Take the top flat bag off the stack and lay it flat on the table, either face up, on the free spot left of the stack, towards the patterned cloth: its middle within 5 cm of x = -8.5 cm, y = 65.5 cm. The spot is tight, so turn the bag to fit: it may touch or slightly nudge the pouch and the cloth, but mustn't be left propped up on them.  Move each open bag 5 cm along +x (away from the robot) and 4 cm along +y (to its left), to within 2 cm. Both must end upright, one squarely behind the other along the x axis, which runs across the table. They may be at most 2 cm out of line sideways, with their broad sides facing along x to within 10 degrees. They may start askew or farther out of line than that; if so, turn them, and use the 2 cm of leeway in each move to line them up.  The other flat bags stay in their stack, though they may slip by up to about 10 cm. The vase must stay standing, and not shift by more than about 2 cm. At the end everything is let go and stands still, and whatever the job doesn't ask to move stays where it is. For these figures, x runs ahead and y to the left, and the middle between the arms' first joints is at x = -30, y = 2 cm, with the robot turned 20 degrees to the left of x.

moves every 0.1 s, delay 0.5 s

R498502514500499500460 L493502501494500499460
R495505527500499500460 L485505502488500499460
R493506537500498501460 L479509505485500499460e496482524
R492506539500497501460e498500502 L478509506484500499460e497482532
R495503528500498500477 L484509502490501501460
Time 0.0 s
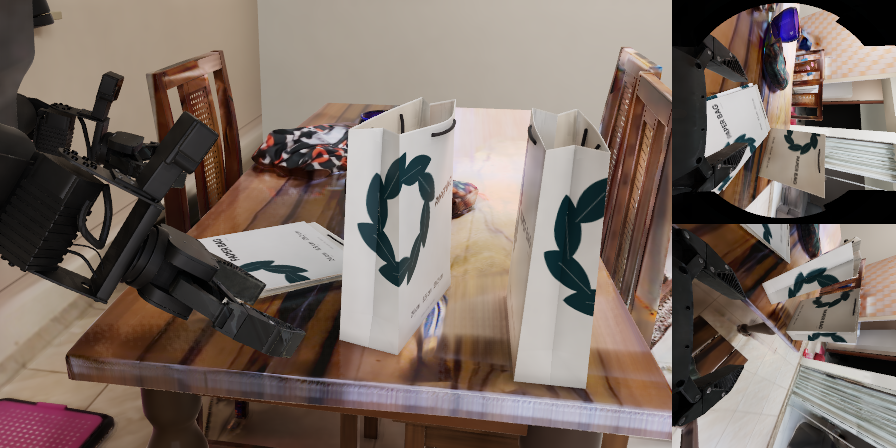C520 R492584404574559532541499409108e369571391 L446585540596528502503498400108e307531530

R494504527501498501487 L485508502491500500467
R494505532500498501495 L483506503487500498479e501489520
R495503529e502500498 L485508503489500500491e502490524
R495503530501498500500e503500498 L485508500489501500500
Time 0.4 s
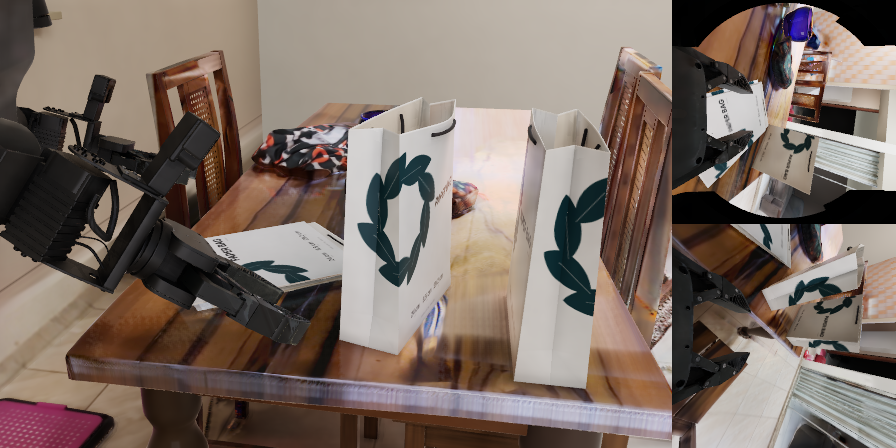C520 R490586413574559532541498409068e368572393 L440586541597525498503480402068e305528534

R494505531500498501500 L482506501486500499500
R493505530500497501500 L485507502489500500500
R495502530 L485507502489500500500e502495511
R495503533500498500500 L483507503486500499500e502496512
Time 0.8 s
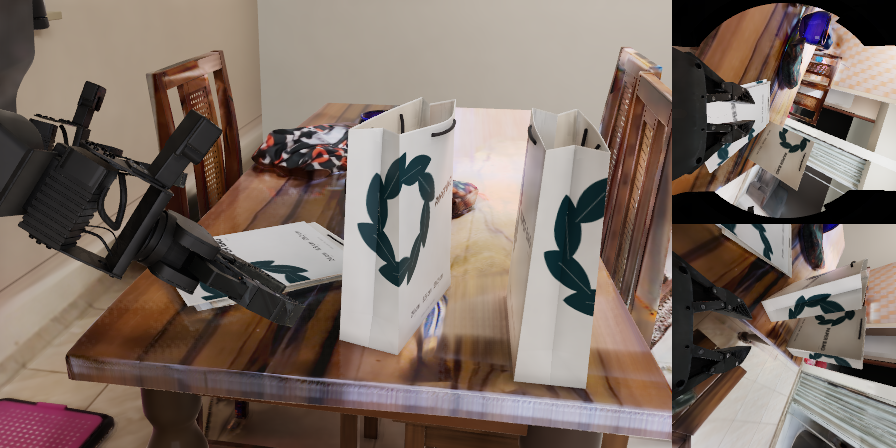C520 R488588425573560534543499410051e367572394 L434589542597523494503464407032e305523541

R495503531501497501500 L485509501489500500500
R496503529 L486508502489500500500
R495504532500498500500 L485508502486500499500
R494505530e509503501 L487508502489500499500
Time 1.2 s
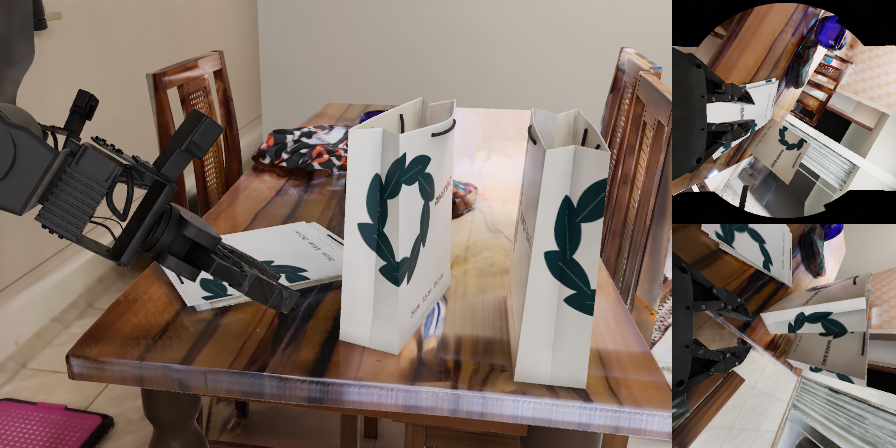C520 R486590435571561535545499411050e368572395 L429591543597520490502448414031e305521545

R495504529e511504502 L488509501489500500500
R495505531499498501500 L487510502486500499500
R494504529501497501500 L489510501489501500500
R496503530501498501500 L490511501489501500500
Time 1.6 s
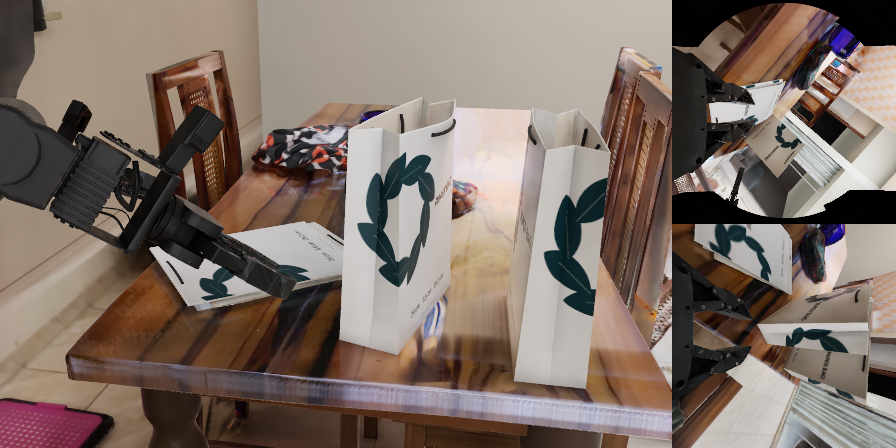C520 R484591447571561536547498412050e370574398 L423593544598516487501433425031e306519549

R495506532 L489512501486500499500
R495503530500498500500 L491511501489500500500
R495505530501497501500e510504506 L492512500489501501500
R497507532e513504509 L492514501486501500500
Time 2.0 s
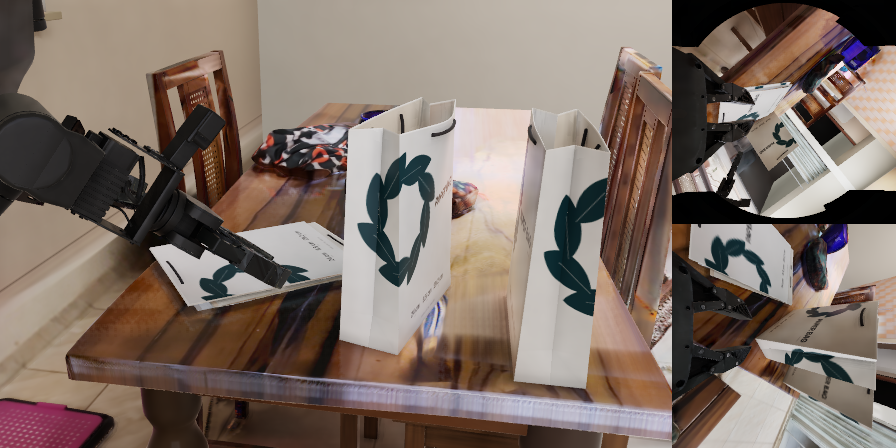C520 R482593459569562538549499413050e373576400 L418596545598513484500421438031e307520551

R498506526 L493513500489500500500
R497507529501498501500 L495514500489500500500
R498510533501498502500 L495517500485501500500
R499508528501498502500 L496514501489501501500
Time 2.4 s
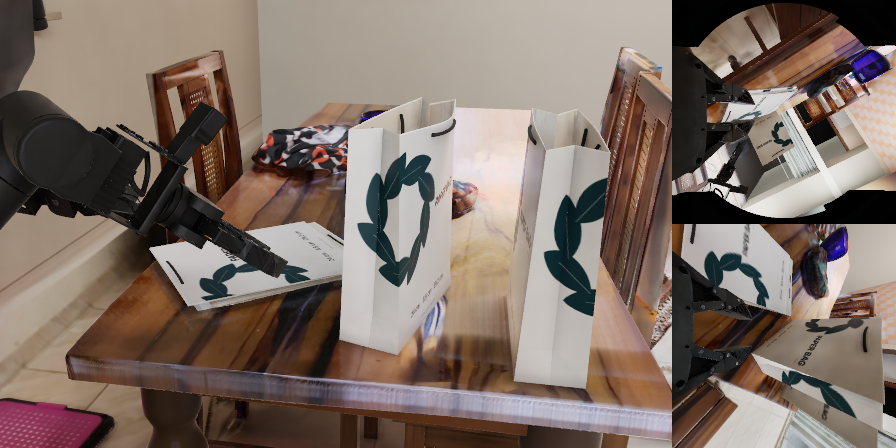C520 R480596470567563539550500414050e376577405 L414601546598509482500412453031e308522553

R500507524501498502500e514503506 L497513500490501501500
R501508522e515502503 L496514500489501500500
R502508520501499501500 L497514500490501500500
R500506515 L498509500493500500500
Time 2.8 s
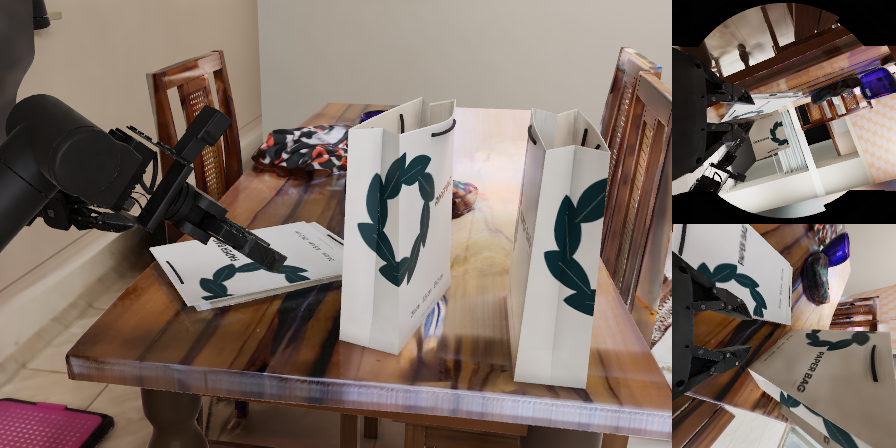C520 R479599481566563541552501414050e379579409 L411606546598506481500405470031e310525556

R500504513501499501500 L499507500494500500500
R500505511e512501498 L499507500495500500500
R501504510500499501500e514501495 L499506500496500500500
R502504506 L499505500496500500500
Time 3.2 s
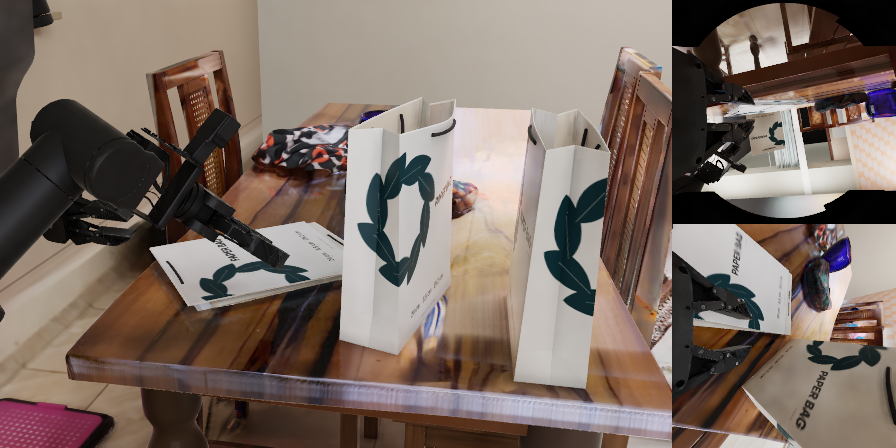C520 R479602490563564543553504415050e384580413 L409612546598503479500401485031e313530559

R502502506500499500500 L499504500497501500500
R500503507 L499504500497501500500
R500503507501500501500e512500493 L499504500497500500500
R500503507e515500491 L499504500497500500500
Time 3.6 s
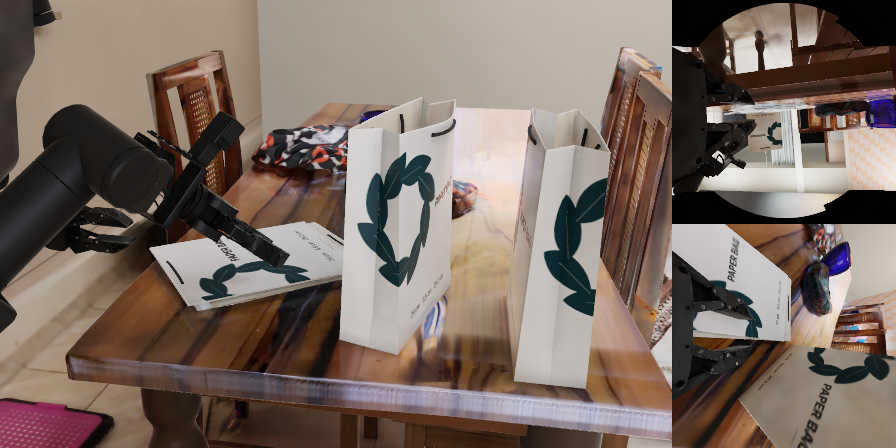C520 R478604496562565544554506416050e386580414 L409614547598501479500400493031e315533560

R503503502 L499502500
R501501502
hold
hold
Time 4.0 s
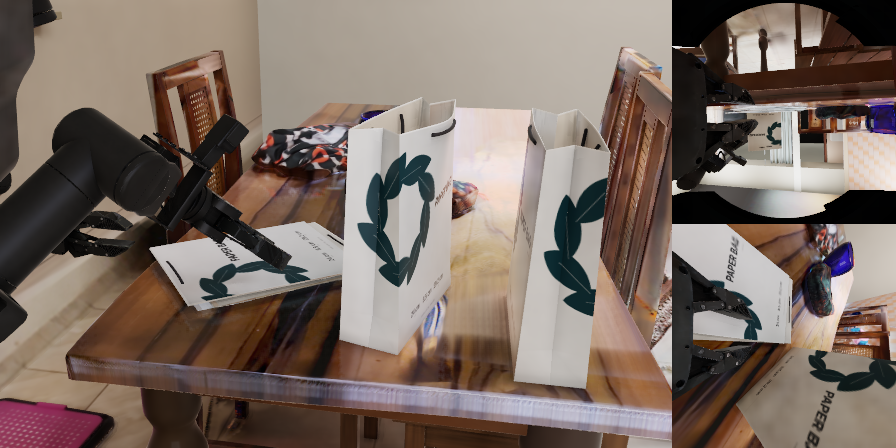C520 R478605498561565545555506417050e389580413 L408616547598501478500400497031e316535561

hold
R501507500500499500500
R502513500
R502516498
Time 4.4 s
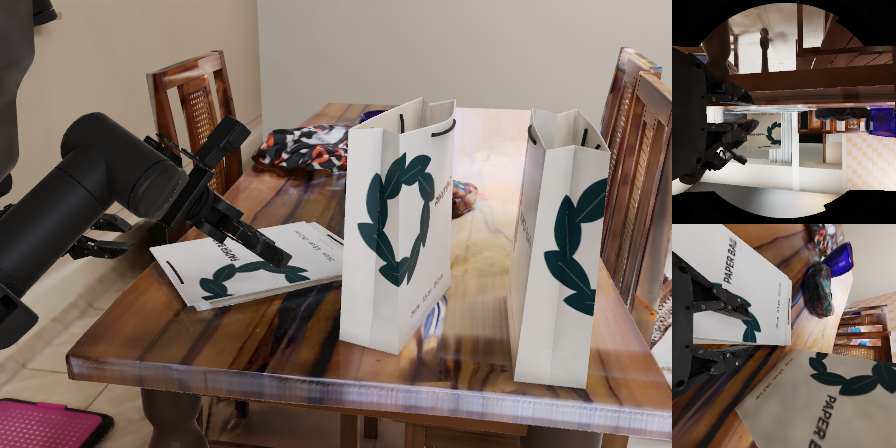C520 R479606499561565545555507416050e392580411 L408617547598500478500400499031e316535561

R501510499500499501500e511498486
R500508500e512498486
R503507498
R500508500
R499506500
R500506500e507498491
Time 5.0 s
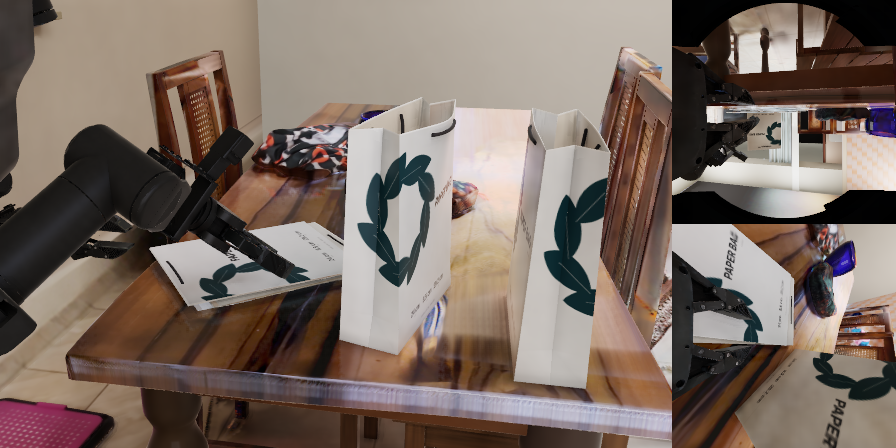C520 R479610499560566546555508417050e393580409 L408617547598500478500400500031e316536561

R500506500e509498490
R501506499
R500503500
hold
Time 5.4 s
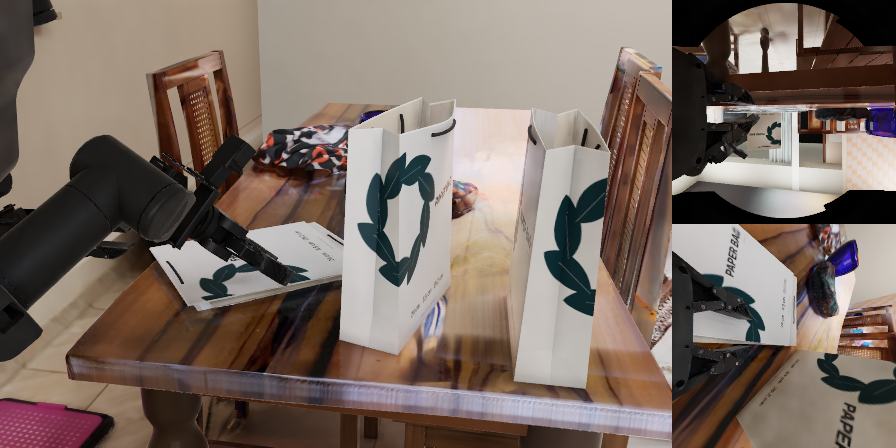C520 R480613499560566546556508417050e396579405 L408617547598500478500400500031e316536561

hold
hold
R495500508
R491499516
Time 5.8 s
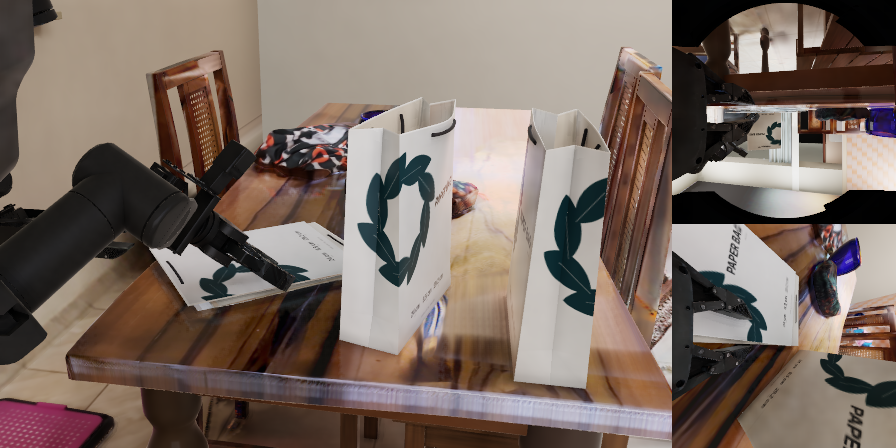C520 R480615499560566546556508417050e398579403 L408617547598500478500400500031e316536561

R486499523
R486499524e504502512
R485499525e506501511
R487499524
R494487511
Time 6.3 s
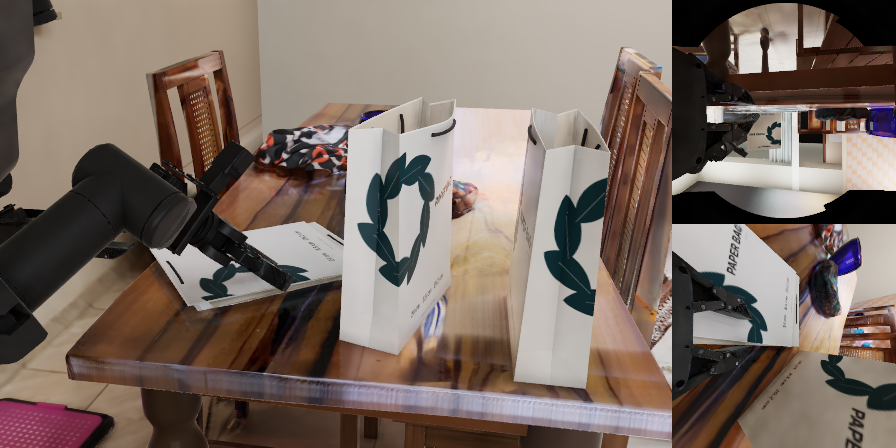C520 R479615501560566546556507417050e398579404 L408617547598500478500400500031e316536561

R502475497
R513464484
R516460479e516498494
R517463477e520497491
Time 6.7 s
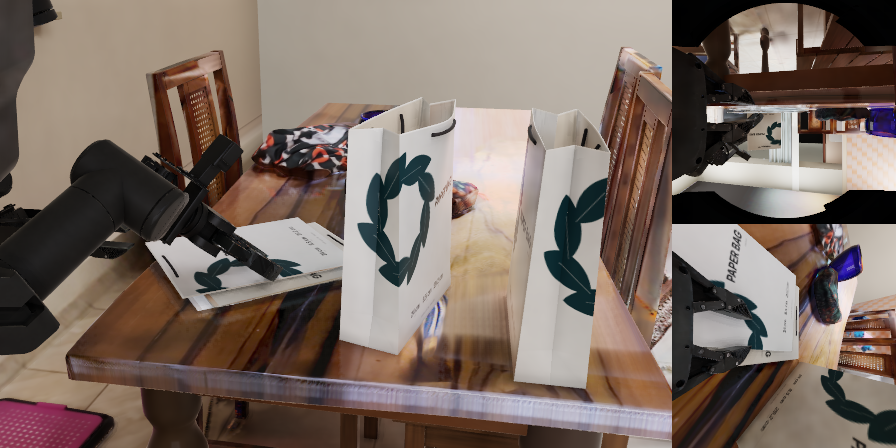C520 R474615510560566546556507417050e399580409 L408617547598500478500400500031e316536561

R518468479
R511482488
R506491496
R500498500
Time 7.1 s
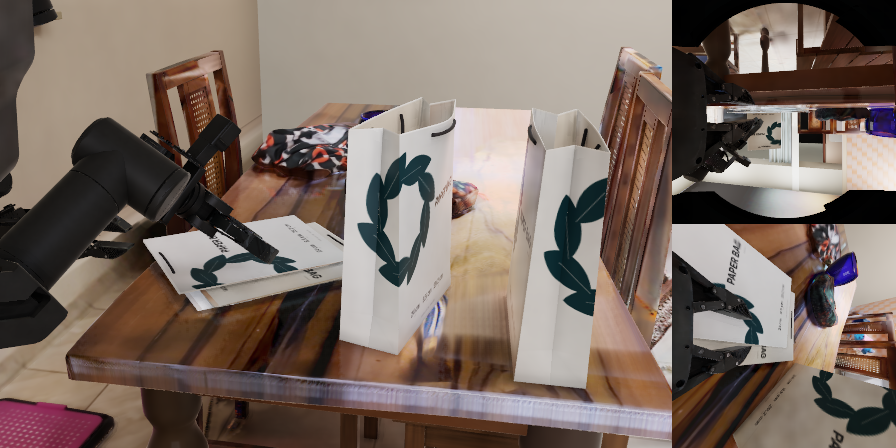C520 R473606508558567547556508418050e400580411 L408617547598500478500400500031e316536561

hold
hold
hold
hold
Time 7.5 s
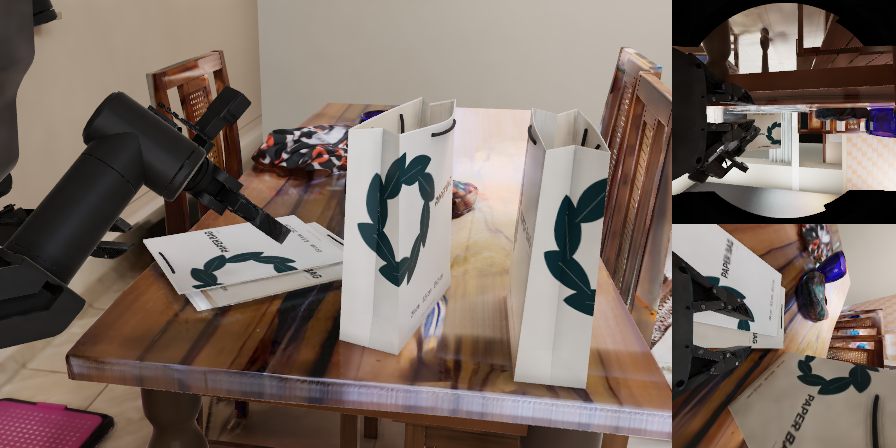C520 R478597502559566546556507417050e405579409 L408617547598500478500400500031e316536561

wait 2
L510500496
L518500493
L521498493
L512498496
L510499497
L510500496500499500500
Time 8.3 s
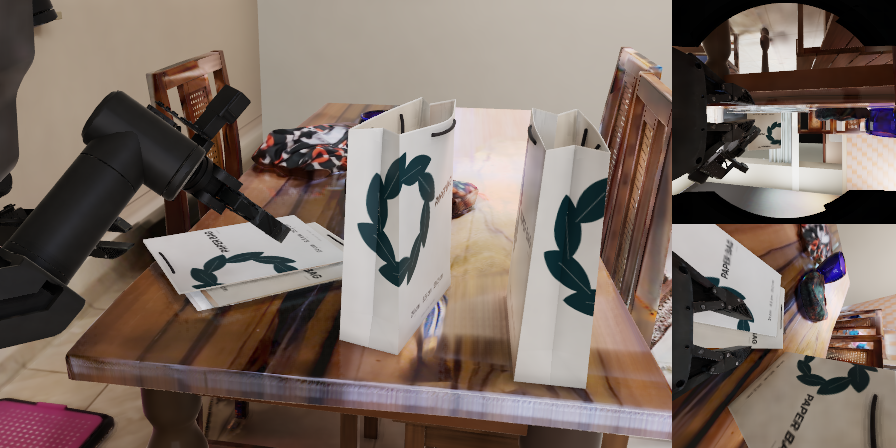C520 R478596502559566546556508417050e405579409 L408617546598500478500400500031e316536561

L511499496
L508499497
L508499498
L508499497
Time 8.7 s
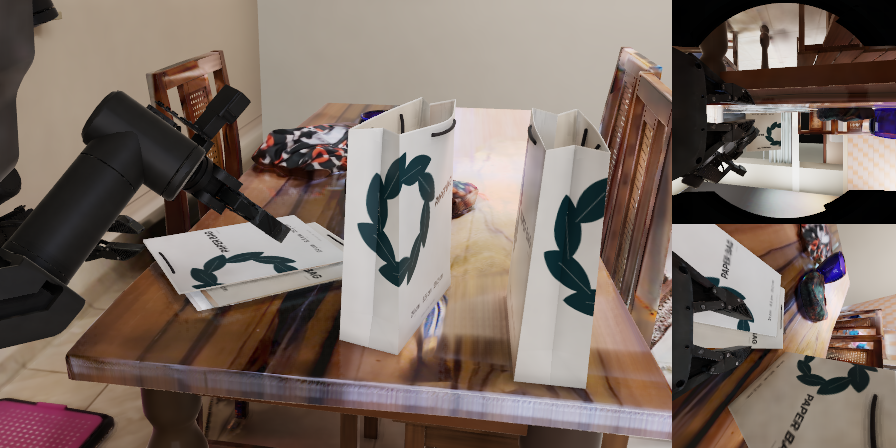C520 R478596502559566546556508417050e405579409 L414617544598500478500400500031e317538560

L508499497
L506500498
L504500499
hold
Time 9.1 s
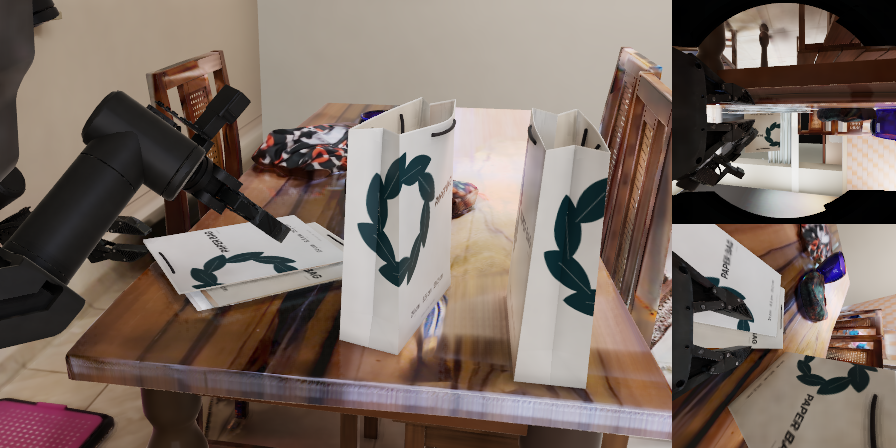C520 R478596502559566546556508417050e405579409 L418617543598500479500400500031e318539560

hold
hold
L500500499500500501469
L500500500500500500469
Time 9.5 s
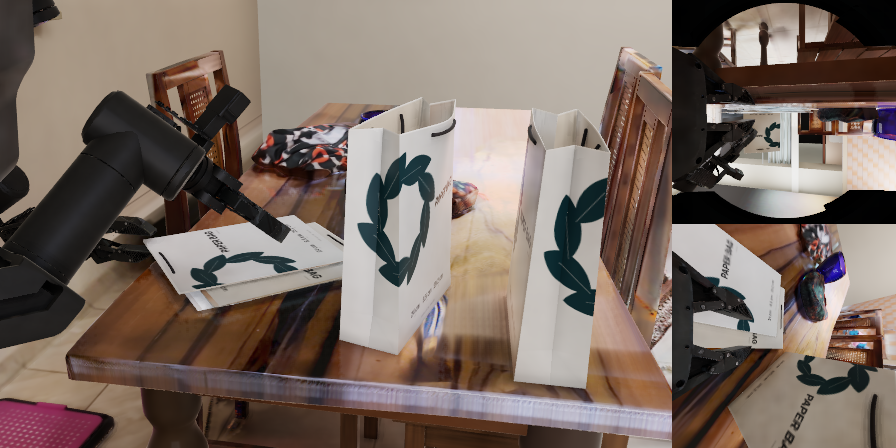C520 R478596502559566546556508417050e405579409 L420617542598500479500400500031e318540560

L500499500500500500478
L500500501
hold
hold
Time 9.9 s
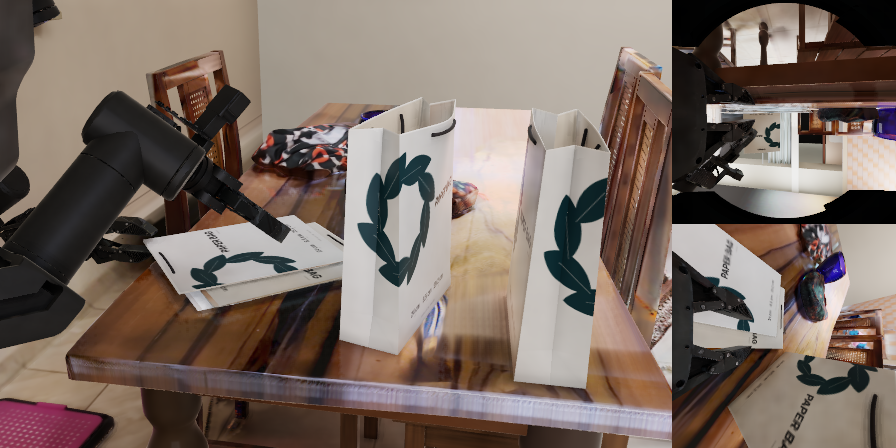C520 R478596502559566546556508417050e405579409 L420617542598500479500400500027e318540559

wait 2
L500491500
L500483500
L500478500
L500478500
L499486500
L499495500
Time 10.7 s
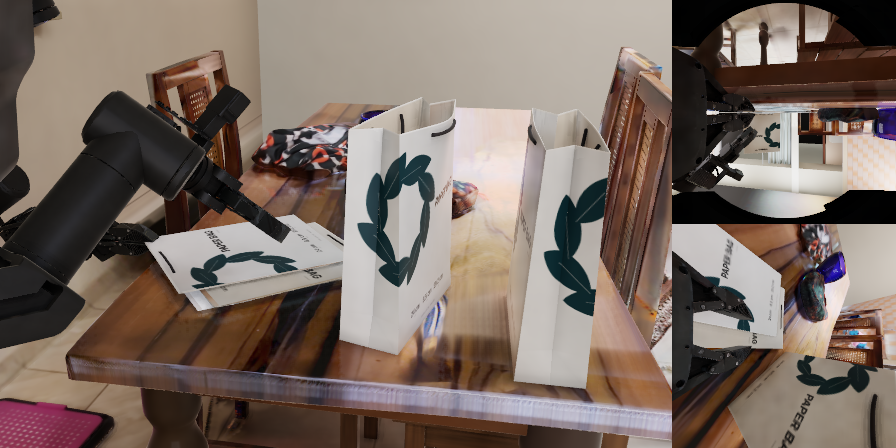C520 R478596502559566546556508417050e405579409 L420616542598500479500400500005e318539560

hold
hold
hold
R502487492499502500495 L502498505500496500496
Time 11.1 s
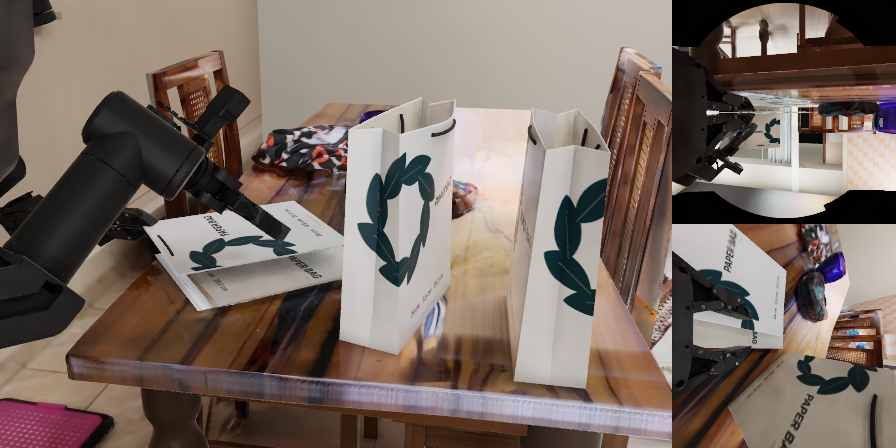C520 R478596502559566546556508417050e405579410 L420609542598501479501400500005e315534561

R504474484499504500495 L502497509500493500496
R506472486500504499500e507499507 L501497508500493500496
R506474485500504499500e511498505 L501497508500493500496
R506472482499504499500 L501497509500492500496
R507467482500505500500 L501497510500492500496
R506477489500504500500e546484460 L501498506500494500496
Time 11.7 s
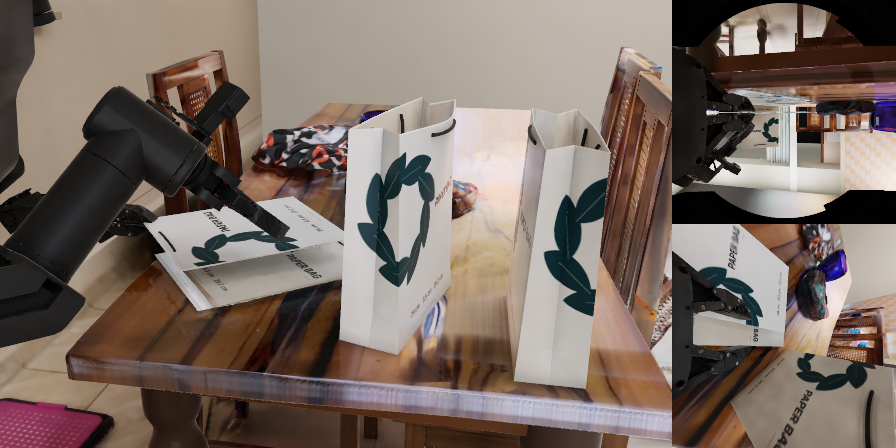C520 R478593499560567544555506416048e405579411 L421608543598501482501400500005e315533560

R507479487498504499500e599439403 L501497507500494500496
R505475480496503498500e614400402 L502497509499492500496
R507468473495505498500e601380425 L502497511499491500496
R509477473495505498500e565407454 L501497507500494500496
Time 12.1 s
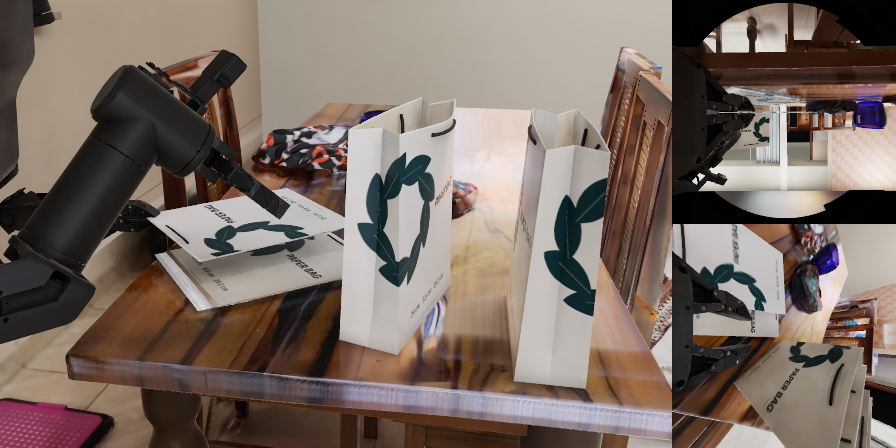C520 R479582493562567540550506413046e410578413 L421607547600501492501400500005e312533555

R512474471495506498500e543415470 L501497507500494500496
R509470475496505498500 L501498509500493500496
R508464480498504497500 L502497511500491500496
R506476486499503497500 L502498507500494500496
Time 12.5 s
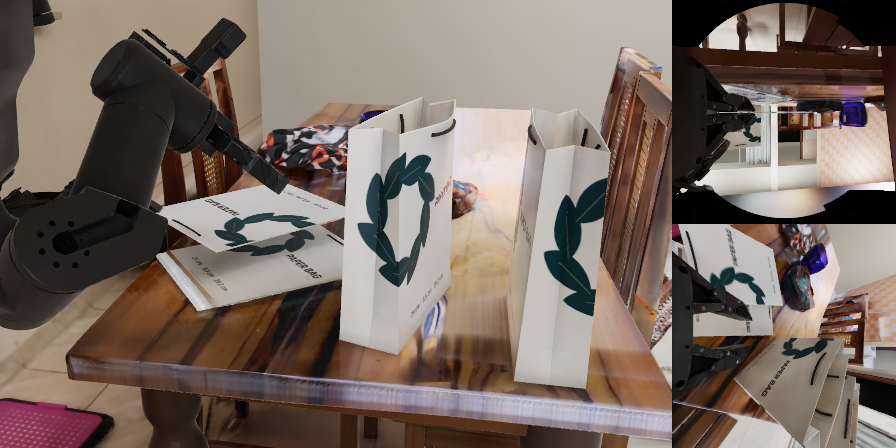C520 R480573491563567539546509411046e436560392 L422606551600501502501400500005e311533551

R507476486499503498500 L502498507499494499496
R505474483498504500500e502455491 L502498511499493500496
R509464480499506498500e499450489 L503498513499491500496
R507475487499504497500 L502498508500494499496
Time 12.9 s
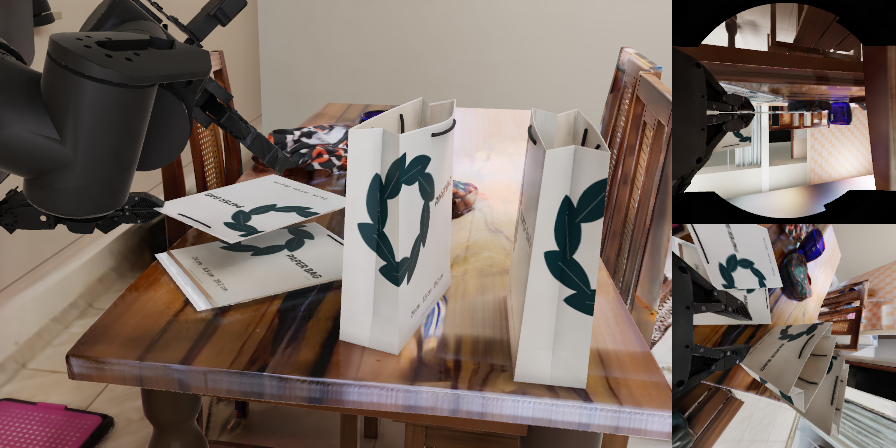C520 R482562481566569531539505408046e454529379 L422605555599501512501400500005e310533547

R510478487499504498500 L503499509500494499496e502504503
R513477482499505500500 L503499514499492500496e503504504
R519468479499507499500 L505498513499492500496
R514478486500505499500e492474492 L503499508500495500496
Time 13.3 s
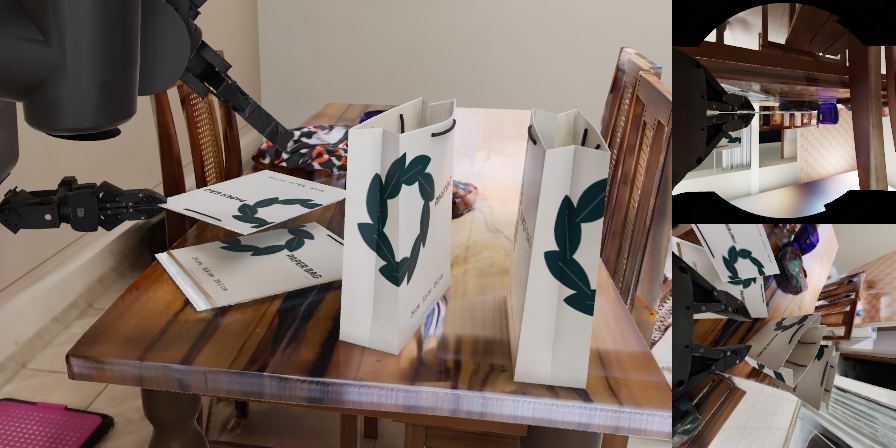C520 R483553475567569526534503406046e456513376 L423604559598501522501400501005e309534543

R520483488500505498500e492478493 L503501511499495500496
R527487483498506500500 L503503517499493500496e504507503
R533484481498508500500 L505501521499491500496e505510504
R522488488500505499500 L505500510499495500496
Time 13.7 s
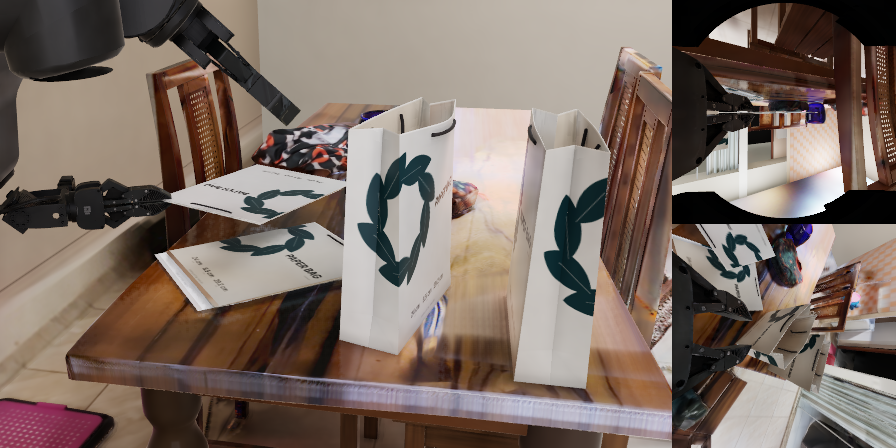C520 R487544468569569521528501404046e454503372 L423604564595502532501400501005e310536542

R523494490500504499500e496487499 L505502511499496500496
R530498489499505500500e498486501 L504505518499494500496
R538497485498508500500 L505506524499492500496
R525499491499505500500 L504504516499495500496e506508508
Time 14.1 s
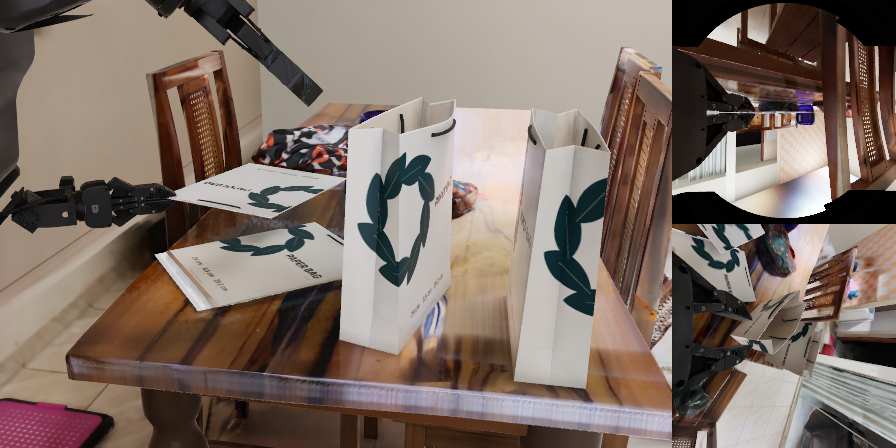C520 R495537463570570514521499402046e451495370 L424605571591503541502400502005e310538541

R524502493499504501500 L504505515499496500496e507508512
R531503492499504501500e503491507 L505507516499496500496
R538503490499506500500e504490509 L506509520499494500496
R525500492499505500500 L504506514500496500496
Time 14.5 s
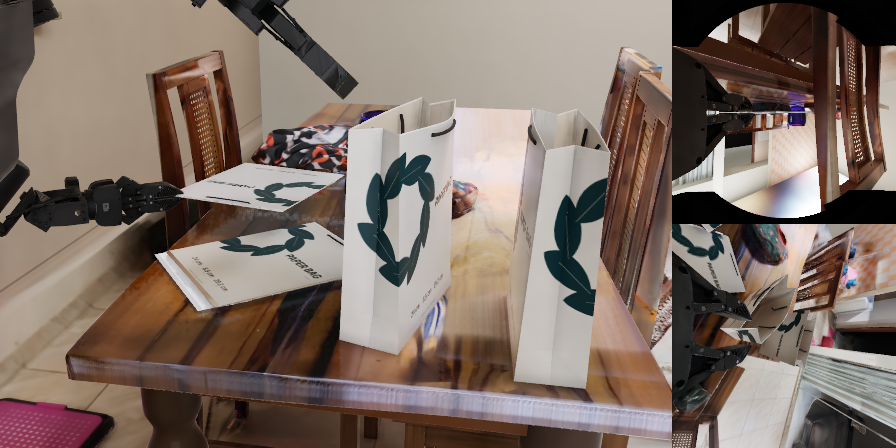C520 R506535458572569509514498401046e450491369 L426606577587504549502400504005e312541541

R524501493499504500500 L503507509
R531502491499504500500 L501512508e507507509
R538504488499506500500 L502513509500499500496e508508510
R525503492499504500500 L503508505
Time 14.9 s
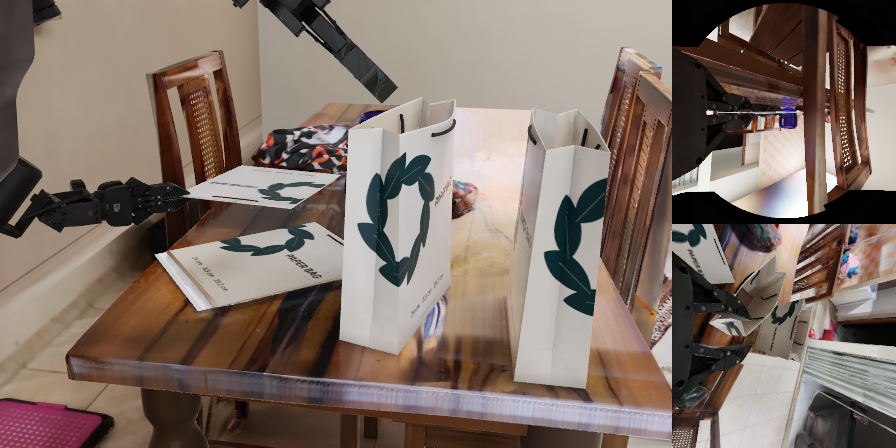C520 R517536455571570503508497400046e452490372 L427609584584505555502400506005e315545543

R524503493499504501500e505492511 L502507503
R531503492499505501500e507491514 L502508504501500499496
R537501488498506500500 L502510505
R524502492499504500500 L502506503
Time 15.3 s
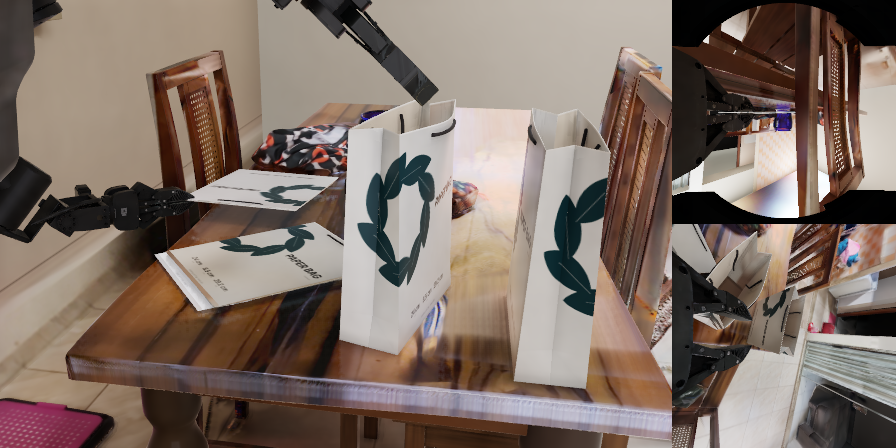C520 R528536452571570498502495400046e454488375 L428612589582506557502400507005e317548544

R524502492499504500500 L502505502502500500496
R530504491499505500500 L502505503
R532504490499506500500 L501506503502500499496e506505506
R525503492499504500500 L501505502
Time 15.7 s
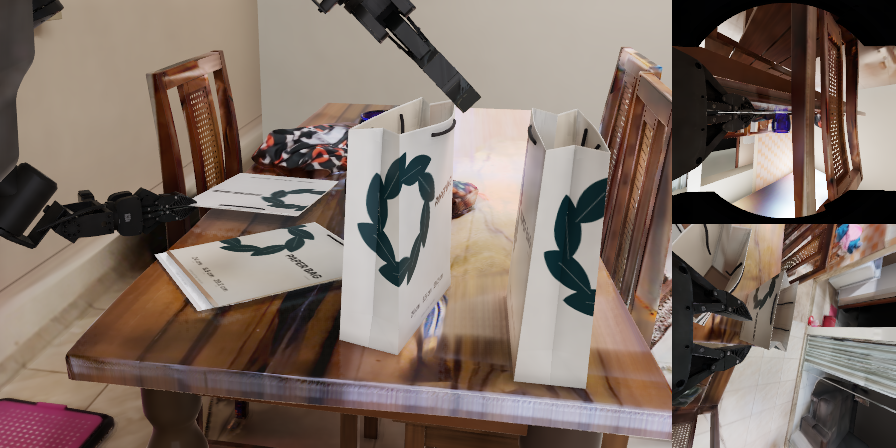C520 R540538449570571493496493400046e456486380 L428616591581505558502400506005e319550546

R520502493499503500500 L502504501502501500496
R518502494499503500500 L501503501
R515502495 L501503501
R512502496499502500500 L501503501
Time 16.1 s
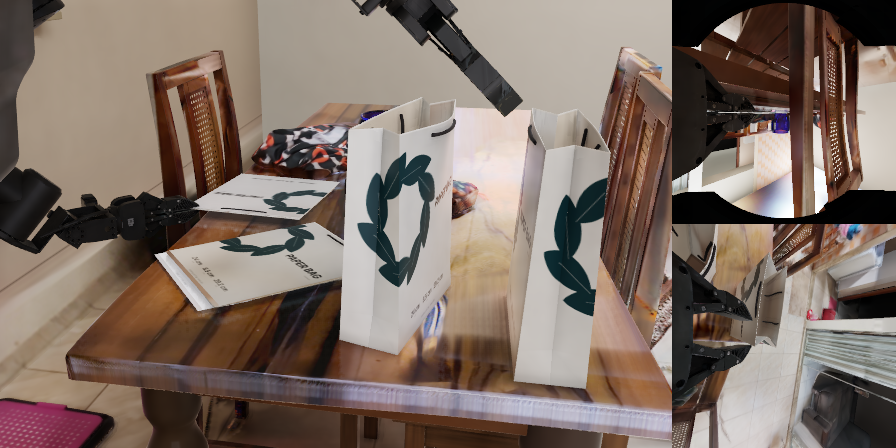C520 R550538446570570487490492401046e459486385 L429618592581503558501400504005e321552546

R510501495 L501502500
R508502497 L501502500501500500496
R508501496500502500500 L501502500
R508501496 L500502500
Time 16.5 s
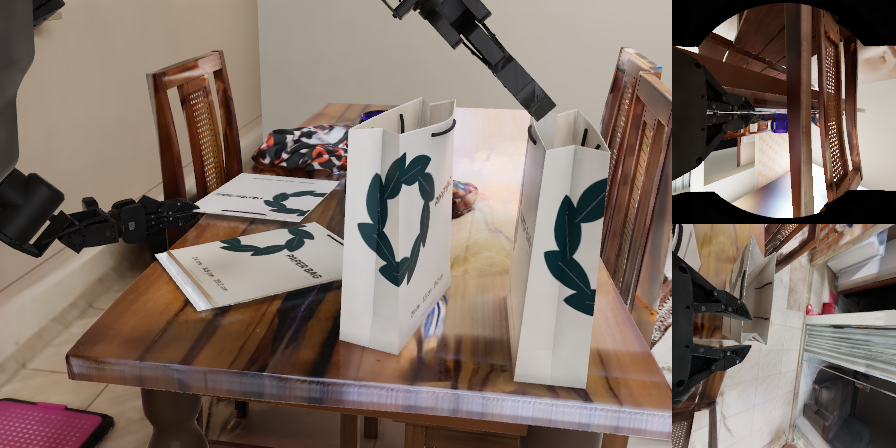C520 R558539444569570484486491401046e462486390 L429619593581502558501400502005e322554548

R508501497 L500502500
R506502497 L500502500
R503501498
R501501498
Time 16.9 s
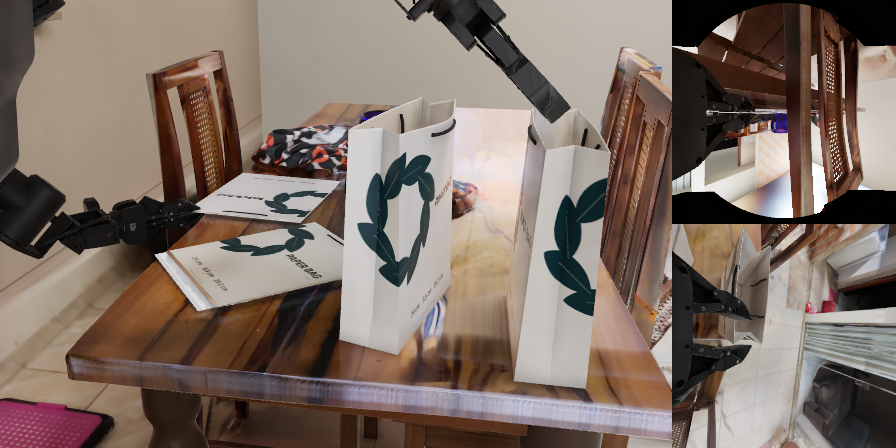C520 R562540443569570482484490402046e463486393 L429620594581501558501400501005e323554548

R501500498
R501500498
hold
hold
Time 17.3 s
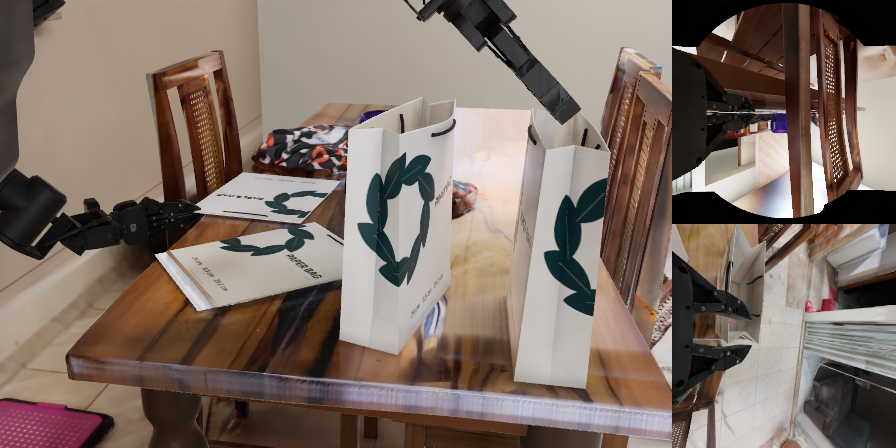C520 R564540443569570481483490402046e463486394 L429620594581501558501400501005e323555548

hold
R504507498500501500500 L500501499500500500531
R507513497 L500501499500500500531
R508518496499502501500 L490500494500500500526
R508518496 L479499490500500499511
R505515499 L474496487
R502512499 L477493489
R502508500 L481491491
R502506500 L485493493
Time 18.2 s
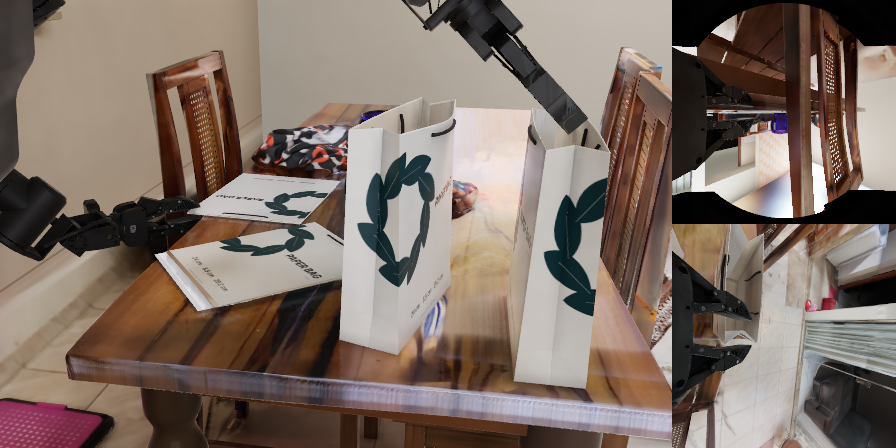C520 R566543441568570480482490402046e464487395 L429620594581501558501400501028e323554547

R501506500 L489492495
R501506501 L492491496
R501505501 L493492498
R501504501 L494494499
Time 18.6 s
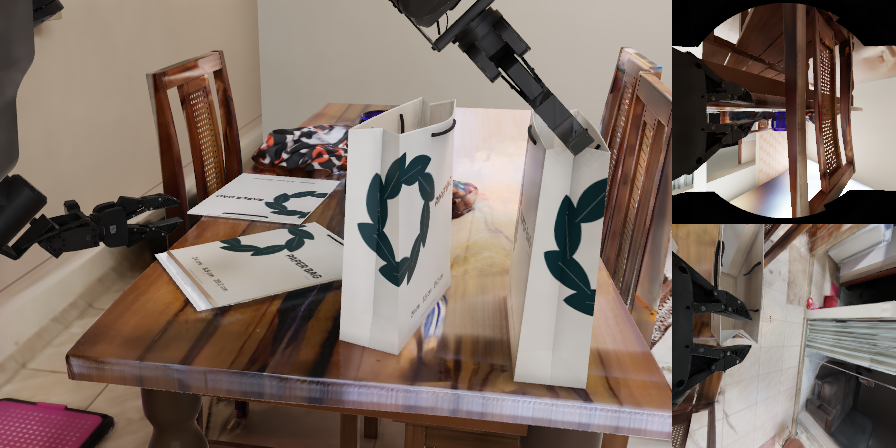C520 R568548441568571479481490402046e465490397 L420619589581501558500400501034e319550545

R501503500 L495494499e497493506
R501504500 L495493499e497493506
R501504500 L496494498
R500503500 L496496498
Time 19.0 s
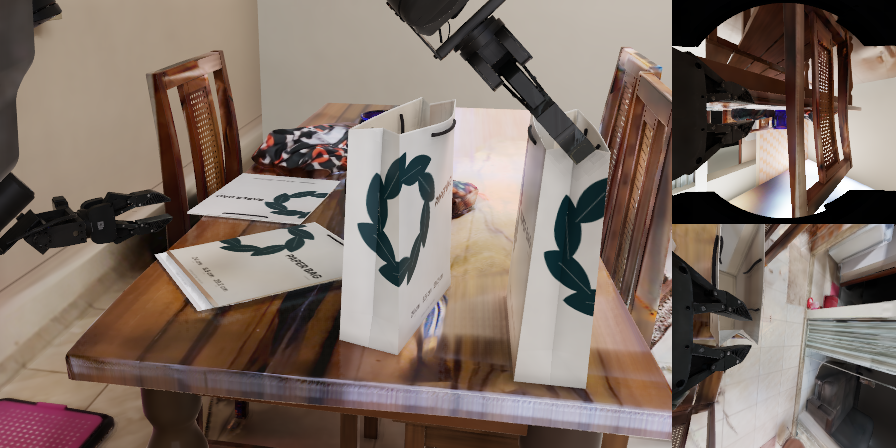C520 R568550441568571479481490402046e465491397 L416616587582501558500400502034e316546544

L498497500
hold
hold
hold
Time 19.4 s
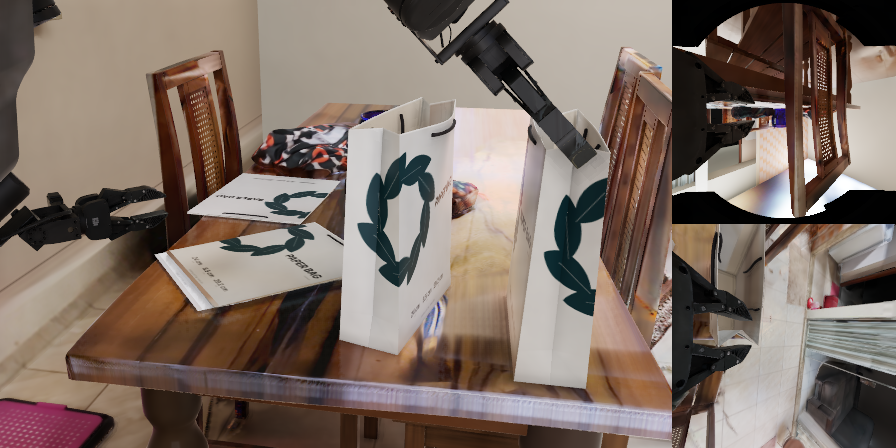C520 R569551440568571479481490402046e465491398 L414614586582501558500400501034e314543545

R500501501500500500460
R500500501500500500460
R500500501500500500463
R500500500500500500481
R500500500500500500481
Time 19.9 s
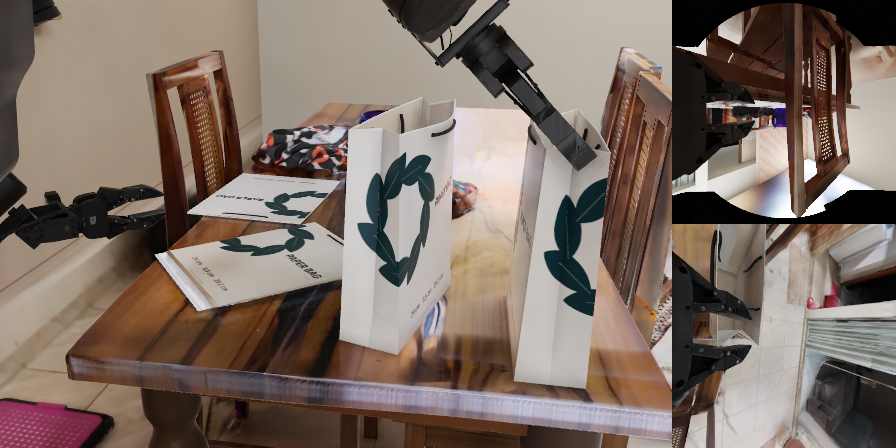C520 R569552440568571479481490402046e465491398 L413613586581501558500400501034e314543545

R500500500500500500481
hold
hold
R500491500
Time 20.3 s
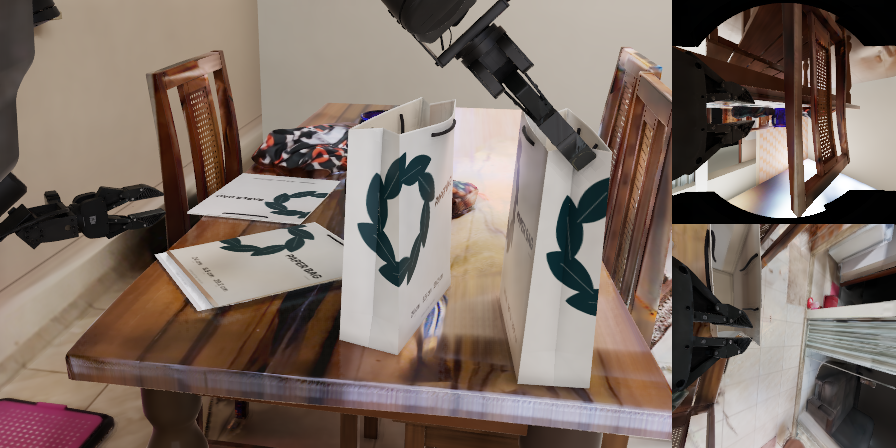C520 R569552440568571479481490402019e465491398 L413613586581501558500400501034e314542545

R500482500
R501484500
R502491501
R500498500
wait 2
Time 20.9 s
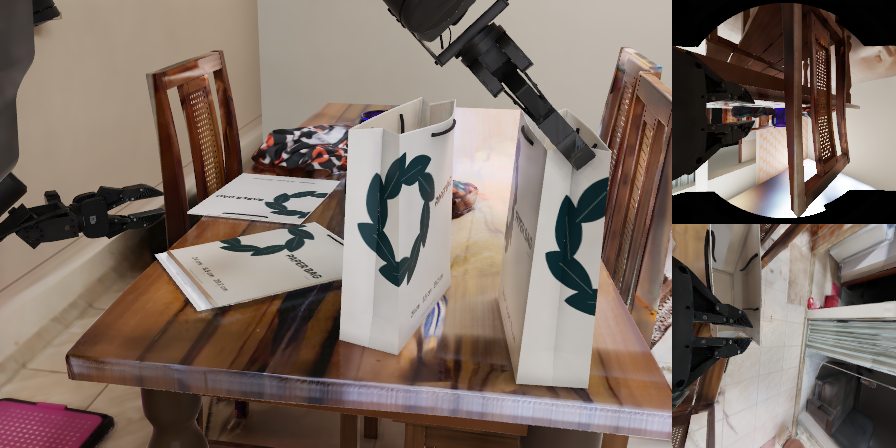C520 R569551440567571479481489402019e465491398 L413613586581501558500400501034e314542545

R509500507501502500490
R519501513500503500490
R524503518500504500490
R522504516500504501490
R515503511
R513502509500502500490
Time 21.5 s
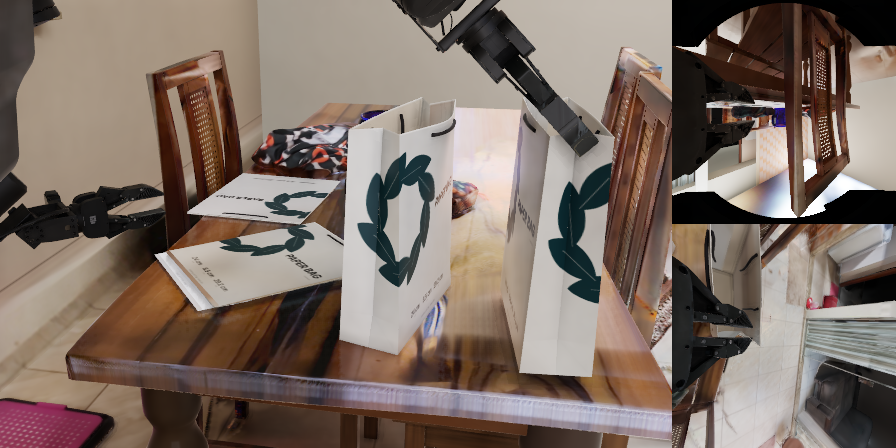C520 R570548441568571479480490402019e466490400 L413613586581501558500400501034e314542545

R512502507500503500490
R510502507
R509502506
R508501504500502500490
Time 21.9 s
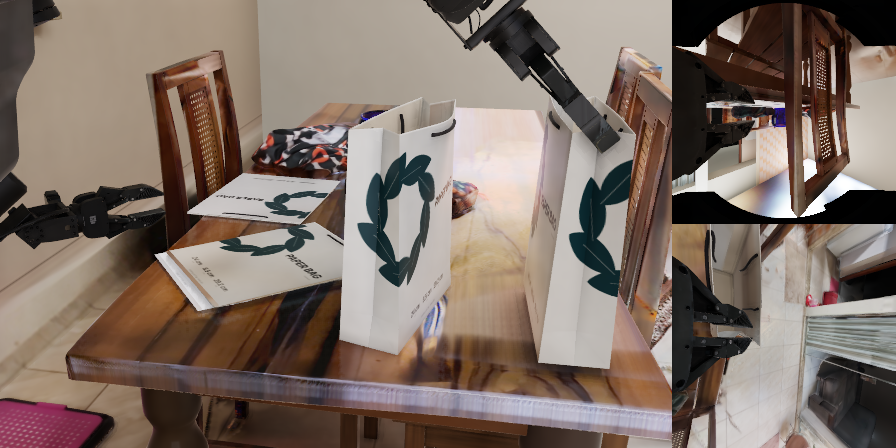C520 R578549447566571476476490403019e468492415 L413613586581501558500400501034e314542545

R504501502
R501503500
R501506498
R501507499
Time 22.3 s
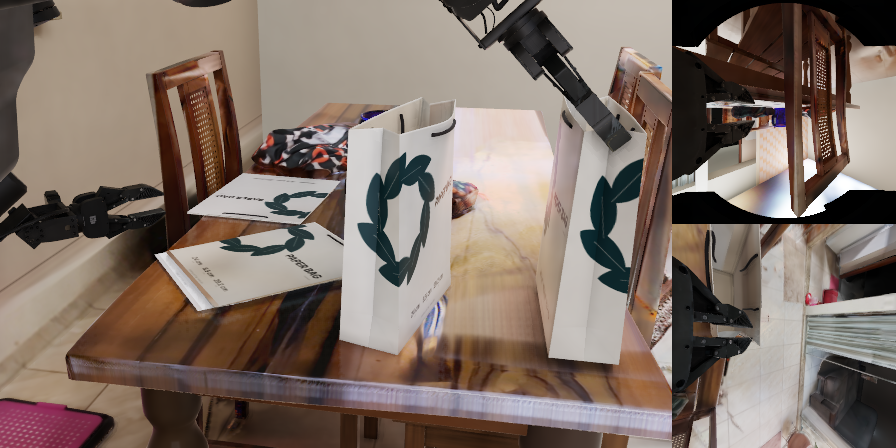C520 R582549450565571475474490404019e468495429 L413613586581501558500400501034e314542545

R500507500
R500504500
hold
hold
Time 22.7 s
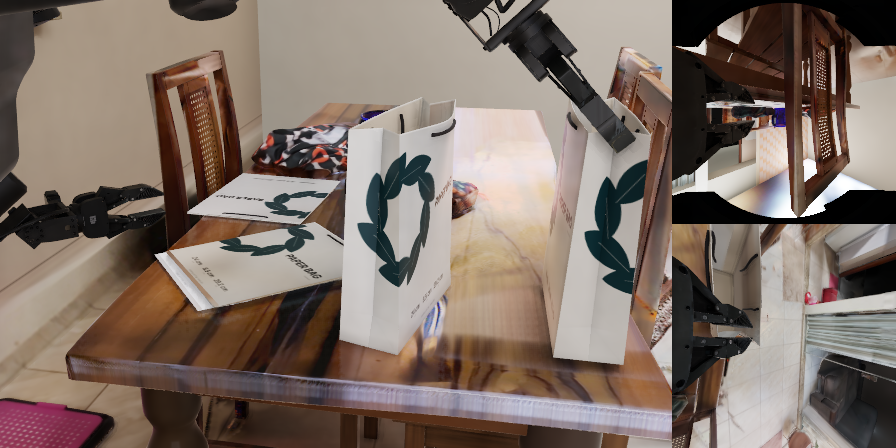C520 R584550451565571474473490404019e466499439 L413613586581501558500400501034e314542545

hold
hold
R500501501500500500528
R500501501500500500528
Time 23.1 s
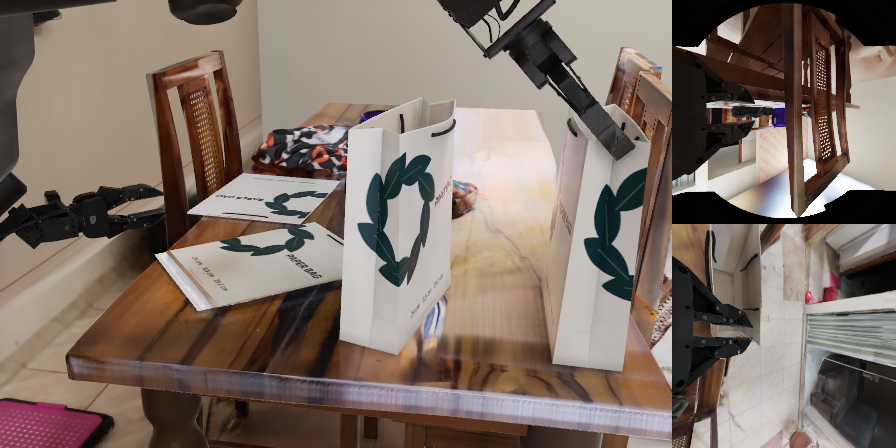C520 R584552450565571473472490404019e466500439 L413613586581501558500400501034e314542545

R500501500500500500525
R500500500500500500511
hold
hold
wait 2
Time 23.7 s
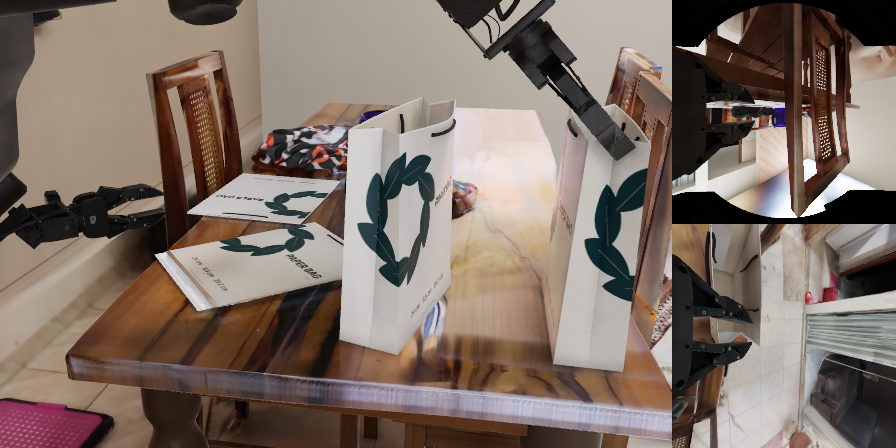C520 R584552451565571474472490404039e466500439 L413613586581501558500400501034e314542545

R496485500
R492470501
R482467505501501498500
R472475507501501499500
R471485509
R471490510500501500500e500497471
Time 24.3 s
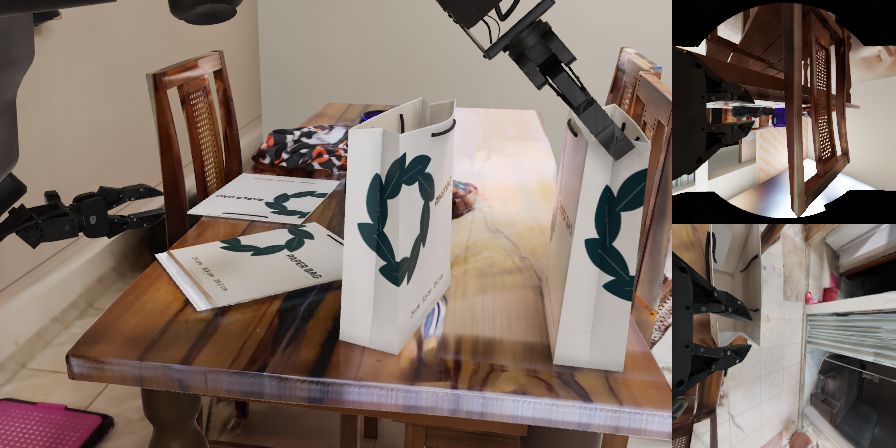C520 R583552451565572473473489404045e466499436 L413613586581501558500400501034e314542545

R467495508500503499500e500501473
R466501511
R465501509500501500500
R465499508500503500500
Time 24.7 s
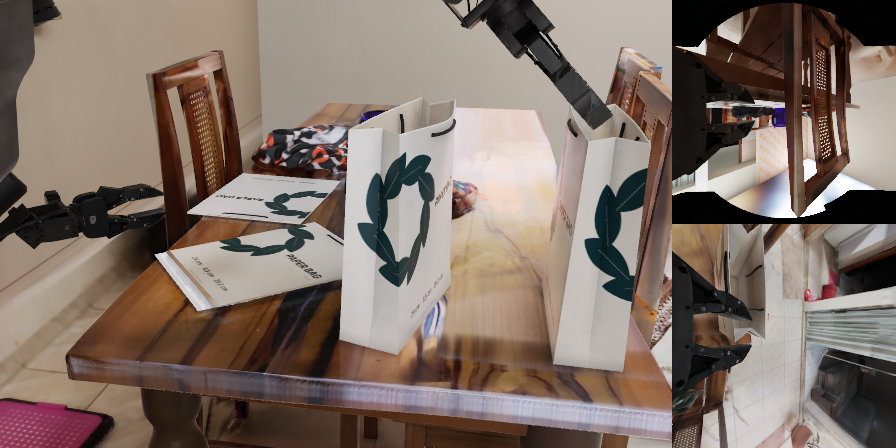C520 R575543452564571472470489405045e468491420 L413613586581501558500400501034e314542545

R466498509
R466498508501502500500e496488491
R465498507e495482494
R468496506499502499500
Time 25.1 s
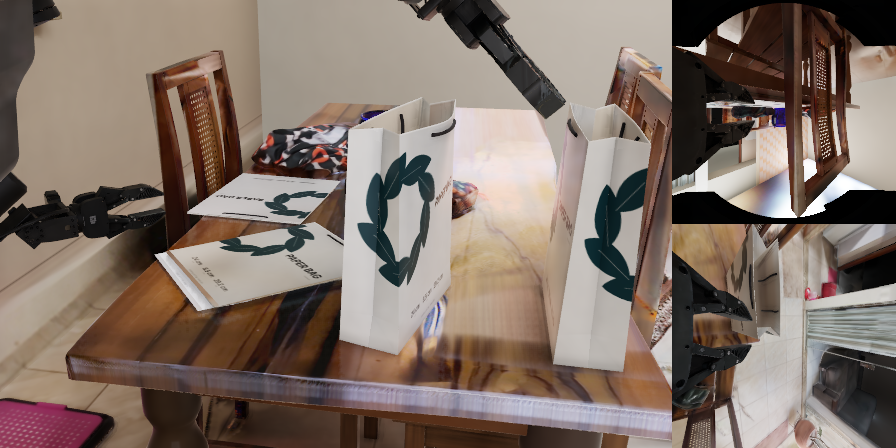C520 R562541454564571469467489406045e467490410 L413613586581501558500400501034e314542545

R468497505499503499500
R466497507499503499500e490468508
R467495507
R468494507499501499500
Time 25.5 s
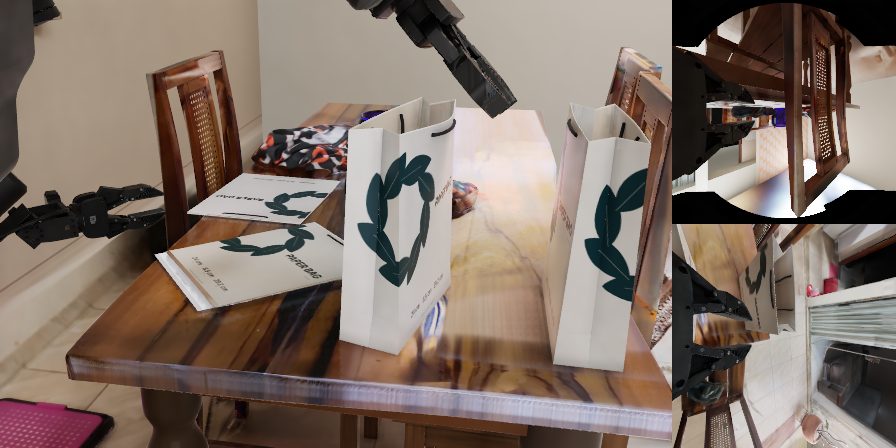C520 R548541457562571467463490408045e466487406 L413613586581501558500400501034e314542545

R468498505499502500500e490474512
R473496506499502499500e490476514
R481495504
R485497504
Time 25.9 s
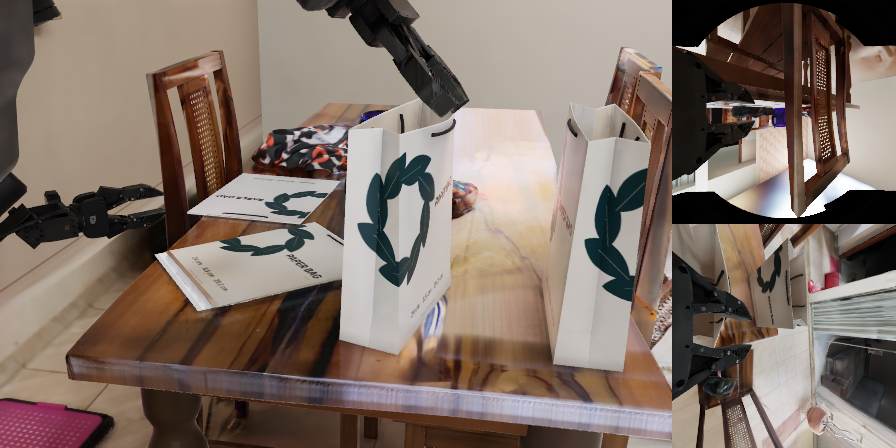C520 R534541460560571465458490410045e464478407 L413613586581501558500400501034e314542545

R486499503499501499500
R487499504e495491509
R490498503
R493498502
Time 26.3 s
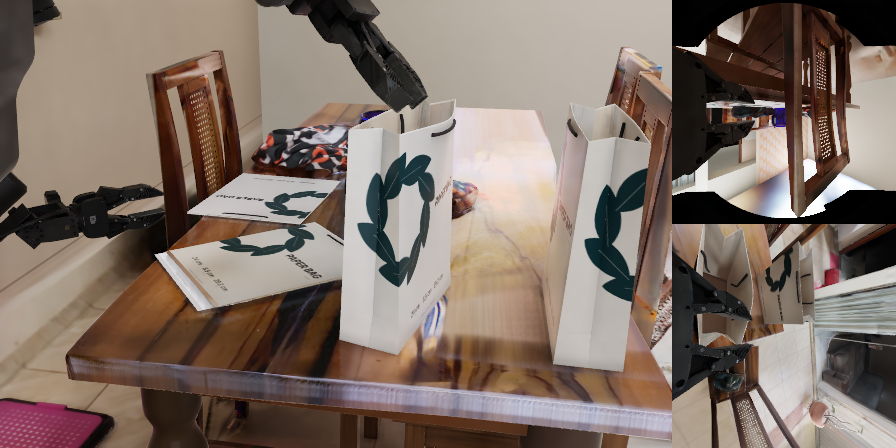C520 R522540462559571462455490411045e460469411 L413613586581501558500400501034e314542545

R493499502
R493499502500501500500
R493498502
R494498502
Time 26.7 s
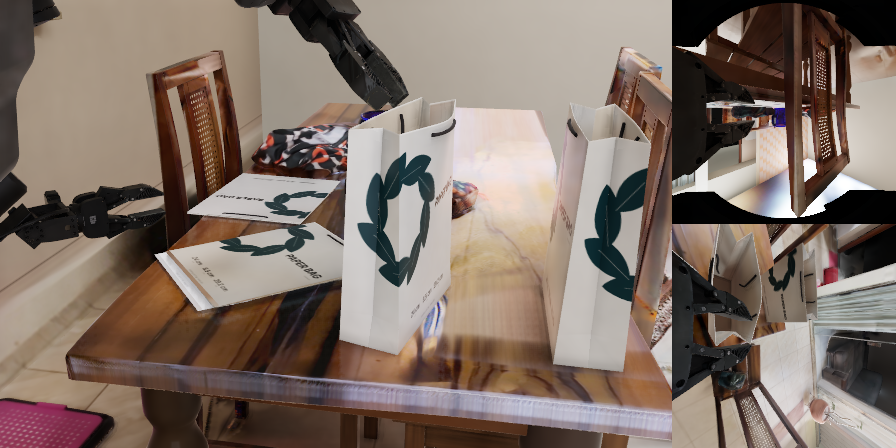C520 R516540463559571461454490412045e459467413 L413613586581501558500400501034e314542545

R496499501
hold
hold
hold
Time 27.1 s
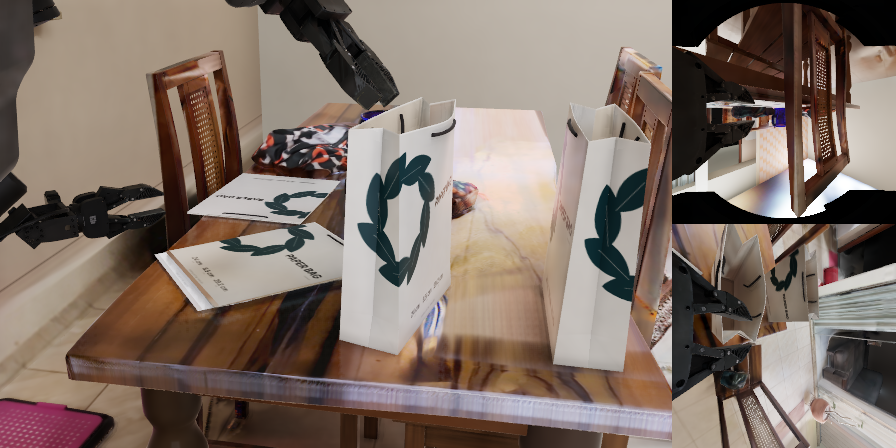C520 R514540463559571461454490412045e458466414 L413613586581501558500400501034e314542545

R503508498
R506515496
R506518495
R504513496
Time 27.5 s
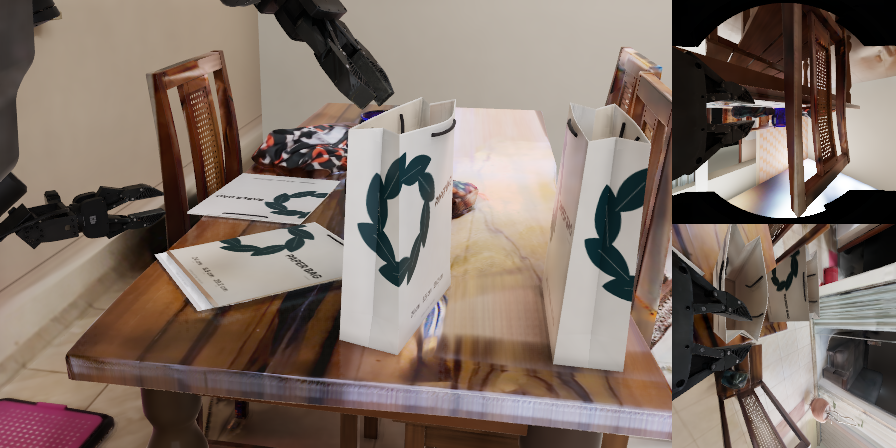C520 R512540464559571461454490412045e458465415 L413613586581501558500400501034e314542545

R503511498
R503510499
R502509500
R502507500
R502507500
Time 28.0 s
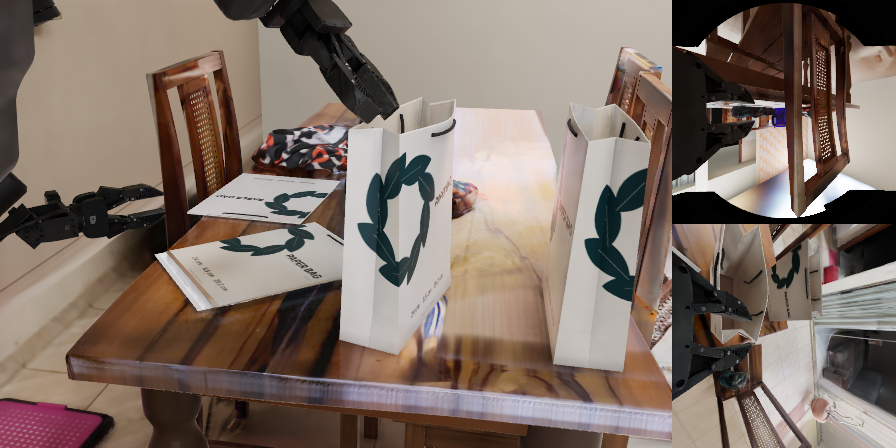C520 R514545462559570460453490412045e459467415 L413613586581501558500400501034e314542545

R502507500
R502507500
R502504501
R501501501
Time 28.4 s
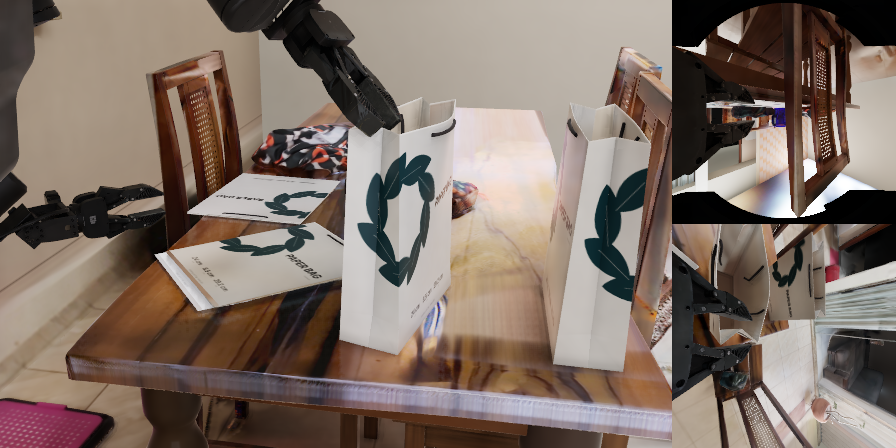C520 R515548461559570460453490412045e460468415 L413613586581501558500400501034e314542545

R501500501
hold
hold
hold
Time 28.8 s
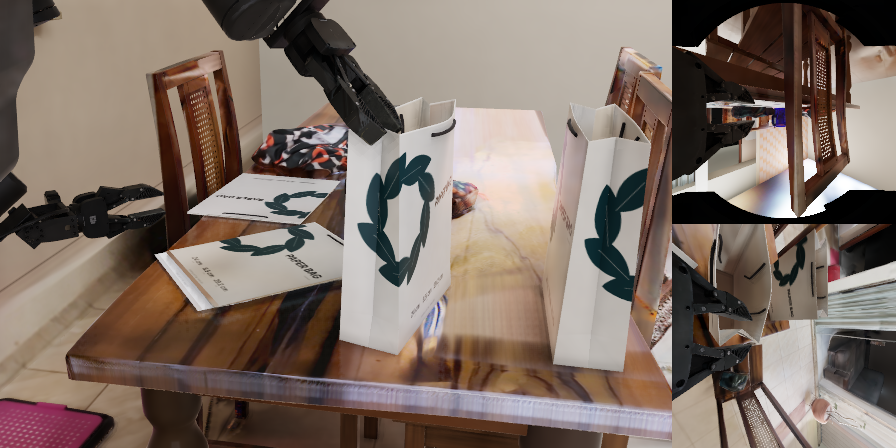C520 R515551461559571460453490412045e461470416 L413613586581501558500400501034e314542545

R501500501500500499460
R501500500500501500460
R500500500500500500463
R500500500500500500482
R500500500500500500484
R500500500500500500484
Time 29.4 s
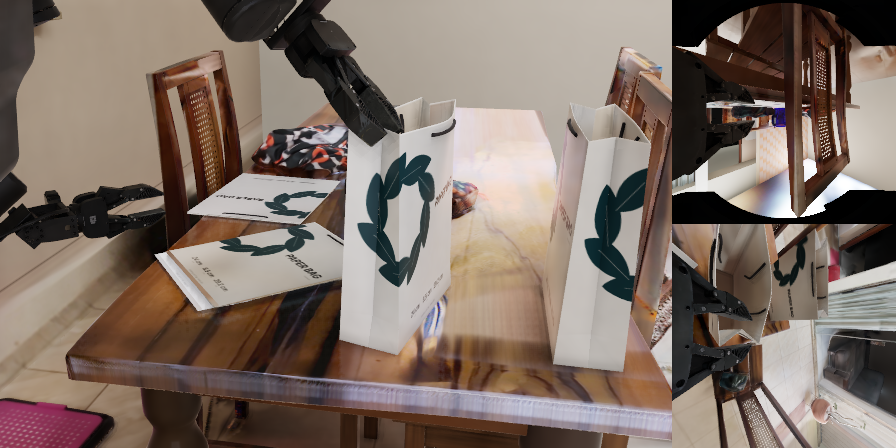C520 R515551461559570461453490412041e461470416 L413613586581501558500400501034e314542545

R500500500500500500484
hold
hold
R500491500
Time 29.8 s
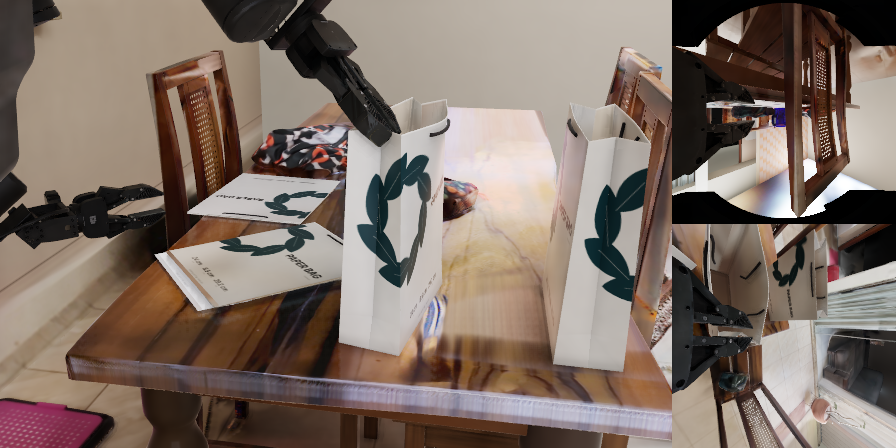C520 R516551461559570460453490412016e461470416 L413613586581501558500400501034e314542545

R500482500
R500485500
R501492501
hold
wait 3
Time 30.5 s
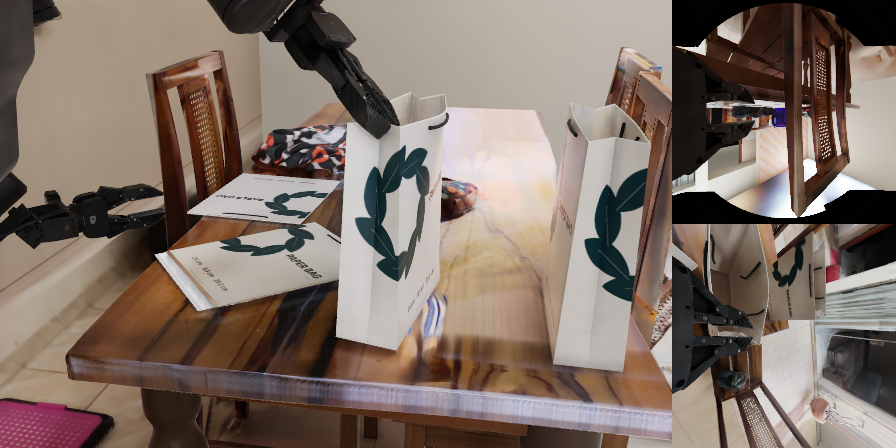C520 R515548461559570460454490412016e460469415 L413613586581501558500400501034e314542545

R513500502500497500490
R526502504500493500490
R533503503500492500490
R530504501500492500490
R522502500500495500490
R517502500500496500490
R516502502500495500490
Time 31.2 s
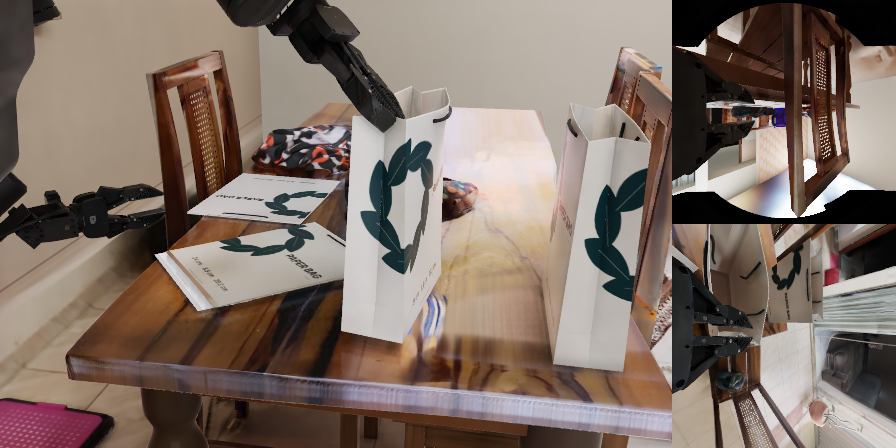C520 R519546463561570463457490410016e460468414 L413613586581501558500400501034e314542545

R514502500500496500490e504508495
R512502500e504509495
R509503501500498500490
R506502501
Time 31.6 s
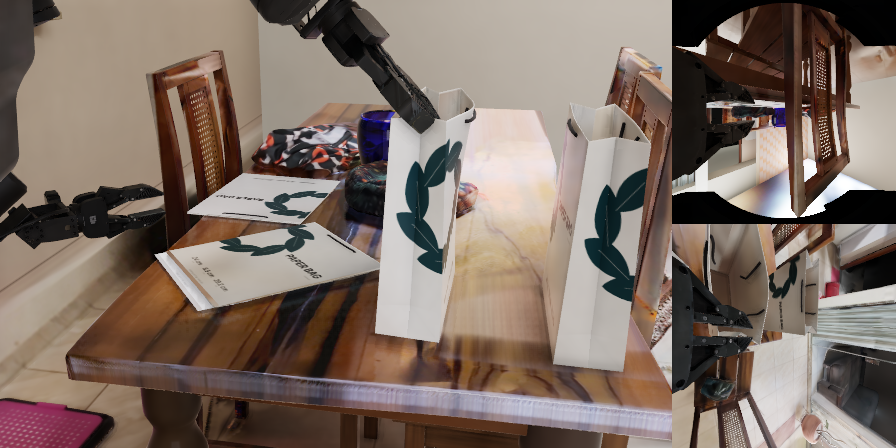C520 R529547464564570469466490406016e461470412 L413613586581501558500400501034e314542545

R503503500
R501506500
R501508500
R500509500
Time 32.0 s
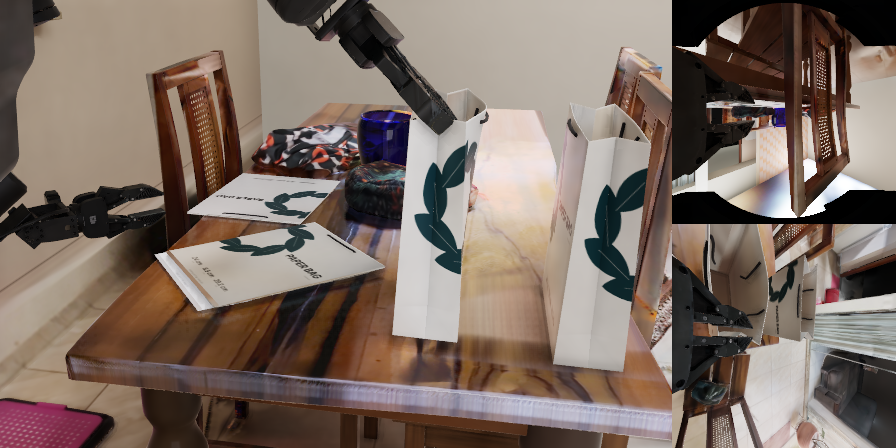C520 R534548464565570472471489405016e461472410 L413613586581501558500400501034e314542545

R500506500
R500503500
hold
hold
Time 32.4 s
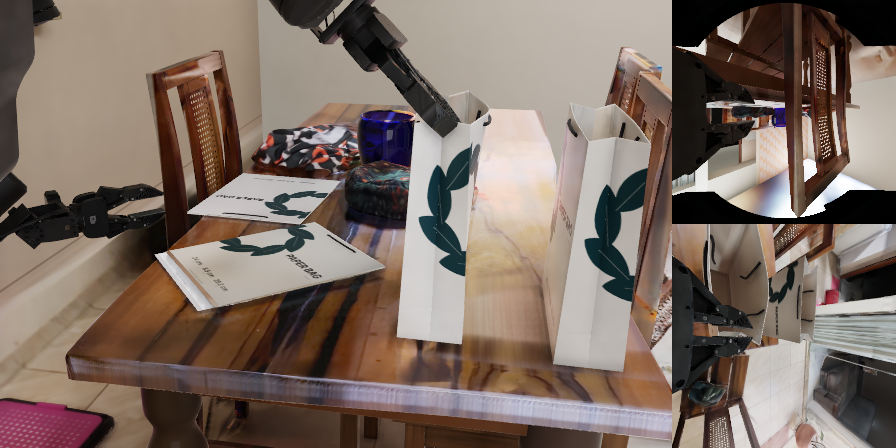C520 R535549464566570473472489405016e462473410 L413613586581501558500400501034e314542545

hold
hold
hold
R500501500500500500539
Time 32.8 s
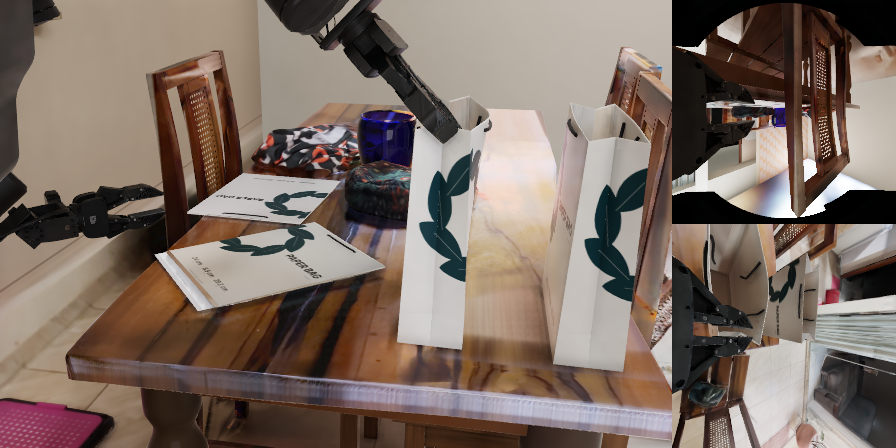C520 R535550464566570473472490405016e462473411 L413613586581501558500400501034e314542545

R500501500500500500539
R500500500500500500535
R500500500500500500517
R500500500500500500505
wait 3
R497489501
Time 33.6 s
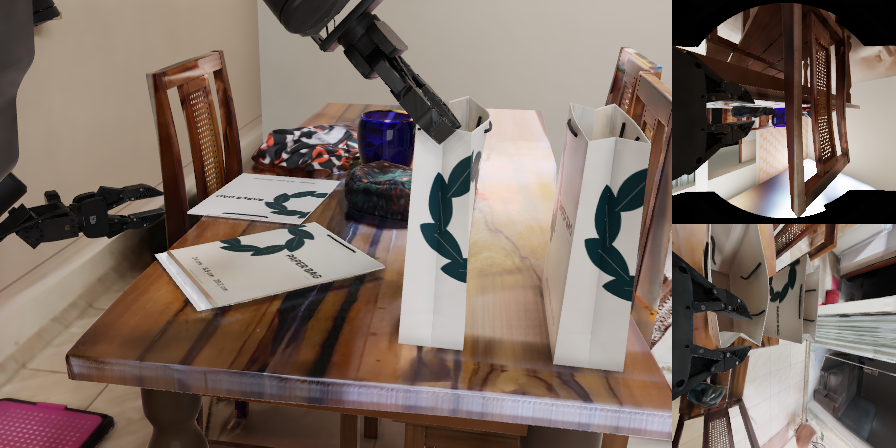C520 R535551464566570473472490405051e462474411 L413613586581501558500400501034e314542545

R494479502
R490467503
R487461503
R486464504
R487470504
R492484502
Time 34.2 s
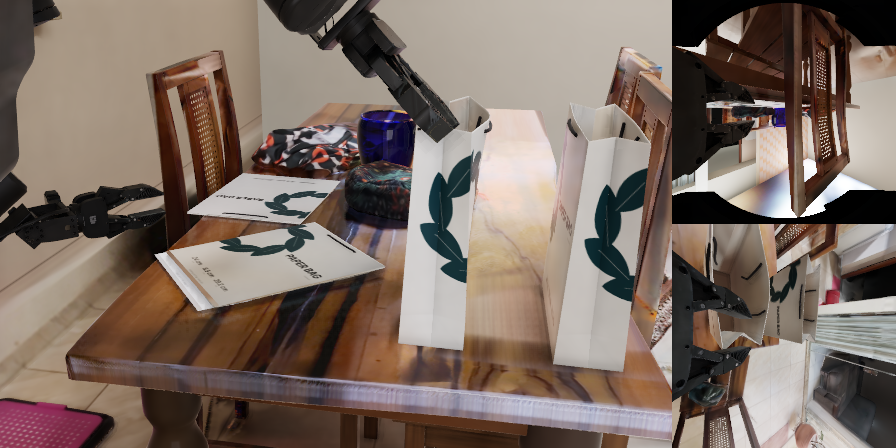C520 R535549464566570473472489405053e462472410 L413613586581501558500400501034e314542545

R498493500
hold
hold
hold
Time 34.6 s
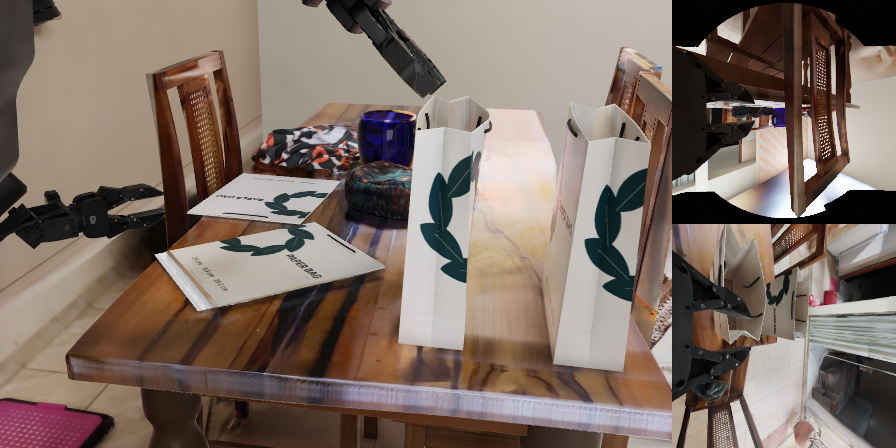C520 R529536466566570473472489405053e458467409 L413613586581501558500400501034e314542545

hold
hold
hold
hold
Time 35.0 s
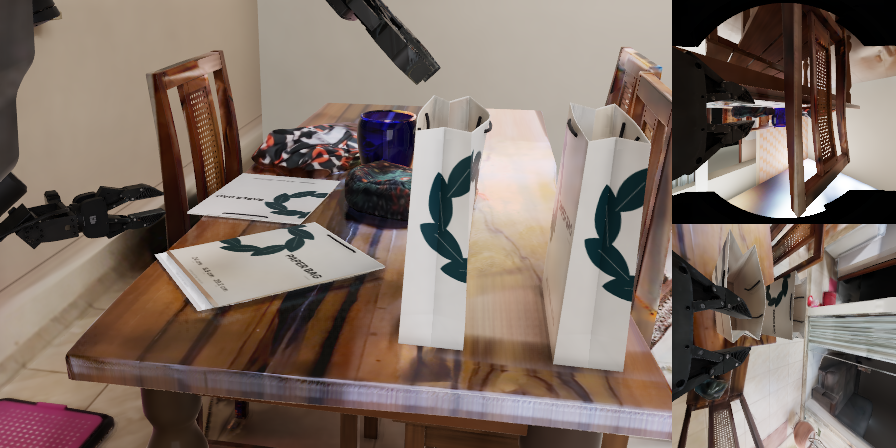C520 R528533466566570473472490405053e457465408 L413613586581501558500400501034e314542545

hold
hold
hold
hold
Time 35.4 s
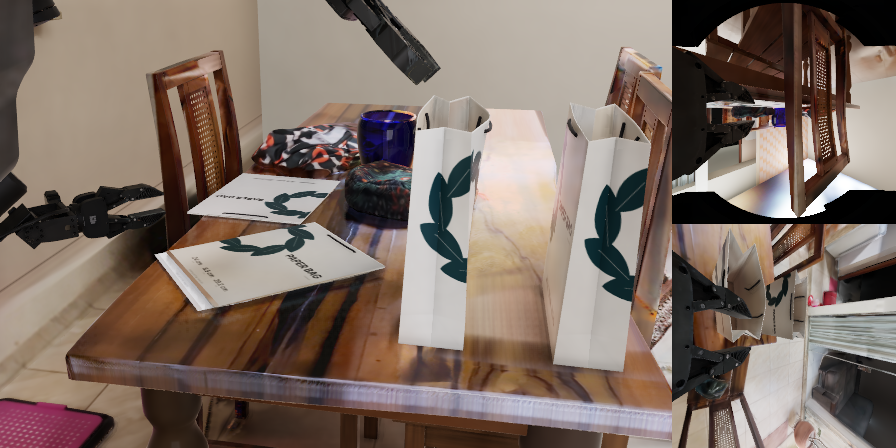C520 R528533466566570473472490405053e457465408 L413613586581501558500400501034e314542545

hold
hold
hold
hold
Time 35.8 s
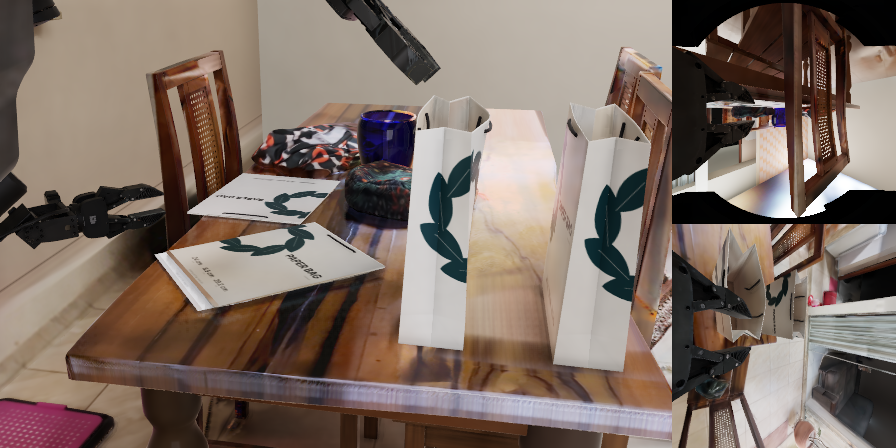C520 R528533466566570473472490405053e457465408 L413613586581501558500400501034e314542545

done
